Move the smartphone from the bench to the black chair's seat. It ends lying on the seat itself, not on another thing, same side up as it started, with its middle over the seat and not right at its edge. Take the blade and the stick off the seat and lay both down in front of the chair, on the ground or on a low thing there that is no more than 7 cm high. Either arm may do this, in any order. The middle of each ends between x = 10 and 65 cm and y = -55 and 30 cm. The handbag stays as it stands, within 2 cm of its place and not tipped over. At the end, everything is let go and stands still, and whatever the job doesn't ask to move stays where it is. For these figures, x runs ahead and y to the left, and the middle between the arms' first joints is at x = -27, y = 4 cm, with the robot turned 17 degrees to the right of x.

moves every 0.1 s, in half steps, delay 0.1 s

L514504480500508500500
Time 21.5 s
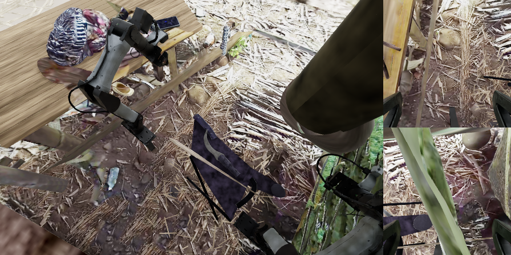C567 R633662262530588536576500435098 L465661408532587537577500436098

L527506461500516500500
L556512419499534502500
L573512386502546501500
L586514363502554501500
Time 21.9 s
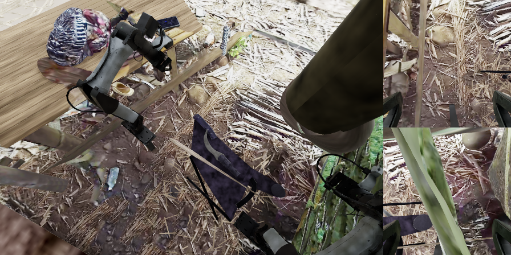C567 R633662262530588536576500435098 L472664400535589531567500426098

L584516363500554500500
L582520367500552500500
L581524370500550500500
L580526368500550500500
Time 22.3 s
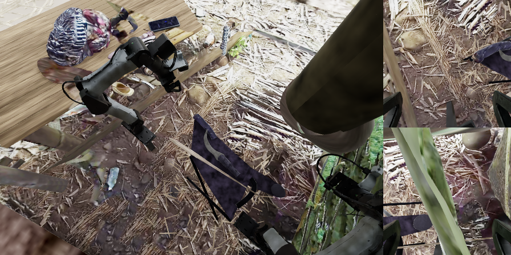C567 R633662262530588536576500435098 L487668374542589516535500406098

L582526368501548498500
L584532369500548500500
L584538367500550500500
L582538367500550500500
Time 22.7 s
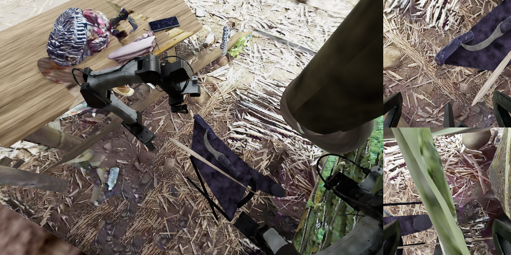C567 R633662262530588536576500435098 L499673350543590501502500400098

L581538364501552498500
L579538359501554498500
L579534354500558496500
L576522362498556493500
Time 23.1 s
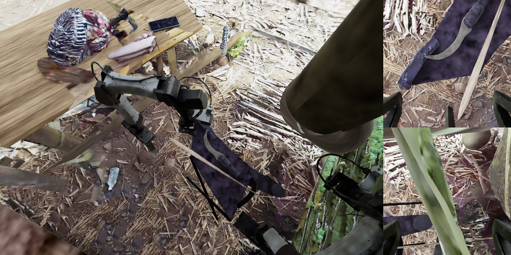C567 R633662262530588536576500435098 L510682327537592490472500404098

L568516372495552492500
L551506404495540492500
L535498430495530492500
L521490461496518494500
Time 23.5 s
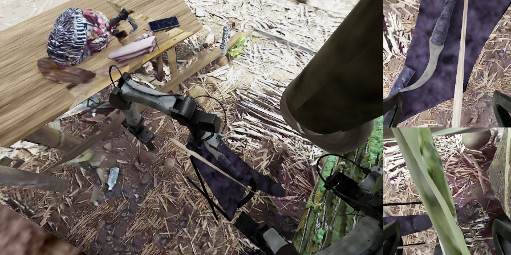C567 R633662262530588536576500435098 L519688309533592481450500413098

L513486477496512494500
L508486484495508496500
L505490487497506497500
L504490489497504497500
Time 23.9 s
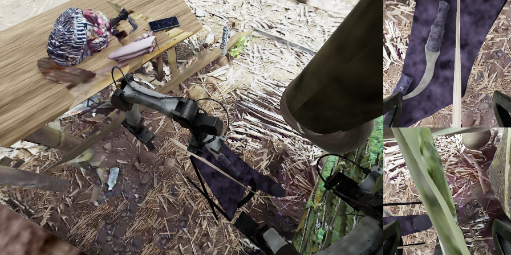C567 R633662262530588536576500435098 L521688306534592479446501416098

L506490489
L506490489
L505494493
L501500496
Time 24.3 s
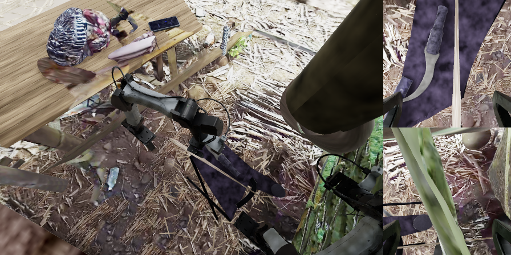C567 R633662262530588536576500435098 L522687305535591478445501417098

hold
hold
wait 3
L500524494502500505460
L501548485505500508460
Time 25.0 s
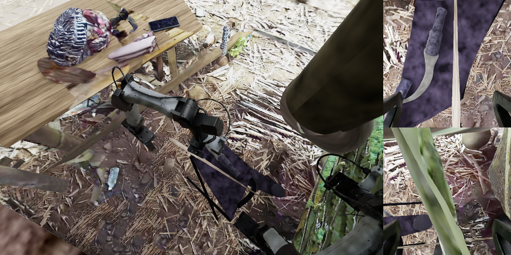C567 R633662262530588536576500435098 L522687305535591477444500417089

L502602471511500517465
L503648465515500523485
L502668471517498523492
L503662480515494516500
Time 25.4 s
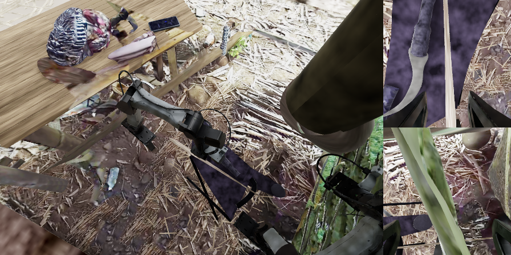C567 R633662262530588536576500435098 L522702298525595479441498419045

L507622492511492506500
L511588498504492500500
L512556502501492496500
L511540506501494496500
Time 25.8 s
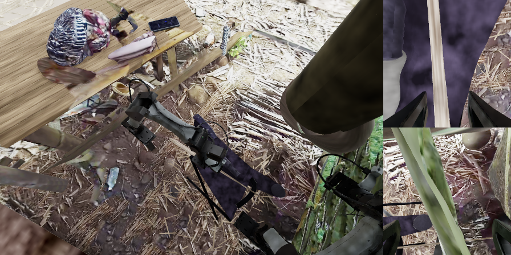C567 R633662262530588536576500435098 L521722296519597484441498419045

L503526508503494497500
L500518511504494500500
L495516513506494502500
L492516514505494504500
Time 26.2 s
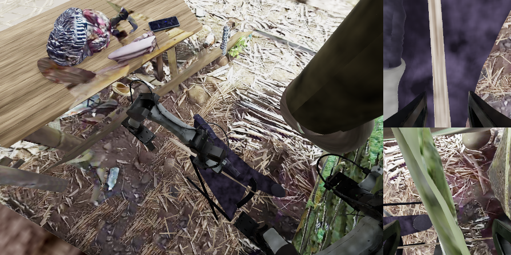C567 R633662262530588536576500435098 L523724295522596483441499419045

L491516514505494504500
L491516514505494504500
L491514514505496504500
L494508511503496503500
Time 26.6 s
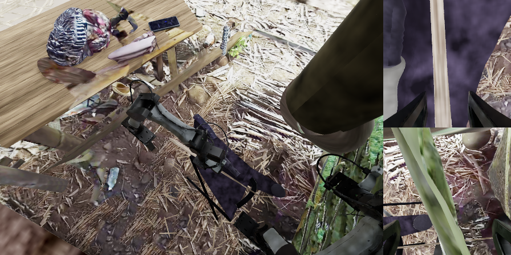C567 R633662262530588536576500435098 L523726296521596484442499418045

L496504505
L499502504
L497502503
L497502503
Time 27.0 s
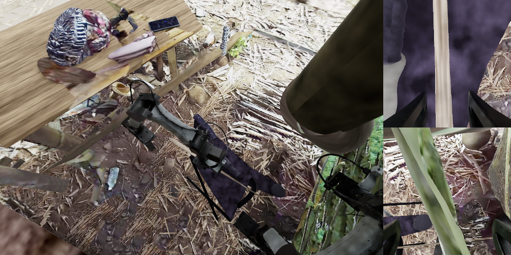C567 R633662262530588536576500435098 L523726296521597485443500418045

L497500503
hold
L497500501502502501460
L498500499502502501460
L500500500500502500477
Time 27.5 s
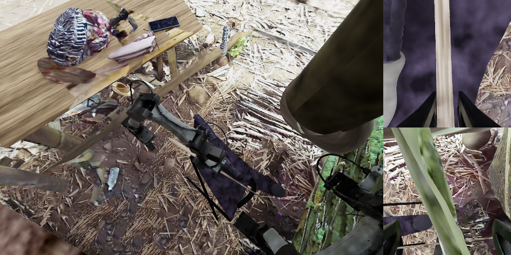C567 R633662262530588536576500435098 L522726296521597486444500417022

L500498500500500500482
L500498500500500500482
L500498500500502500482
L500498500
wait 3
L496484500
L493468502
L458442510500492500490
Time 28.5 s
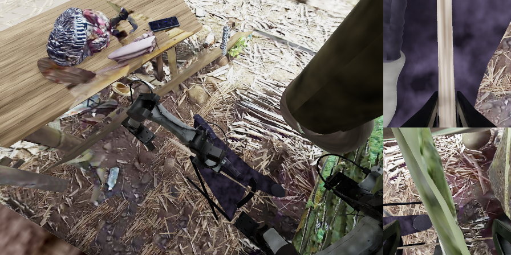C567 R633662262530588536576500435098 L522726297520597486444500417019

L425418517499484497490
L379418525499472497490
L358428525498462495490
L359446532498448495490
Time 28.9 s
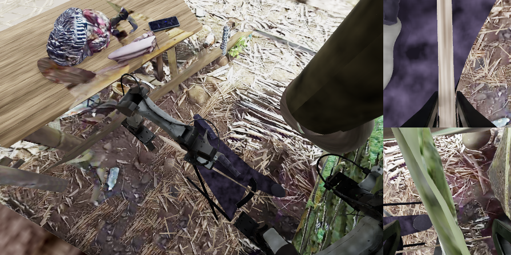C567 R633662262530588536576500435098 L508719300519597488448500415019

L372460539498438495490
L395464546498430493490
L411466550498428493490
L429466557498426493490
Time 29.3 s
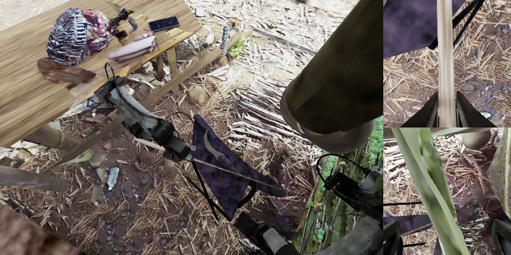C567 R633662262530588536576500435098 L486713305521597493469500405019

L439470565500426494490
L456476584502426494490
L467480599501428496490
L491484625501430496490
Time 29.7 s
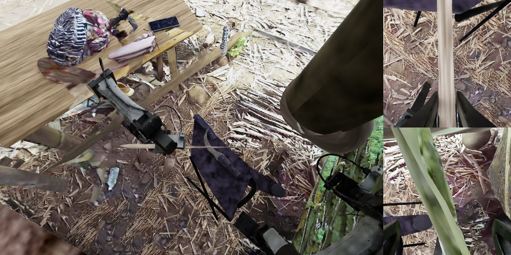C567 R633662262530588536576500435098 L476709314523597500501500400019

L513486646504432495490
L533490656504442495490
L545494654504454495490
L553500648503468497490
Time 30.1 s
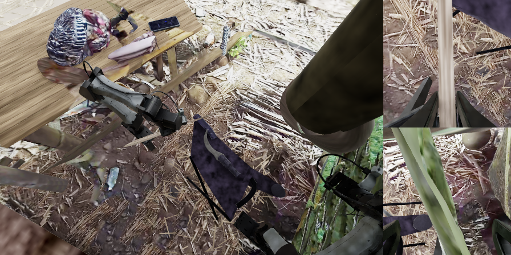C567 R633662262530588536576500435098 L479707338521597510541500409019

L563502639502478494490
L578500634501486492490
L590494636501490485490
L596494641503494482490
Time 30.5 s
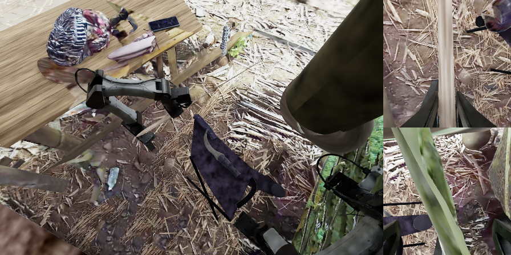C567 R633662262530588536576500435098 L485711362513598514559504420019

L596498643504496482490
L594508642506500483490
L594516642506500483490
L587542633508502484490
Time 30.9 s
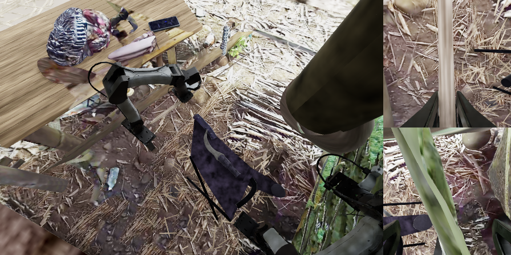C567 R633662262530588536576500435098 L495715385512598513566502425019

L581564625508502484490
L568594598508502486490
L563612582508502484490
L555624559511502483490
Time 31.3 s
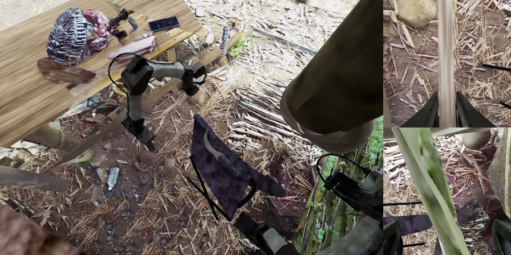C567 R633662262530588536576500435098 L503730402511599513567502426019

L546634543511502483490
L536642529510502485490
L533646525510500485490
L535644526511500483490
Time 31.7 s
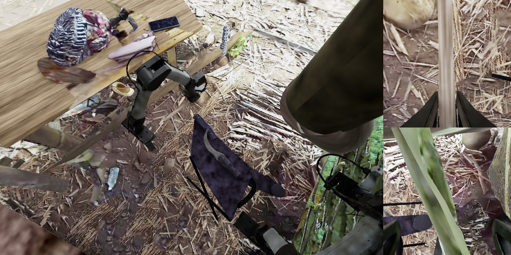C567 R633662262530588536576500435098 L505755405511599512566502425019

L535642526512500481490
L535642526512500481490
L535642526511498483490
L537642527511498483490
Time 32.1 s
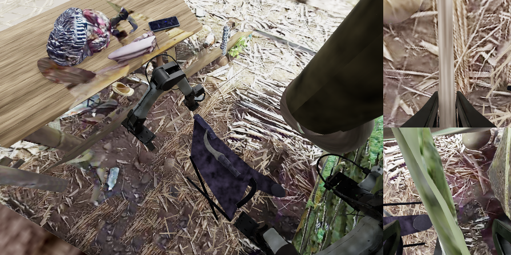C567 R633662262530588536576500435098 L504782404511599512566502425019

L543638533513498482490
L545632534514498480490
L542628531512498481490
L537596527510498485490
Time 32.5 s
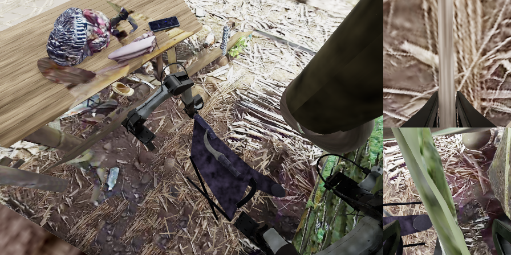C567 R633662262530588536576500435098 L505809405512598513566502425019

L534568523508498486490
L525534518506500489490
L517522511503500493490
L510512508502500494490
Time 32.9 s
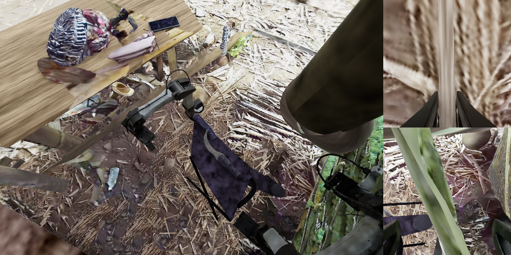C567 R633662262530588536576500435098 L508821407516597516566501425019

L509506505
L507504505
L507504505
L507504505
L507502505
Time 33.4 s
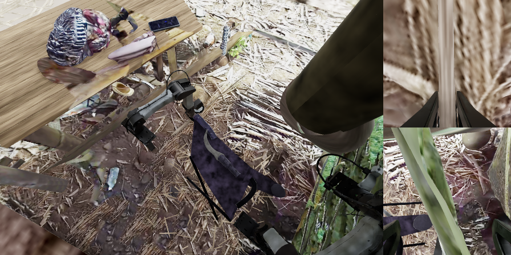C567 R633662262530588536576500435098 L508821407517597516566501425019

L505502504
L505500504
L505500504
L503500503
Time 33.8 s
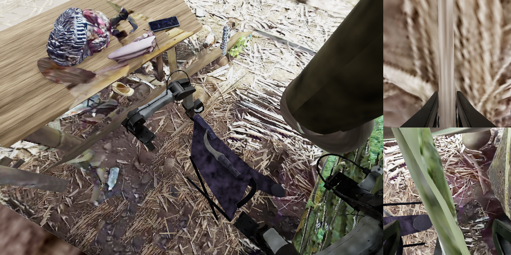C567 R633662262530588536576500435098 L509822408517597516566501425019

hold
hold
L500482500502500501540
L500464500502500501540
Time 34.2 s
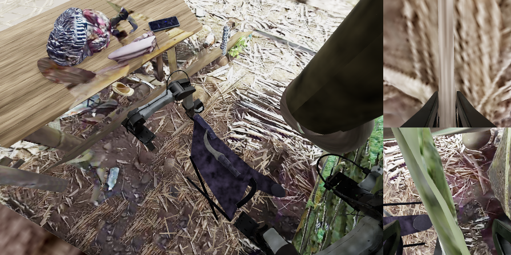C567 R633662262530588536576500435098 L509822408518597517566500425023

L499422497500500500540
L504380500500502500513
L521334506504504495508
L535310509507508492500
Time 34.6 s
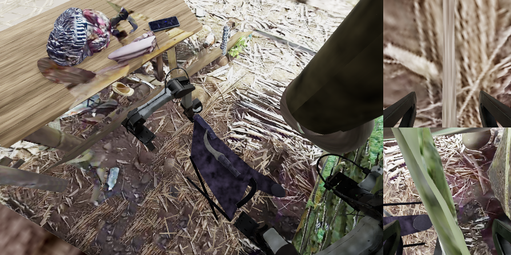C567 R633662262530588536576500435098 L505814405516598515566501425069

L529308498505510491500
L515320484503514497500
L503330469500516500500
L497334463499516504500
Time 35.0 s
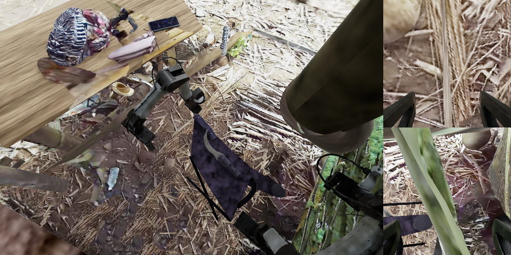C567 R633662262530588536576500435098 L510784408523595519564500423069

L493332461497516503500
L493330461497516503500
L488332457497518503500
L485338449496518505500
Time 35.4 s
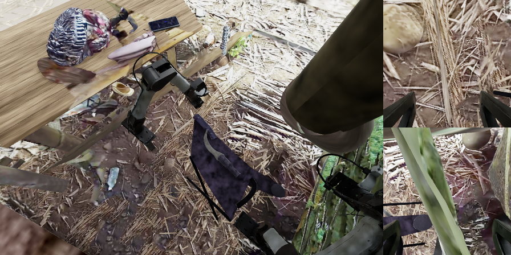C567 R633662262530588536576500435098 L513757406527594520558500419069

L487342437495522507500
L495340430496526505500
L505342414499534504500
L507346402499538504500
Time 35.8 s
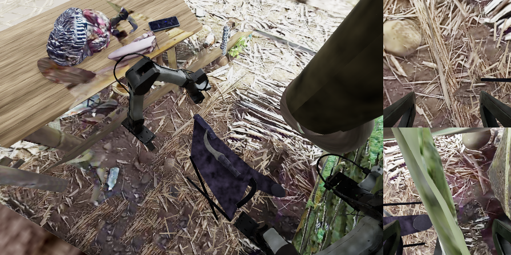C567 R633662262530588536576500435098 L514733399530594517549500413069

L512364383497546503500
L513380370496550505500
L516402354496556505500
L519416347497560503500
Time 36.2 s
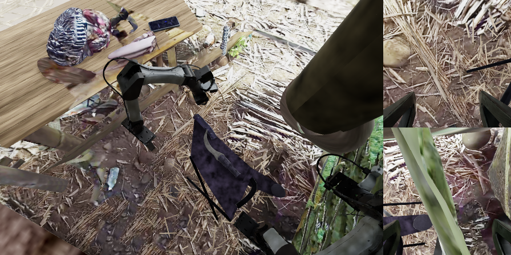C567 R633662262530588536576500435098 L521713382534594510527501404069

L523434342497564501500
L526444341498566499500
L530456340498568499500
L535470340498568499500
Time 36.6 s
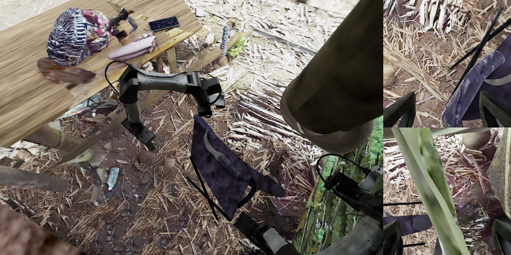C567 R633662262530588536576500435098 L527704357535593497492500400069

L536486343499568502500
L534492342499568504500
L535488344499566502500
L537484345498566499500
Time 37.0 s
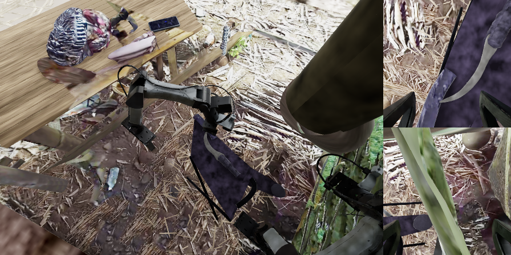C567 R633662262530588536576500435098 L536703331532593485457500410069

L528484357498562499500
L522486369499556502500
L507488407499542504500
L497490435498530506500
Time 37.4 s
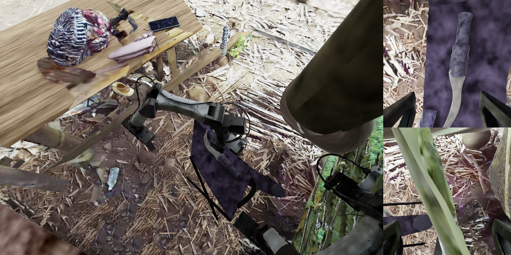C567 R633662262530588536576500435098 L545702308529593475432502427069

L484492468500518506500
L482490485500510506500
L481490493499506504500
L485490494
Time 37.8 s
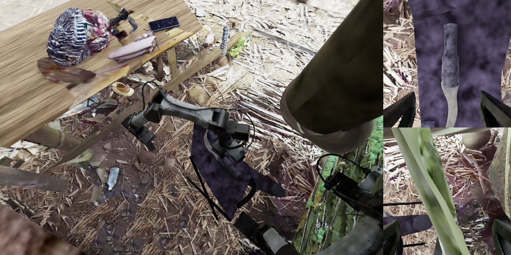C567 R633662262530588536576500435098 L545702303525593473425501433069

L488490493
L488490493
L488490493
L491490495
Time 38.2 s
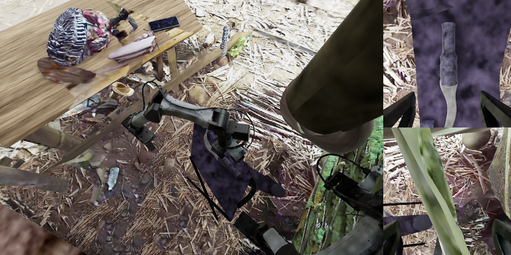C567 R633662262530588536576500435098 L545702303524593473425500434069

L493490495
L495490496
L497490497
L498490499
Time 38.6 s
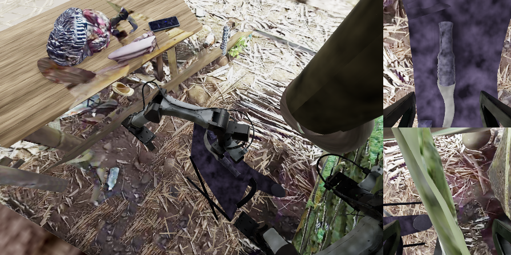C567 R633662262530588536576500435098 L544702302523593472424499435069

L499490502
L499490502
L499492502
L499494502
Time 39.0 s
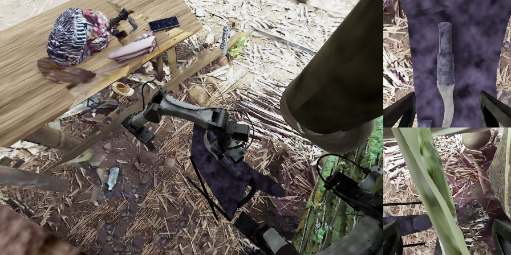C567 R633662262530588536576500435098 L544702302523593472424499435069

hold
hold
L499506502
L500506500
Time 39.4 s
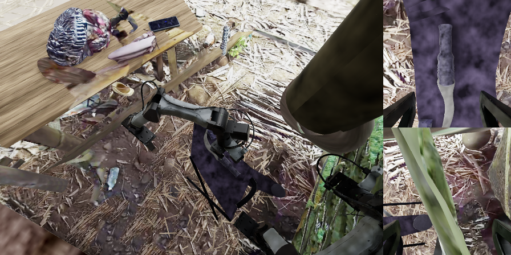C567 R633662262530588536576500435098 L544701302524593472424500435069

L502504501
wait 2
L505520498502500501500
L509540493503500503500
L518586487507500505500
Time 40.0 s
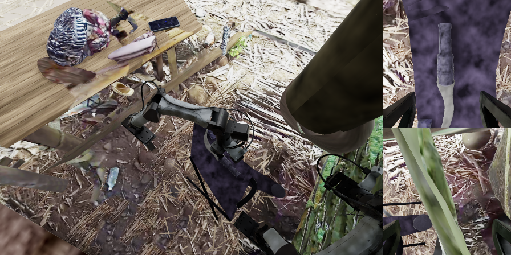C567 R633662262530588536576500435098 L543701302523593472424499435069

L524624481510502508500
L524648481511500511500
L524650488512500509500
L519622496509498505500
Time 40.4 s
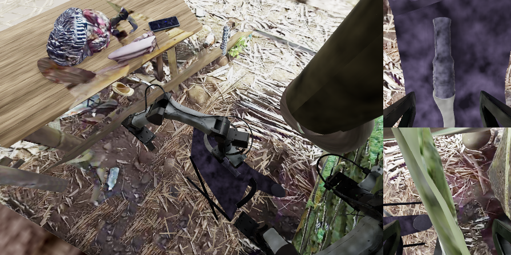C567 R633662262530588536576500435098 L545715299519595474423498436069

L520592499
L518568498
L513558499
L508550501
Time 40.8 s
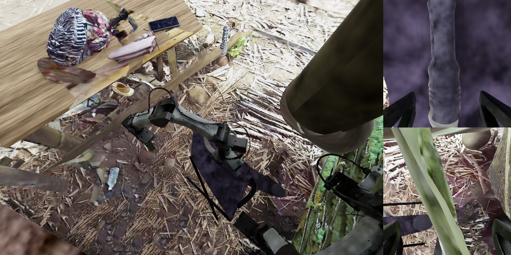C567 R633662262530588536576500435098 L546726299519595475423499436069

L506544502
L503540503505498504500
L501538503505498504500
L499540504505498504500
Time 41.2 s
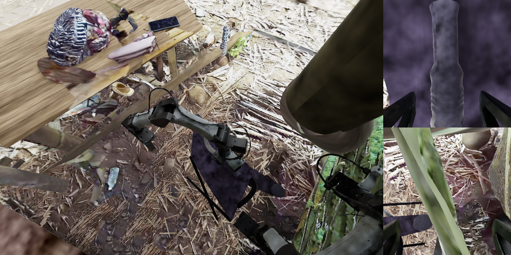C567 R633662262530588536576500435098 L547726299521595475423500436069

L499540504504498506500
L497536503504498506500
L497522501
L500504500
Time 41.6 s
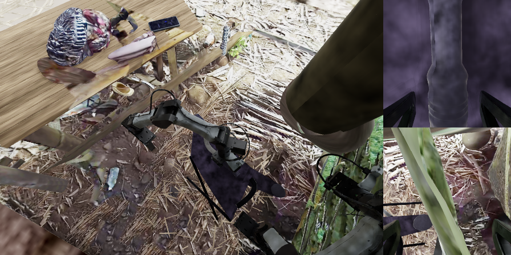C567 R633662262530588536576500435098 L547732299518595477423499436069

L503494499
L502494501
L500494500
L500494500
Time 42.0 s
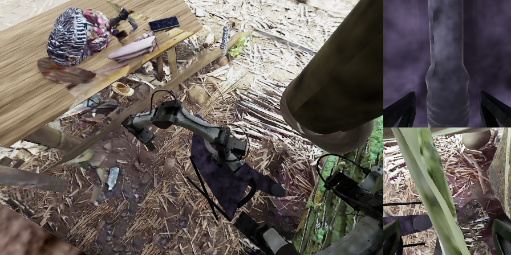C567 R633662262530588536576500435098 L547732299518596477423499436069

L500494500
L500494500
L500494500
L500496500
L500496500
L500496500
L500496500
L500496500
L500496500
L500494500
L502494501
L502494501
L502494501500500500460
L502494501500500500460
L502494501500500500460
L502494501501500498462
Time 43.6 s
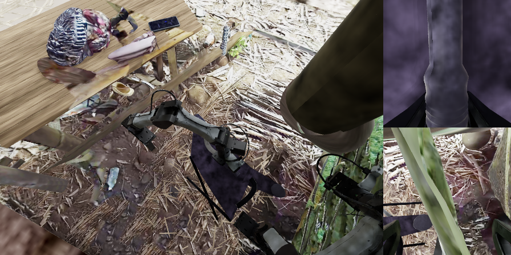C567 R633662262530588536576500435098 L546732299518596477424499435039

L502494501501500498462
L502494501501500498462
L502494501
L502496501
L502496501
L502496501
L502496501
L502496501
L503496499
L503496499
L503496499
L501496498
L501496498
L501496498
L503496499
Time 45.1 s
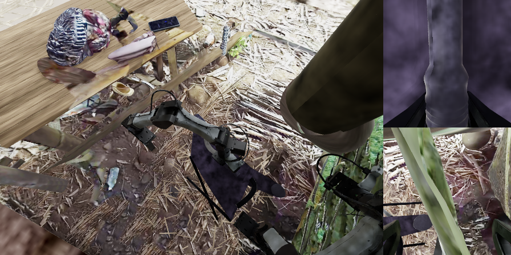C567 R633662262530588536576500435098 L547732299518596477424499435039

L502496501
L502496501
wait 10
L503482499
L501466498
L498422510498488499490
L498382516497476497490
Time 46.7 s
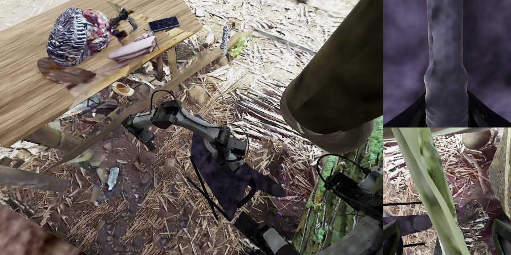C567 R633662262530588536576500435098 L546731300517596479424499435039

L493356540497456497490
L487352563497440497490
L481390606498428499490
L480434638499422504490
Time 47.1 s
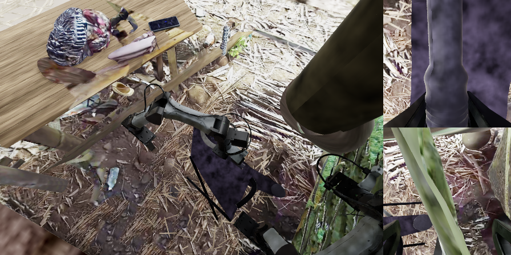C567 R633662262530588536576500435098 L545709305525595481437501422039

L482482660499422508490
L483516669500426511490
L486530666501428509490
L490526661500432504490
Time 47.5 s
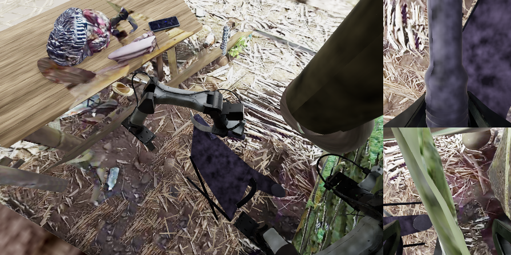C567 R633662262530588536576500435098 L542701331529595492472500404039

L494516656500434500490
L501508656500434496490
L502506659500434494490
L501510661502434494490
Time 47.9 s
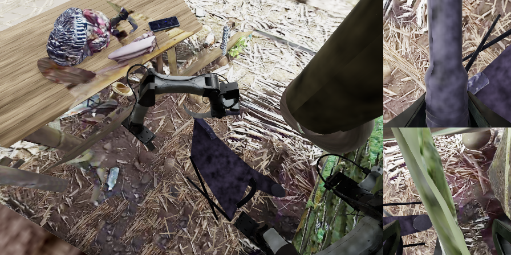C567 R633662262530588536576500435098 L539702358527596502507500400039

L502520659501434496490
L506528658501434496490
L514564651501440498490
L513606640501444503490
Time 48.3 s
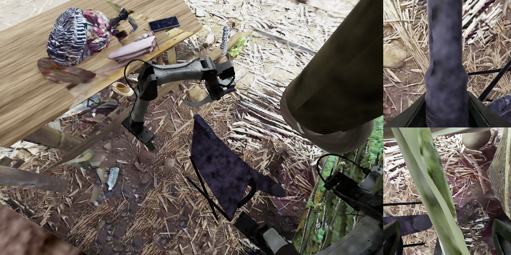C567 R633662262530588536576500435098 L537701383528595512540499408039

L514654606500456504490
L517678579501466503490
L518694548502476501490
L524700528503484499490
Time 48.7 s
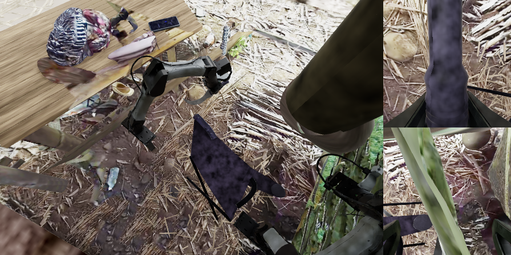C567 R633662262530588536576500435098 L536719400522596517560500420039

L526698521504488495490
L527696519504490495490
L525694518505490493490
L523694517507490494490
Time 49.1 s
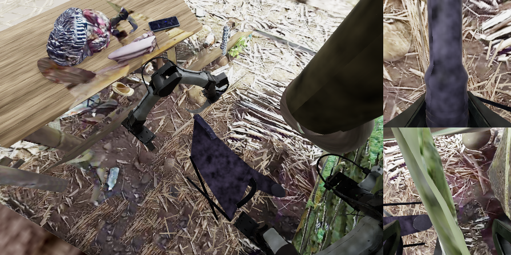C567 R633662262530588536576500435098 L537746401520596517563500423039

L516696515506492496490
L511698511506492496490
L508698507505492498490
L512694509506492496490
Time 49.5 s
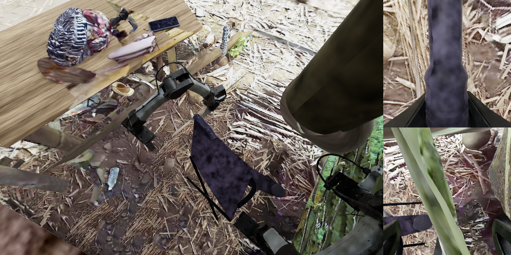C567 R633662262530588536576500435098 L538774402520596517566500424039

L517686511507492494490
L519680512507492492490
L512660507507492494490
L503642503505494498490
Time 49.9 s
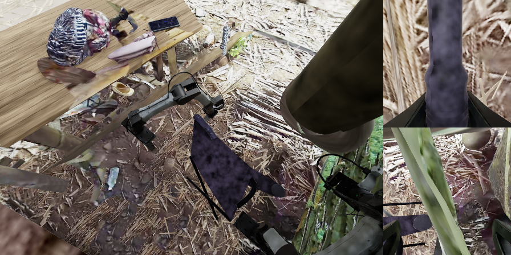C567 R633662262530588536576500435098 L541800403521596518568499426039

L493610497504496500490
L491588496504496500490
L487566495
L487558495
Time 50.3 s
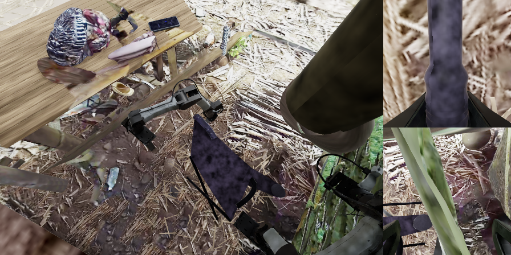C567 R633662262530588536576500435098 L542813404522596519569499427039

L483550494
L479548492
L476546491502498505490
L476546491502498505490
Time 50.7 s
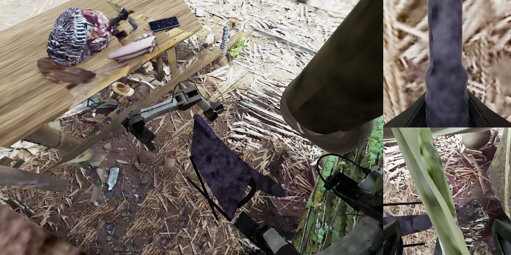C567 R633662262530588536576500435098 L544814405523595519569498427039

L474546490502498505490
L475542488502498505490
L478530490
L489512496
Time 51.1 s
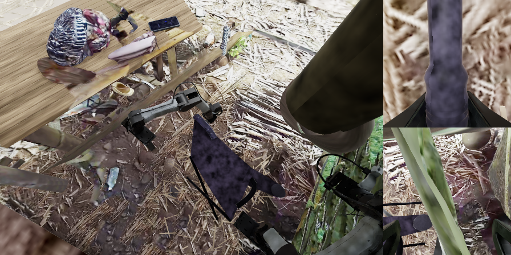C567 R633662262530588536576500435098 L541819404522595521569500428039

L494506500
L494506500
L494506500
L494506500
L496486499500500500540
L494468500500500500540
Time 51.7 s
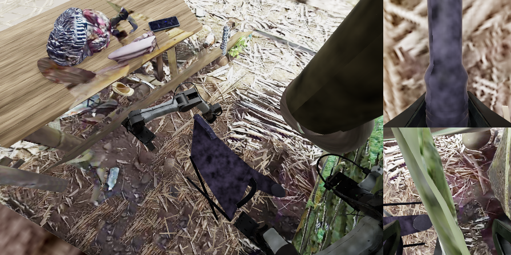C567 R633662262530588536576500435098 L541819404522595521569500428041

L492426499499500502537
L499376502497500501505
L508326514502502494500
L506304519503502493500
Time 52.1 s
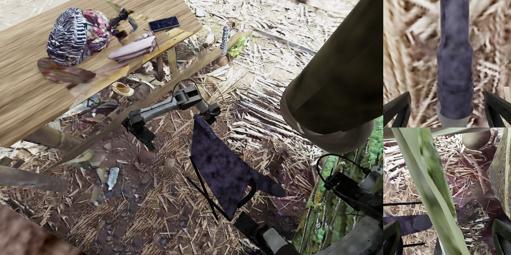C567 R633662262530588536576500435098 L537812402520596521569502428080

L485308516503504493500
L467324513503504497500
L449338511502506501500
L445342509501506503500
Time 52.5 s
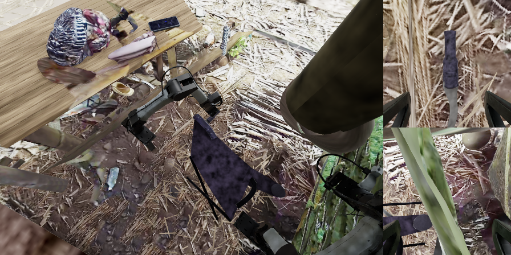C567 R633662262530588536576500435098 L538781405527593525570499428080

L445340505500506504500
L445338503499508504500
L440338501498508506500
L435344497497508507500
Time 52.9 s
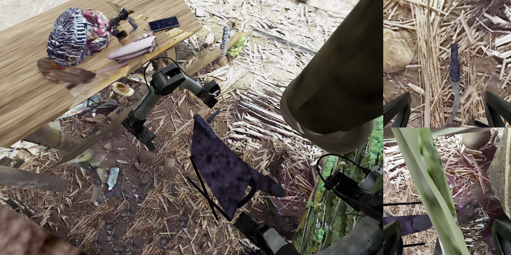C567 R633662262530588536576500435098 L533755408532590529569499428080

L427350494496508509500
L423354490495506509500
L416360492495504509500
L412360495495502509500
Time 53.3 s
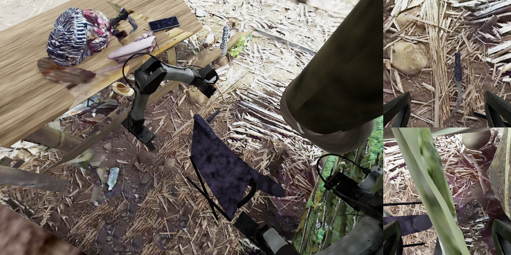C567 R633662262530588536576500435098 L527728411535587534569500428080

L412358501498500506500
L414352506501498503500
L408350510502494501500
L403352515503490499500
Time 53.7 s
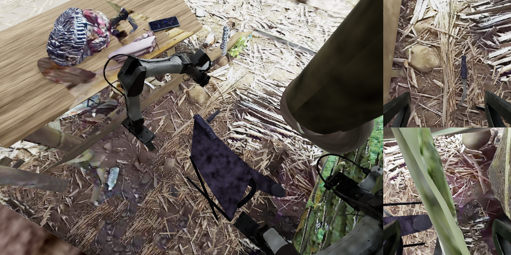C567 R633662262530588536576500435098 L517705415536585538572501431080

L394362520505484498500
L387370522507482498500
L382380530507478498500
L381382538510476497500
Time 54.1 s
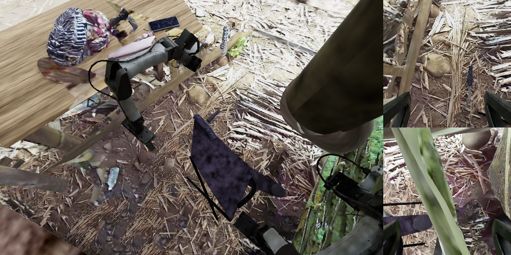C567 R633662262530588536576500435098 L504682423536580548580500440080

L378394550510474497500
L376404556510474497500
L376418567511474498500
L381428573511474498500
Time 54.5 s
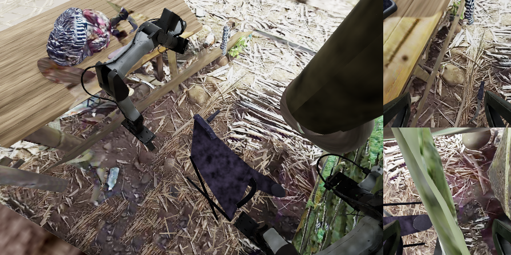C567 R633662262530588536576500435098 L485664436530573561590500456080

L388444582509474499500
L394458593509474499500
L408478591504478500500
L420486583504482500500
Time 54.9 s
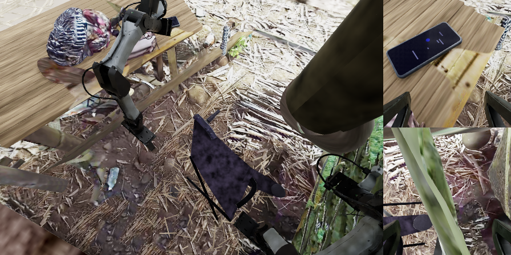C567 R633662262530588536576500435098 L465653452518566573597501476080

L446484559505490498500
L466480539505496498500
L487482517
L498486506
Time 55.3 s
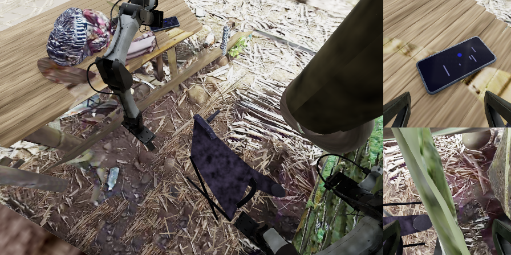C567 R633662262530588536576500435098 L455652463510564576599501487080

L501494498498506499500
L501498496498506499500
L501498496498506499500
L500500494
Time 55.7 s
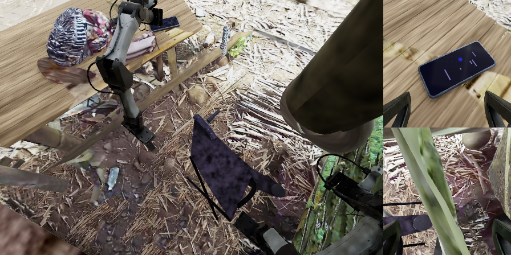C567 R633662262530588536576500435098 L455651464510563577599500486080

L500500494
L500502494
L500502496
L500502496
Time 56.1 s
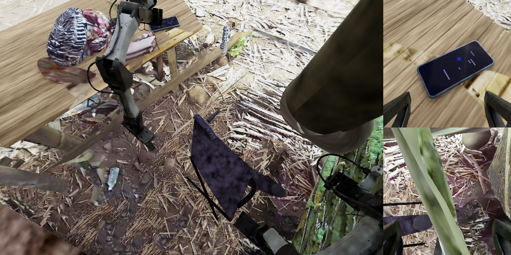C567 R633662262530588536576500435098 L455651464512563577599500484080

hold
hold
hold
hold
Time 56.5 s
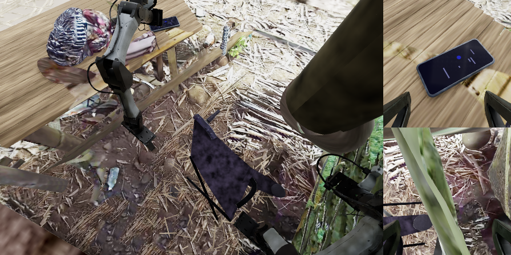C567 R633662262530588536576500435098 L455652463512564576599500484080

L501504513500508496518
L505510526501518492518
L509524555500538483510
L521536581500554477500
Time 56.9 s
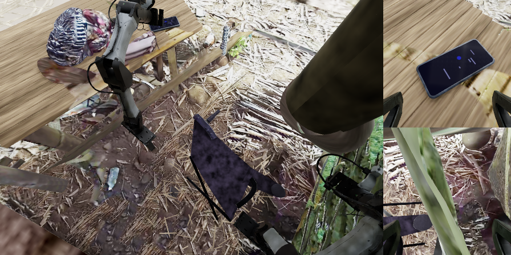C567 R633662262530588536576500435098 L454652465516564575598498481097

L531542599501568470500
L542544599502576467500
L545540579503572469500
L543540555501562475500
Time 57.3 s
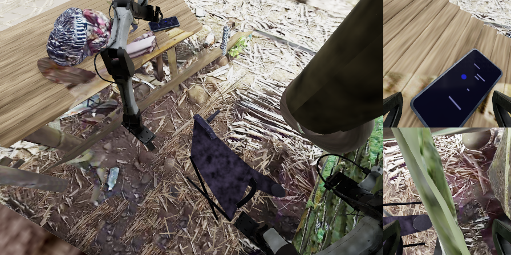C567 R633662262530588536576500435098 L453659480539562568591487460097

L537542520496544483500
L529542502493528491500
L521544489488518498500
L515542493489512502500
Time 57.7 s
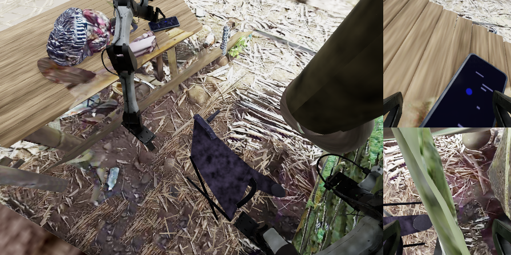C567 R633662262530588536576500435098 L457666488558558557578479441097

L515548493489508502500
L516552487489506502500
L517548477490506503500
L519528467495504502500
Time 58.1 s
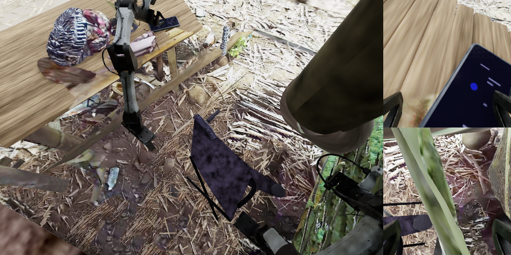C567 R633662262530588536576500435098 L457671488559560553577479439097

L522528446490512503500
L523530434486520503500
L521528422483528504500
L523528410481534506500
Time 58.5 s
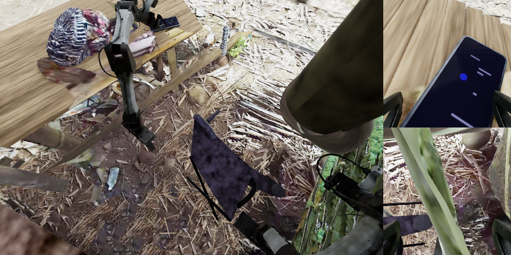C567 R633662262530588536576500435098 L458671484560561552574482435097

L526526397477536504500
L530524387474536501500
L541524387475524497500
L550526391477514493500
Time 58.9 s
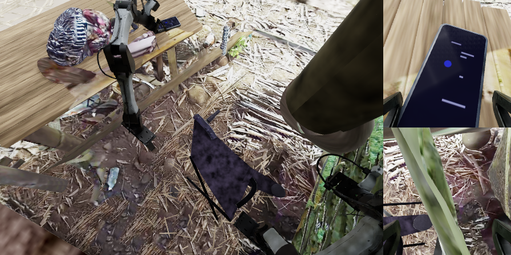C567 R633662262530588536576500435098 L459671476563563545565487425098

L547512409478508492500
L542492435482504491500
L522474470485500494500
L507454488492500499500
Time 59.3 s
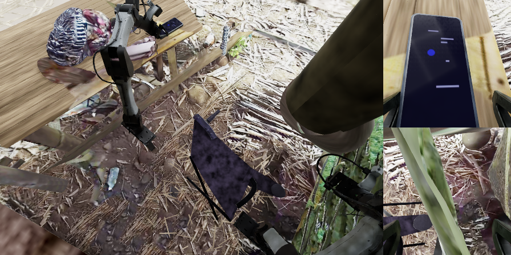C567 R633662262530588536576500435098 L463671466565565540563483424098

L506454507503498516500
L505480521508496531500
L504520517500496534500
L501538513497496531500
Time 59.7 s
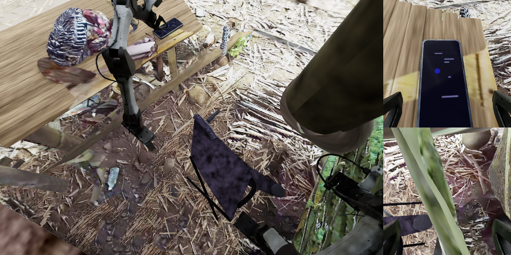C567 R633662262530588536576500435098 L464660469560565546565494424098

L495540507492496521500
L496530500493498512500
L500520500495500507500
L503518499496500505500
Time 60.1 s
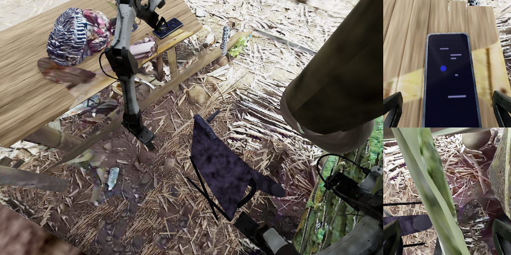C567 R633662262530588536576500435098 L463662470553571547567500426098

L504516500
L507516498
L507516498
L505514498
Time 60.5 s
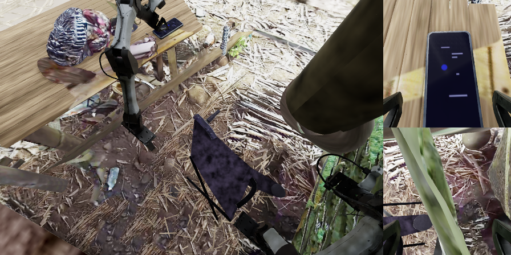C567 R633662262530588536576500435098 L463663470551572547567501426098

L503514499
L500512500
L500510500
L500506500
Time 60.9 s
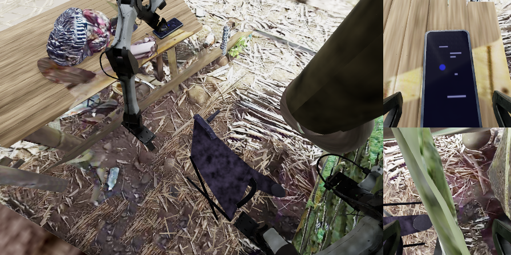C567 R633662262530588536576500435098 L464664470551572546567500426098

hold
hold
hold
L510508508497500501500
L520514516497498501500
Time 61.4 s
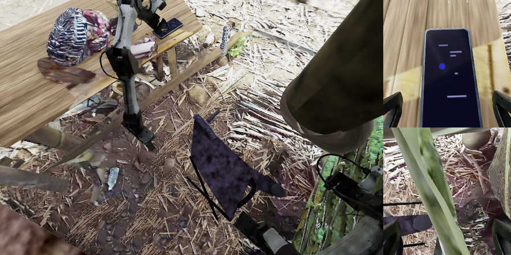C567 R633662262530588536576500435098 L464665470551573545567500425098

L531526527496496505500
L536532529495494507500
L525524524498492506500
L511518515499492504500
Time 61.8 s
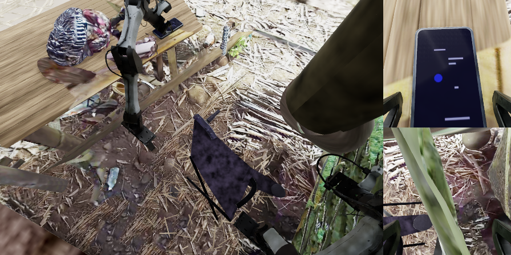C567 R633662262530588536576500435098 L469672473549576542566499425098

L498506510499492502500
L496500509502494501500
L495498507
L497498507
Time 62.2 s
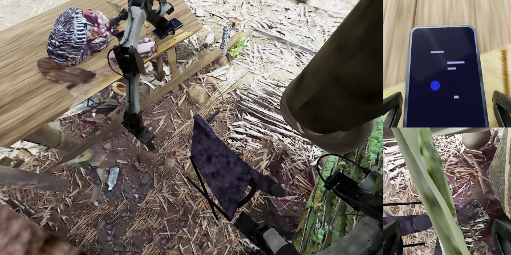C567 R633662262530588536576500435098 L470674474547578542567500426098

L498498506
L498498506
L498498506
L498498506
L499498504
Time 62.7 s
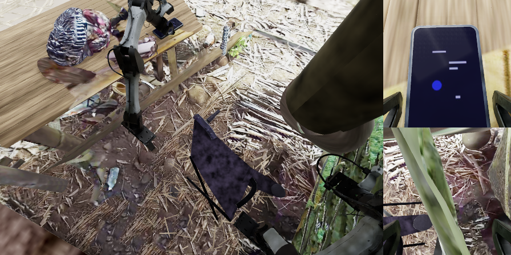C567 R633662262530588536576500435098 L470674474547578542568500426098

L499498504
hold
hold
L501498503501500498463
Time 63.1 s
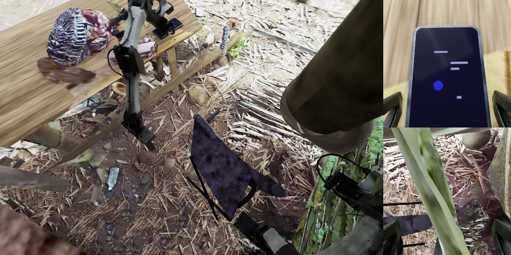C567 R633662262530588536576500435098 L470674475546578543568499427098

L501498503501500498463
L499498502500500500479
L500498500500500500480
L500498500500500500480
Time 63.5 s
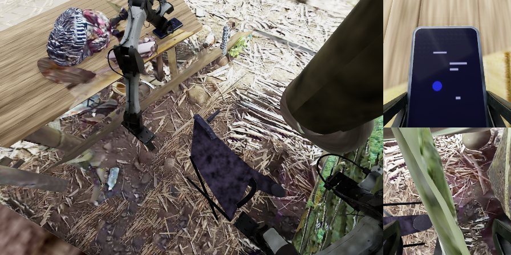C567 R633662262530588536576500435098 L470674475546577543568500427081

hold
hold
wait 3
L501486498503500497490
L501472498507500494490
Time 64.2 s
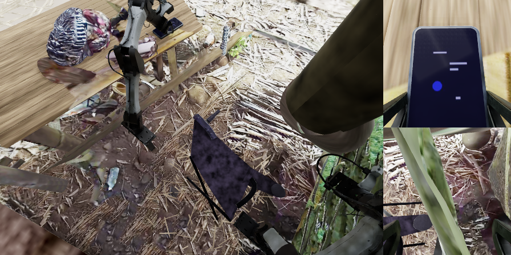C567 R633662262530588536576500435098 L470674475546577543569499427081

L508442490511500487490
L517412483518502481490
L562398455518504481490
L604388424519508484490
L635384397520510486490
L648384387521512489490
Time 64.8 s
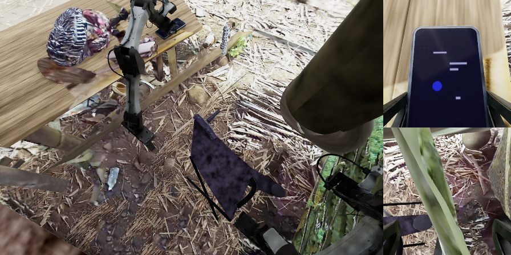C567 R633662262530588536576500435098 L478671469549577541568496427081

L626404383521512489490
L601430386519510490490
L574460378516514491490
L564466377519518490490
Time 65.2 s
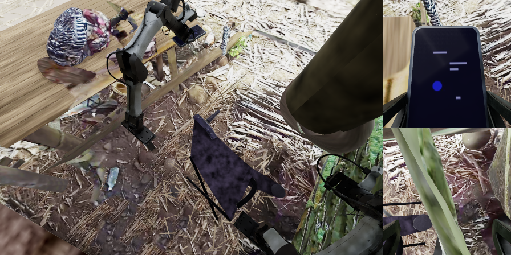C567 R633662262530588536576500435098 L501666447554577535559496419081

L560470371520524486490
L560470369523528483490
L560474369522530481490
L562478370522530481490
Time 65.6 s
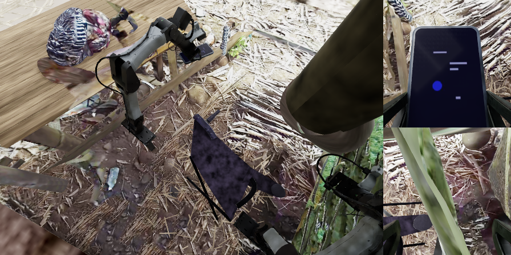C567 R633662262530588536576500435098 L509672426556579526548495412081

L564480370520530480490
L565484368518532481490
L562488370516530480490
L562490370514530480490
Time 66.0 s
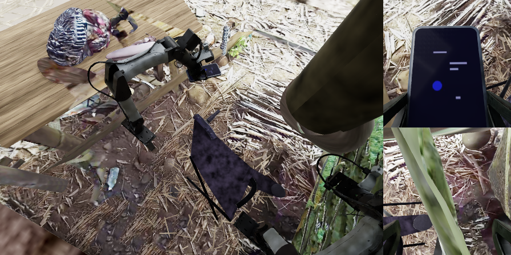C567 R633662262530588536576500435098 L520679398560579514527496404081

L558492368512530479490
L558492368511530476490
L556492367509532476490
L555494365509532476490
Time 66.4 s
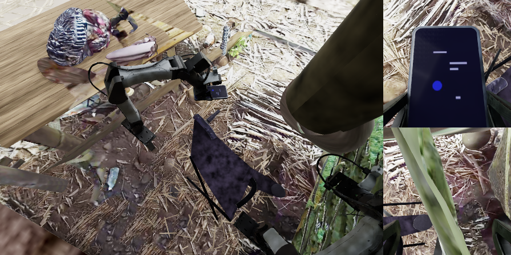C567 R633662262530588536576500435098 L528687373561580502507497400081

L553494364507534475490
L554498362505536474490
L550508361503538475490
L549520360501538479490
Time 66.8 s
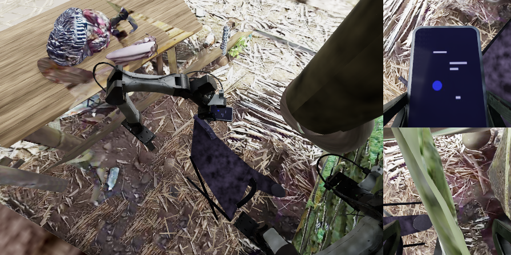C567 R633662262530588536576500435098 L533693348562578489485498401081

L542528355499542480490
L536528353499546480490
L531526349495550479490
L528522346496554477490
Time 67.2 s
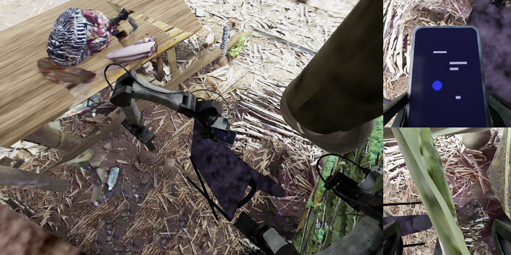C567 R633662262530588536576500435098 L537703324557578475463497407081

L524530345494556476490
L523536344493556478490
L527560371491544478490
L531578396491532478490
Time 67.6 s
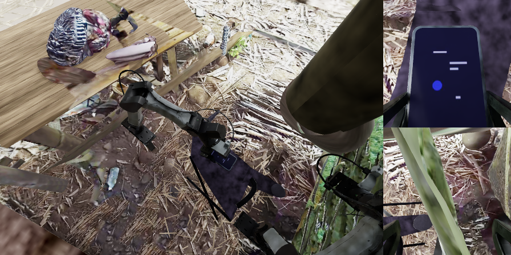C567 R633662262530588536576500435098 L537717301547579460440496420081

L535556436490518475490
L531536463490512475490
L527506478490508475490
L526496482491506478490
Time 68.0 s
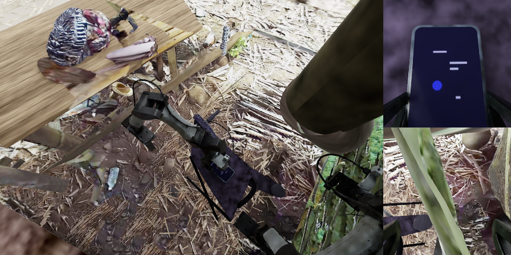C567 R633662262530588536576500435098 L539732292545578456433496426081

L516498487494506483490
L511500489495506485490
L505500491495504490490
L503498493497504490490
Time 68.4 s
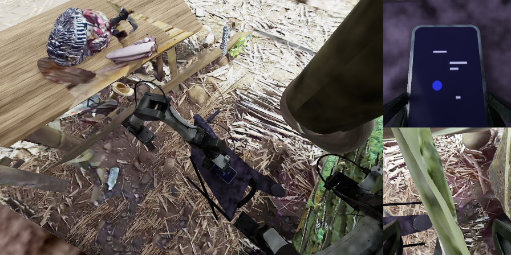C567 R633662262530588536576500435098 L541732291549574454432498426081

L500498494497504492490
L500498494498504493490
L500498494498504493490
L500498494498504493490
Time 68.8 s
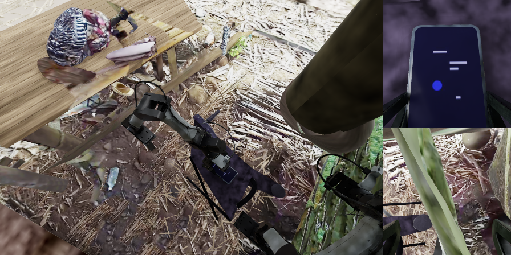C567 R633662262530588536576500435098 L541733291549573453432499426081

L500498496498504495490
L500498496
hold
hold
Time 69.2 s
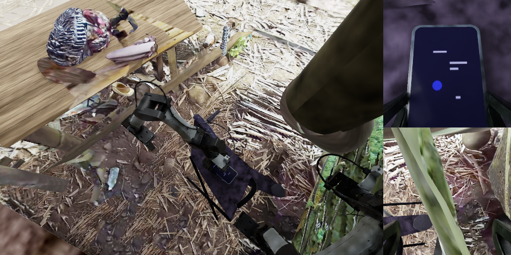C567 R633662262530588536576500435098 L542732291550572452432499427081

hold
hold
L497498501500500500518
L497496501500500500518
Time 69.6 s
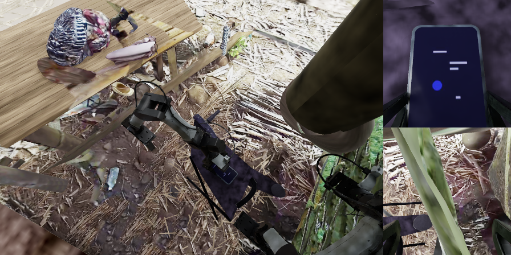C567 R633662262530588536576500435098 L542732290550571451431500428082

L497476503502500501516
L494456504
L481412516
L473364526
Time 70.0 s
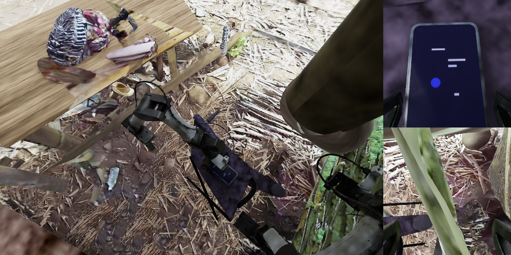C567 R633662262530588536576500435098 L540732291549572452430500428097

L466332534
L459332540
L463376542
L465420536501496509500
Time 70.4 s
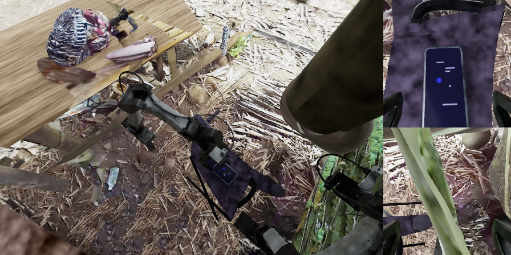C567 R633662262530588536576500435098 L536710294553569450430502429097

L471462525502498511500
L479480516500498511500
L489478513
L496472511
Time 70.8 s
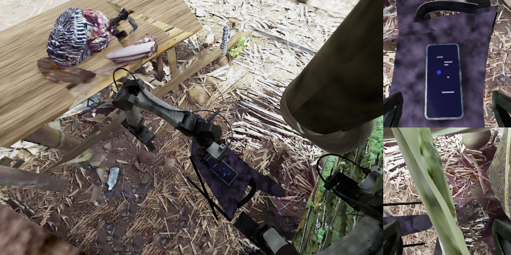C567 R633662262530588536576500435098 L533706296550572451430500429097

L498470510
L500468511
L501468509
L500472504
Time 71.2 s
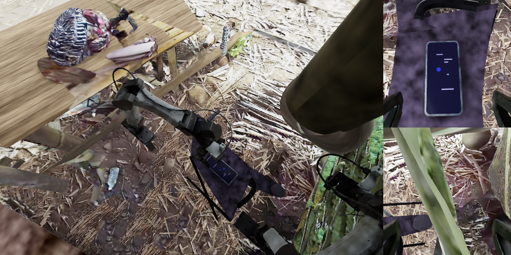C567 R633662262530588536576500435098 L532705297549573452430499429097

L499486502
hold
L500506500
L500504500
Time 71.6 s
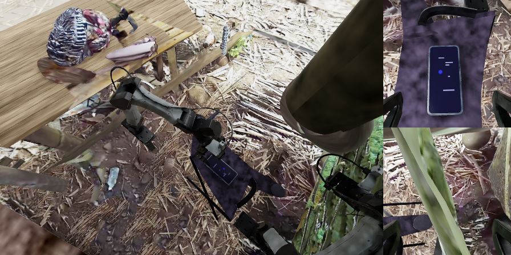C567 R633662262530588536576500435098 L532702298550571451430500428097

L503504499
L503504499
L503504499
hold
hold
L503504499
hold
hold
L502504501
L500504500
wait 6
L501494520501492498460
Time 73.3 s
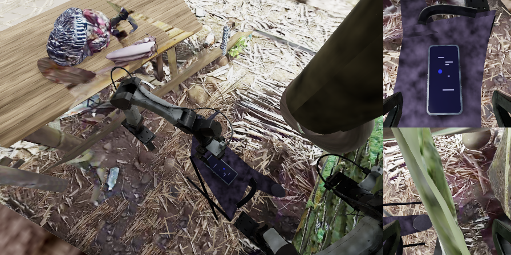C567 R633662262530588536576500435098 L532702298550572451431499428097

L500486540500484500460
L498470589502464501460
L492454629502448501460
L480440655502438501460
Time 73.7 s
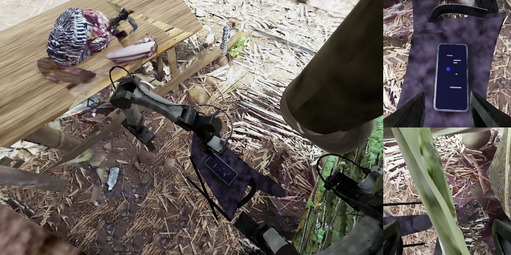C567 R633662262530588536576500435098 L534700305554571456438499422040

L470440660503432503471
L458450655504432506486
L450460654503430510500
L440460653502428511500
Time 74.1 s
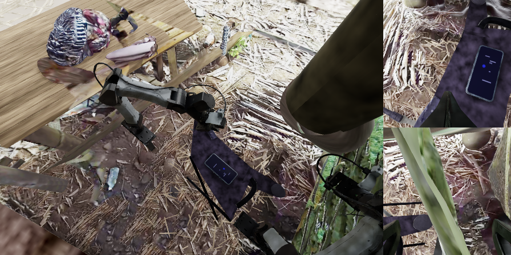C567 R633662262530588536576500435098 L533688329569569476467501406000

L433456650501428509500
L424444644502428507500
L419430640503426503500
L410424635504426501500
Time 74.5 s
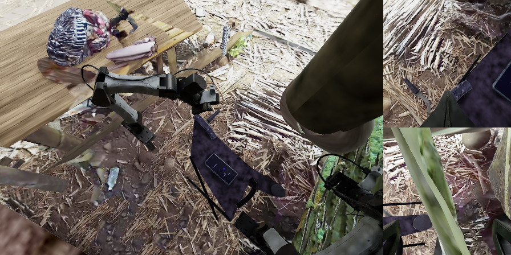C567 R633662262530588536576500435098 L526680352571571501502500400000

L400426629504426501500
L388432622503426503500
L381434617501428503500
L373434610501428503500
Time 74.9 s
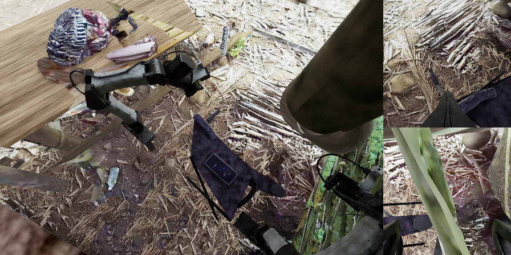C567 R633662262530588536576500435098 L514667373567569528538500408000

L368436606503426503500
L360440593503426503500
L355444584502426505500
L347450572500426504500
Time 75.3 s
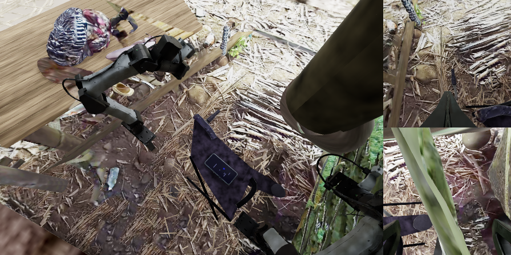C567 R633662262530588536576500435098 L497655391555567551569499428000

L341450564500424504500
L336458549500424506500
L333460540502424507500
L331468528499424508500
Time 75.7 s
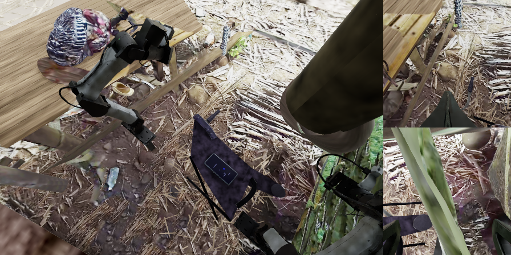C567 R633662262530588536576500435098 L476646403533566568591497458000

L328472519499424508500
L340478510498430510500
L353484504496438509500
L389492499496454511500
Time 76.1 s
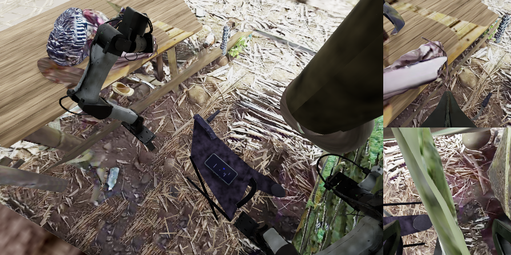C567 R633662262530588536576500435098 L453639408507565576600496494000

L416498496496466509500
L452504492496480509500
L467504490496488509500
L478504490497492507500
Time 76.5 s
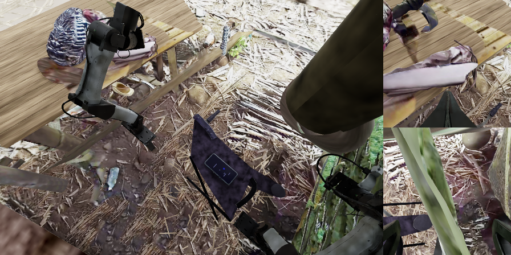C567 R633662262530588536576500435098 L443638409494566575599497510000

L478502490499494508500
L478502490499494508500
L480502490499494508500
L482502491500494506500
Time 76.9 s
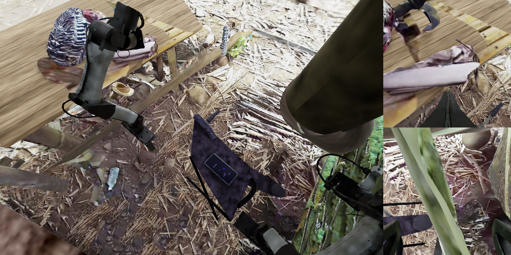C567 R633662262530588536576500435098 L442638409493566575599498511000

L486500492
L491500495
L495500496
hold
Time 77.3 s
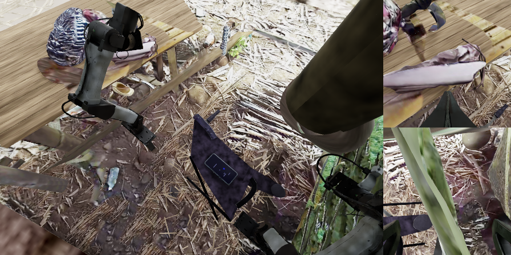C567 R633662262530588536576500435098 L440638408490565575599501513000

L502504501
L504504501
L504504501
L504504501
L501504503
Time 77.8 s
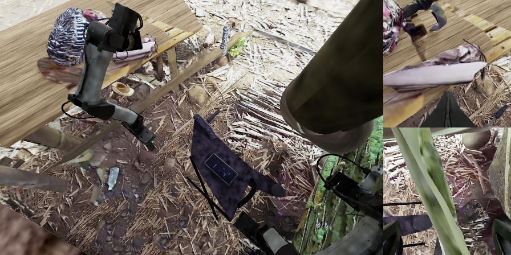C567 R633662262530588536576500435098 L440638408489565575599500514000

L501504503
hold
hold
hold
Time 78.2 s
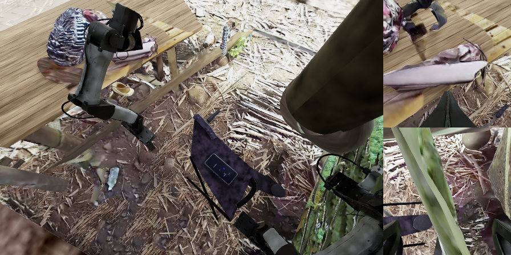C567 R633662262530588536576500435098 L440638408489566575599501514000

hold
L501518503496504499500
L499538504494506498500
L498586506490510498500
L499614508489516494500
L508608514494518493500
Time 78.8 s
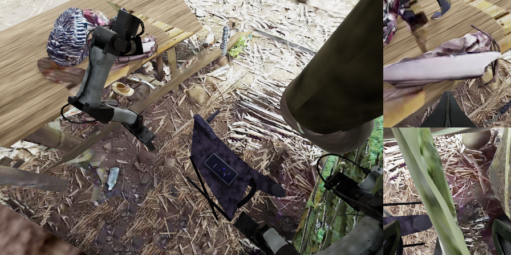C567 R633662262530588536576500435098 L437650408487571569599504514000

L517582523502518490500
L527558536508516490500
L526554540512512492500
L524530543512508492500
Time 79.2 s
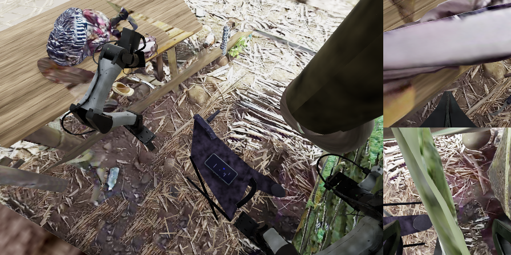C567 R633662262530588536576500435098 L437668409490576565599504510000

L522508545512506492500
L518486548514504492500
L517486545511504493500
L518488543506506496500
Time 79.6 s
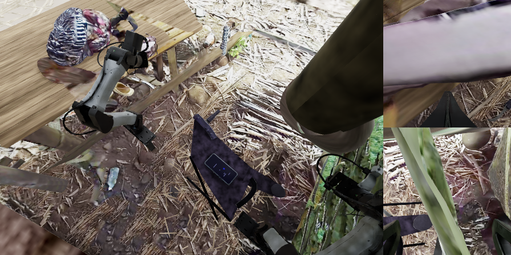C567 R633662262530588536576500435098 L439672414492574567600502509000

L516488542506506496500
L515484540506506496500
L516478538508504495500
L515478534508504495500
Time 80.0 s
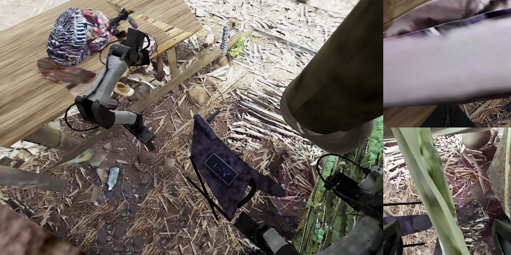C567 R633662262530588536576500435098 L439674419492575566600503508000

L514480531508504495500
L512480524508504495500
L510480519508504495500
L511480517508504497500
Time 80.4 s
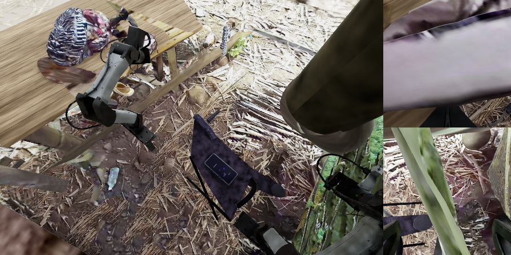C567 R633662262530588536576500435098 L440673421492575566600503508000

L511480517508504497500
L511480517508504497500
L510480514508504495500
L507484511506502496500
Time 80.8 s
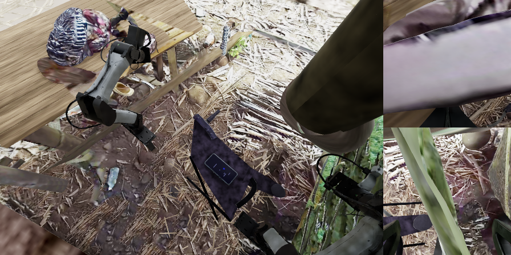C567 R633662262530588536576500435098 L441673422494574567600502507000

L502488505
L501494498
L498502495
L498504493
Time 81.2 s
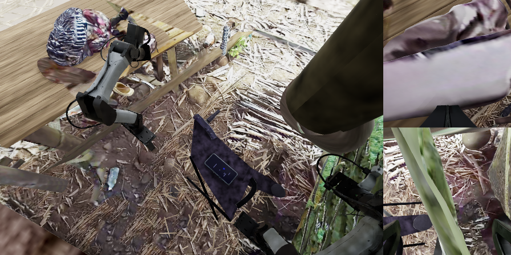C567 R633662262530588536576500435098 L442670424495572570600500507000

L498504493
L498504493
L498504493
L498504495
L499502497
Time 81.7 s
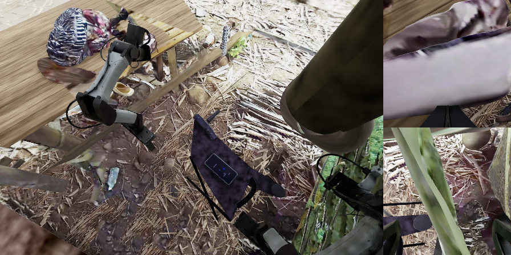C567 R633662262530588536576500435098 L442671423495572569600500507000

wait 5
L500500504
L502500507
L502500511
L502500511
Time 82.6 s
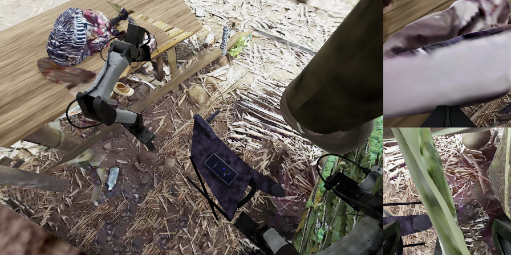C567 R633662262530588536576500435098 L441671423495573568600500507000

L500500511
L501500509
L500500506
L500500506
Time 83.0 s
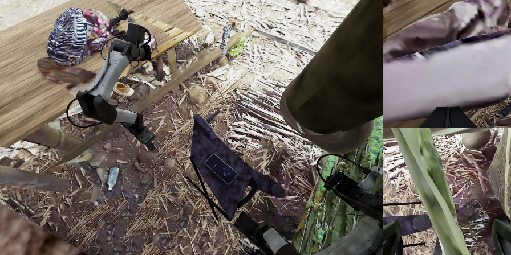C567 R633662262530588536576500435098 L442671424495573568600501507000

L500500506
L500500506
L502498505
L502498505
L500498504
L500498504
L501498503
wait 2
L501498492
L501496479
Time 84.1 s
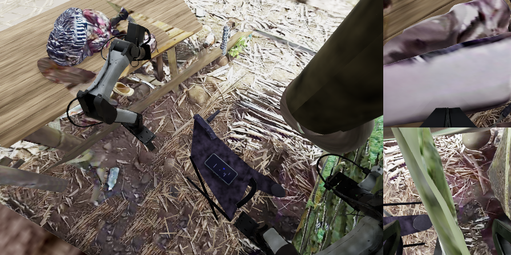C567 R633662262530588536576500435098 L442671424495573569600500507000

L502484454
L502470432502500501500
L499422425504498501500
L490378430506496502500
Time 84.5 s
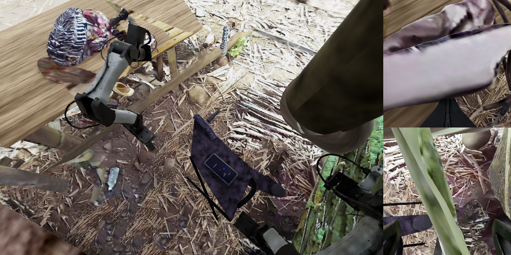C567 R633662262530588536576500435098 L444667420498571570600499504000

L485366443505492504500
L482392446497492507500
L479452454487492512500
L477488459482492513500
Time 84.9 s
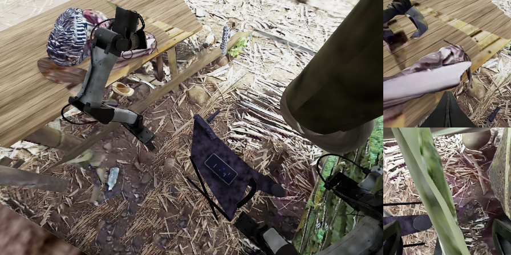C567 R633662262530588536576500435098 L445640415501562579600495503000

L477514466482492513500
L481520471486494510500
L485520477488496508500
L488518481492496505500
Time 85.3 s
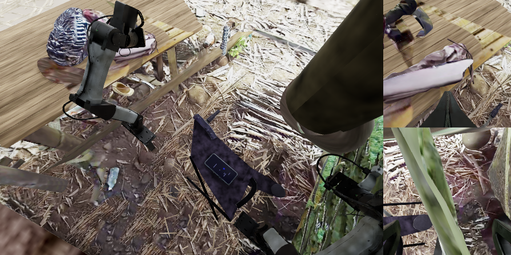C567 R633662262530588536576500435098 L444639413498565576600498505000

L489516483492496505500
L489514483492496505500
L490512486494496504500
L493508491
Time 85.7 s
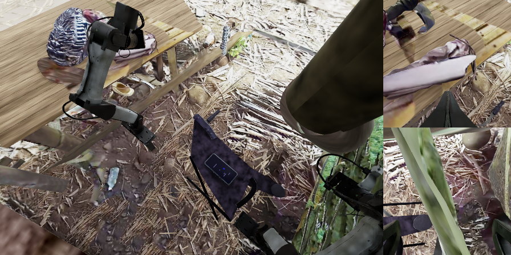C567 R633662262530588536576500435098 L443640411496566575600500506000

L496504494
L497502497
hold
hold
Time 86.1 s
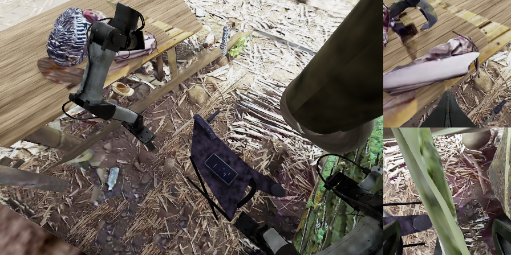C567 R633662262530588536576500435098 L442640411494567574600501507000

hold
hold
hold
hold
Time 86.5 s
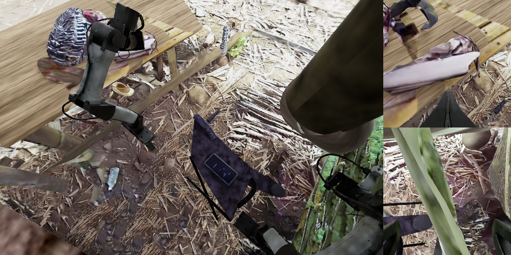C567 R633662262530588536576500435098 L442640410494567574600501507000

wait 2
L502500501500502500540
L502500501500502500540
L501500503500502500540
L502500501500502500540
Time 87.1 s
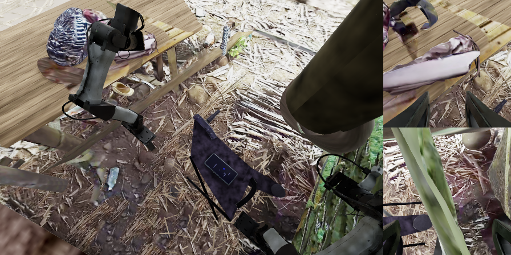C567 R633662262530588536576500435098 L442641410494567574600501507043

L502500501500502500540
L502500501500502500533
L502498501500500500516
L502498501501500498507
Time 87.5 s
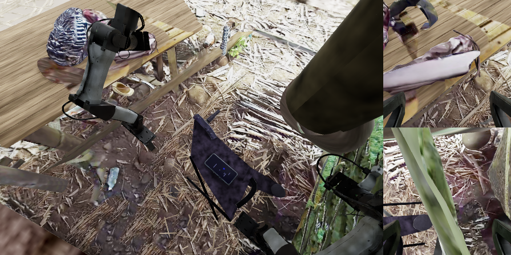C567 R633662262530588536576500435098 L442641410494567574600501507094

hold
hold
hold
hold
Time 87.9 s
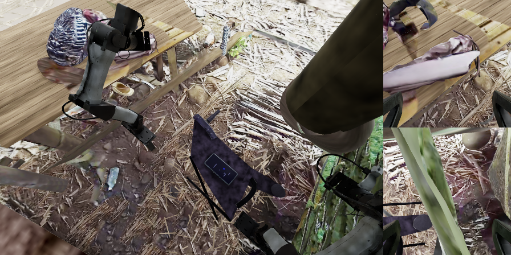C567 R633662262530588536576500435098 L442641410494567574600501507097

hold
hold
hold
hold
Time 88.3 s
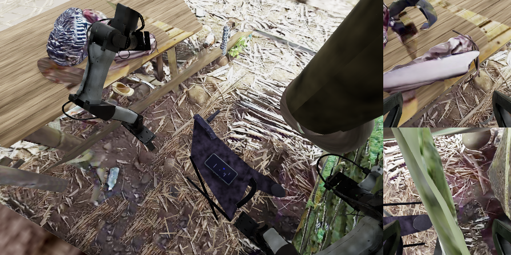C567 R633662262530588536576500435098 L442641410494567574600501507097

hold
hold
hold
hold
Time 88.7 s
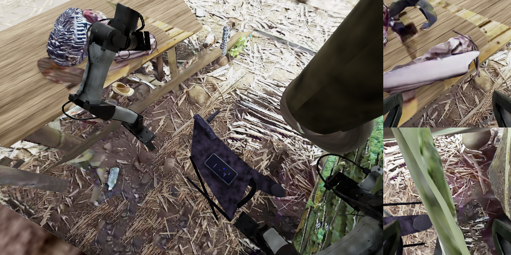C567 R633662262530588536576500435098 L442641410494567574600501507097

done
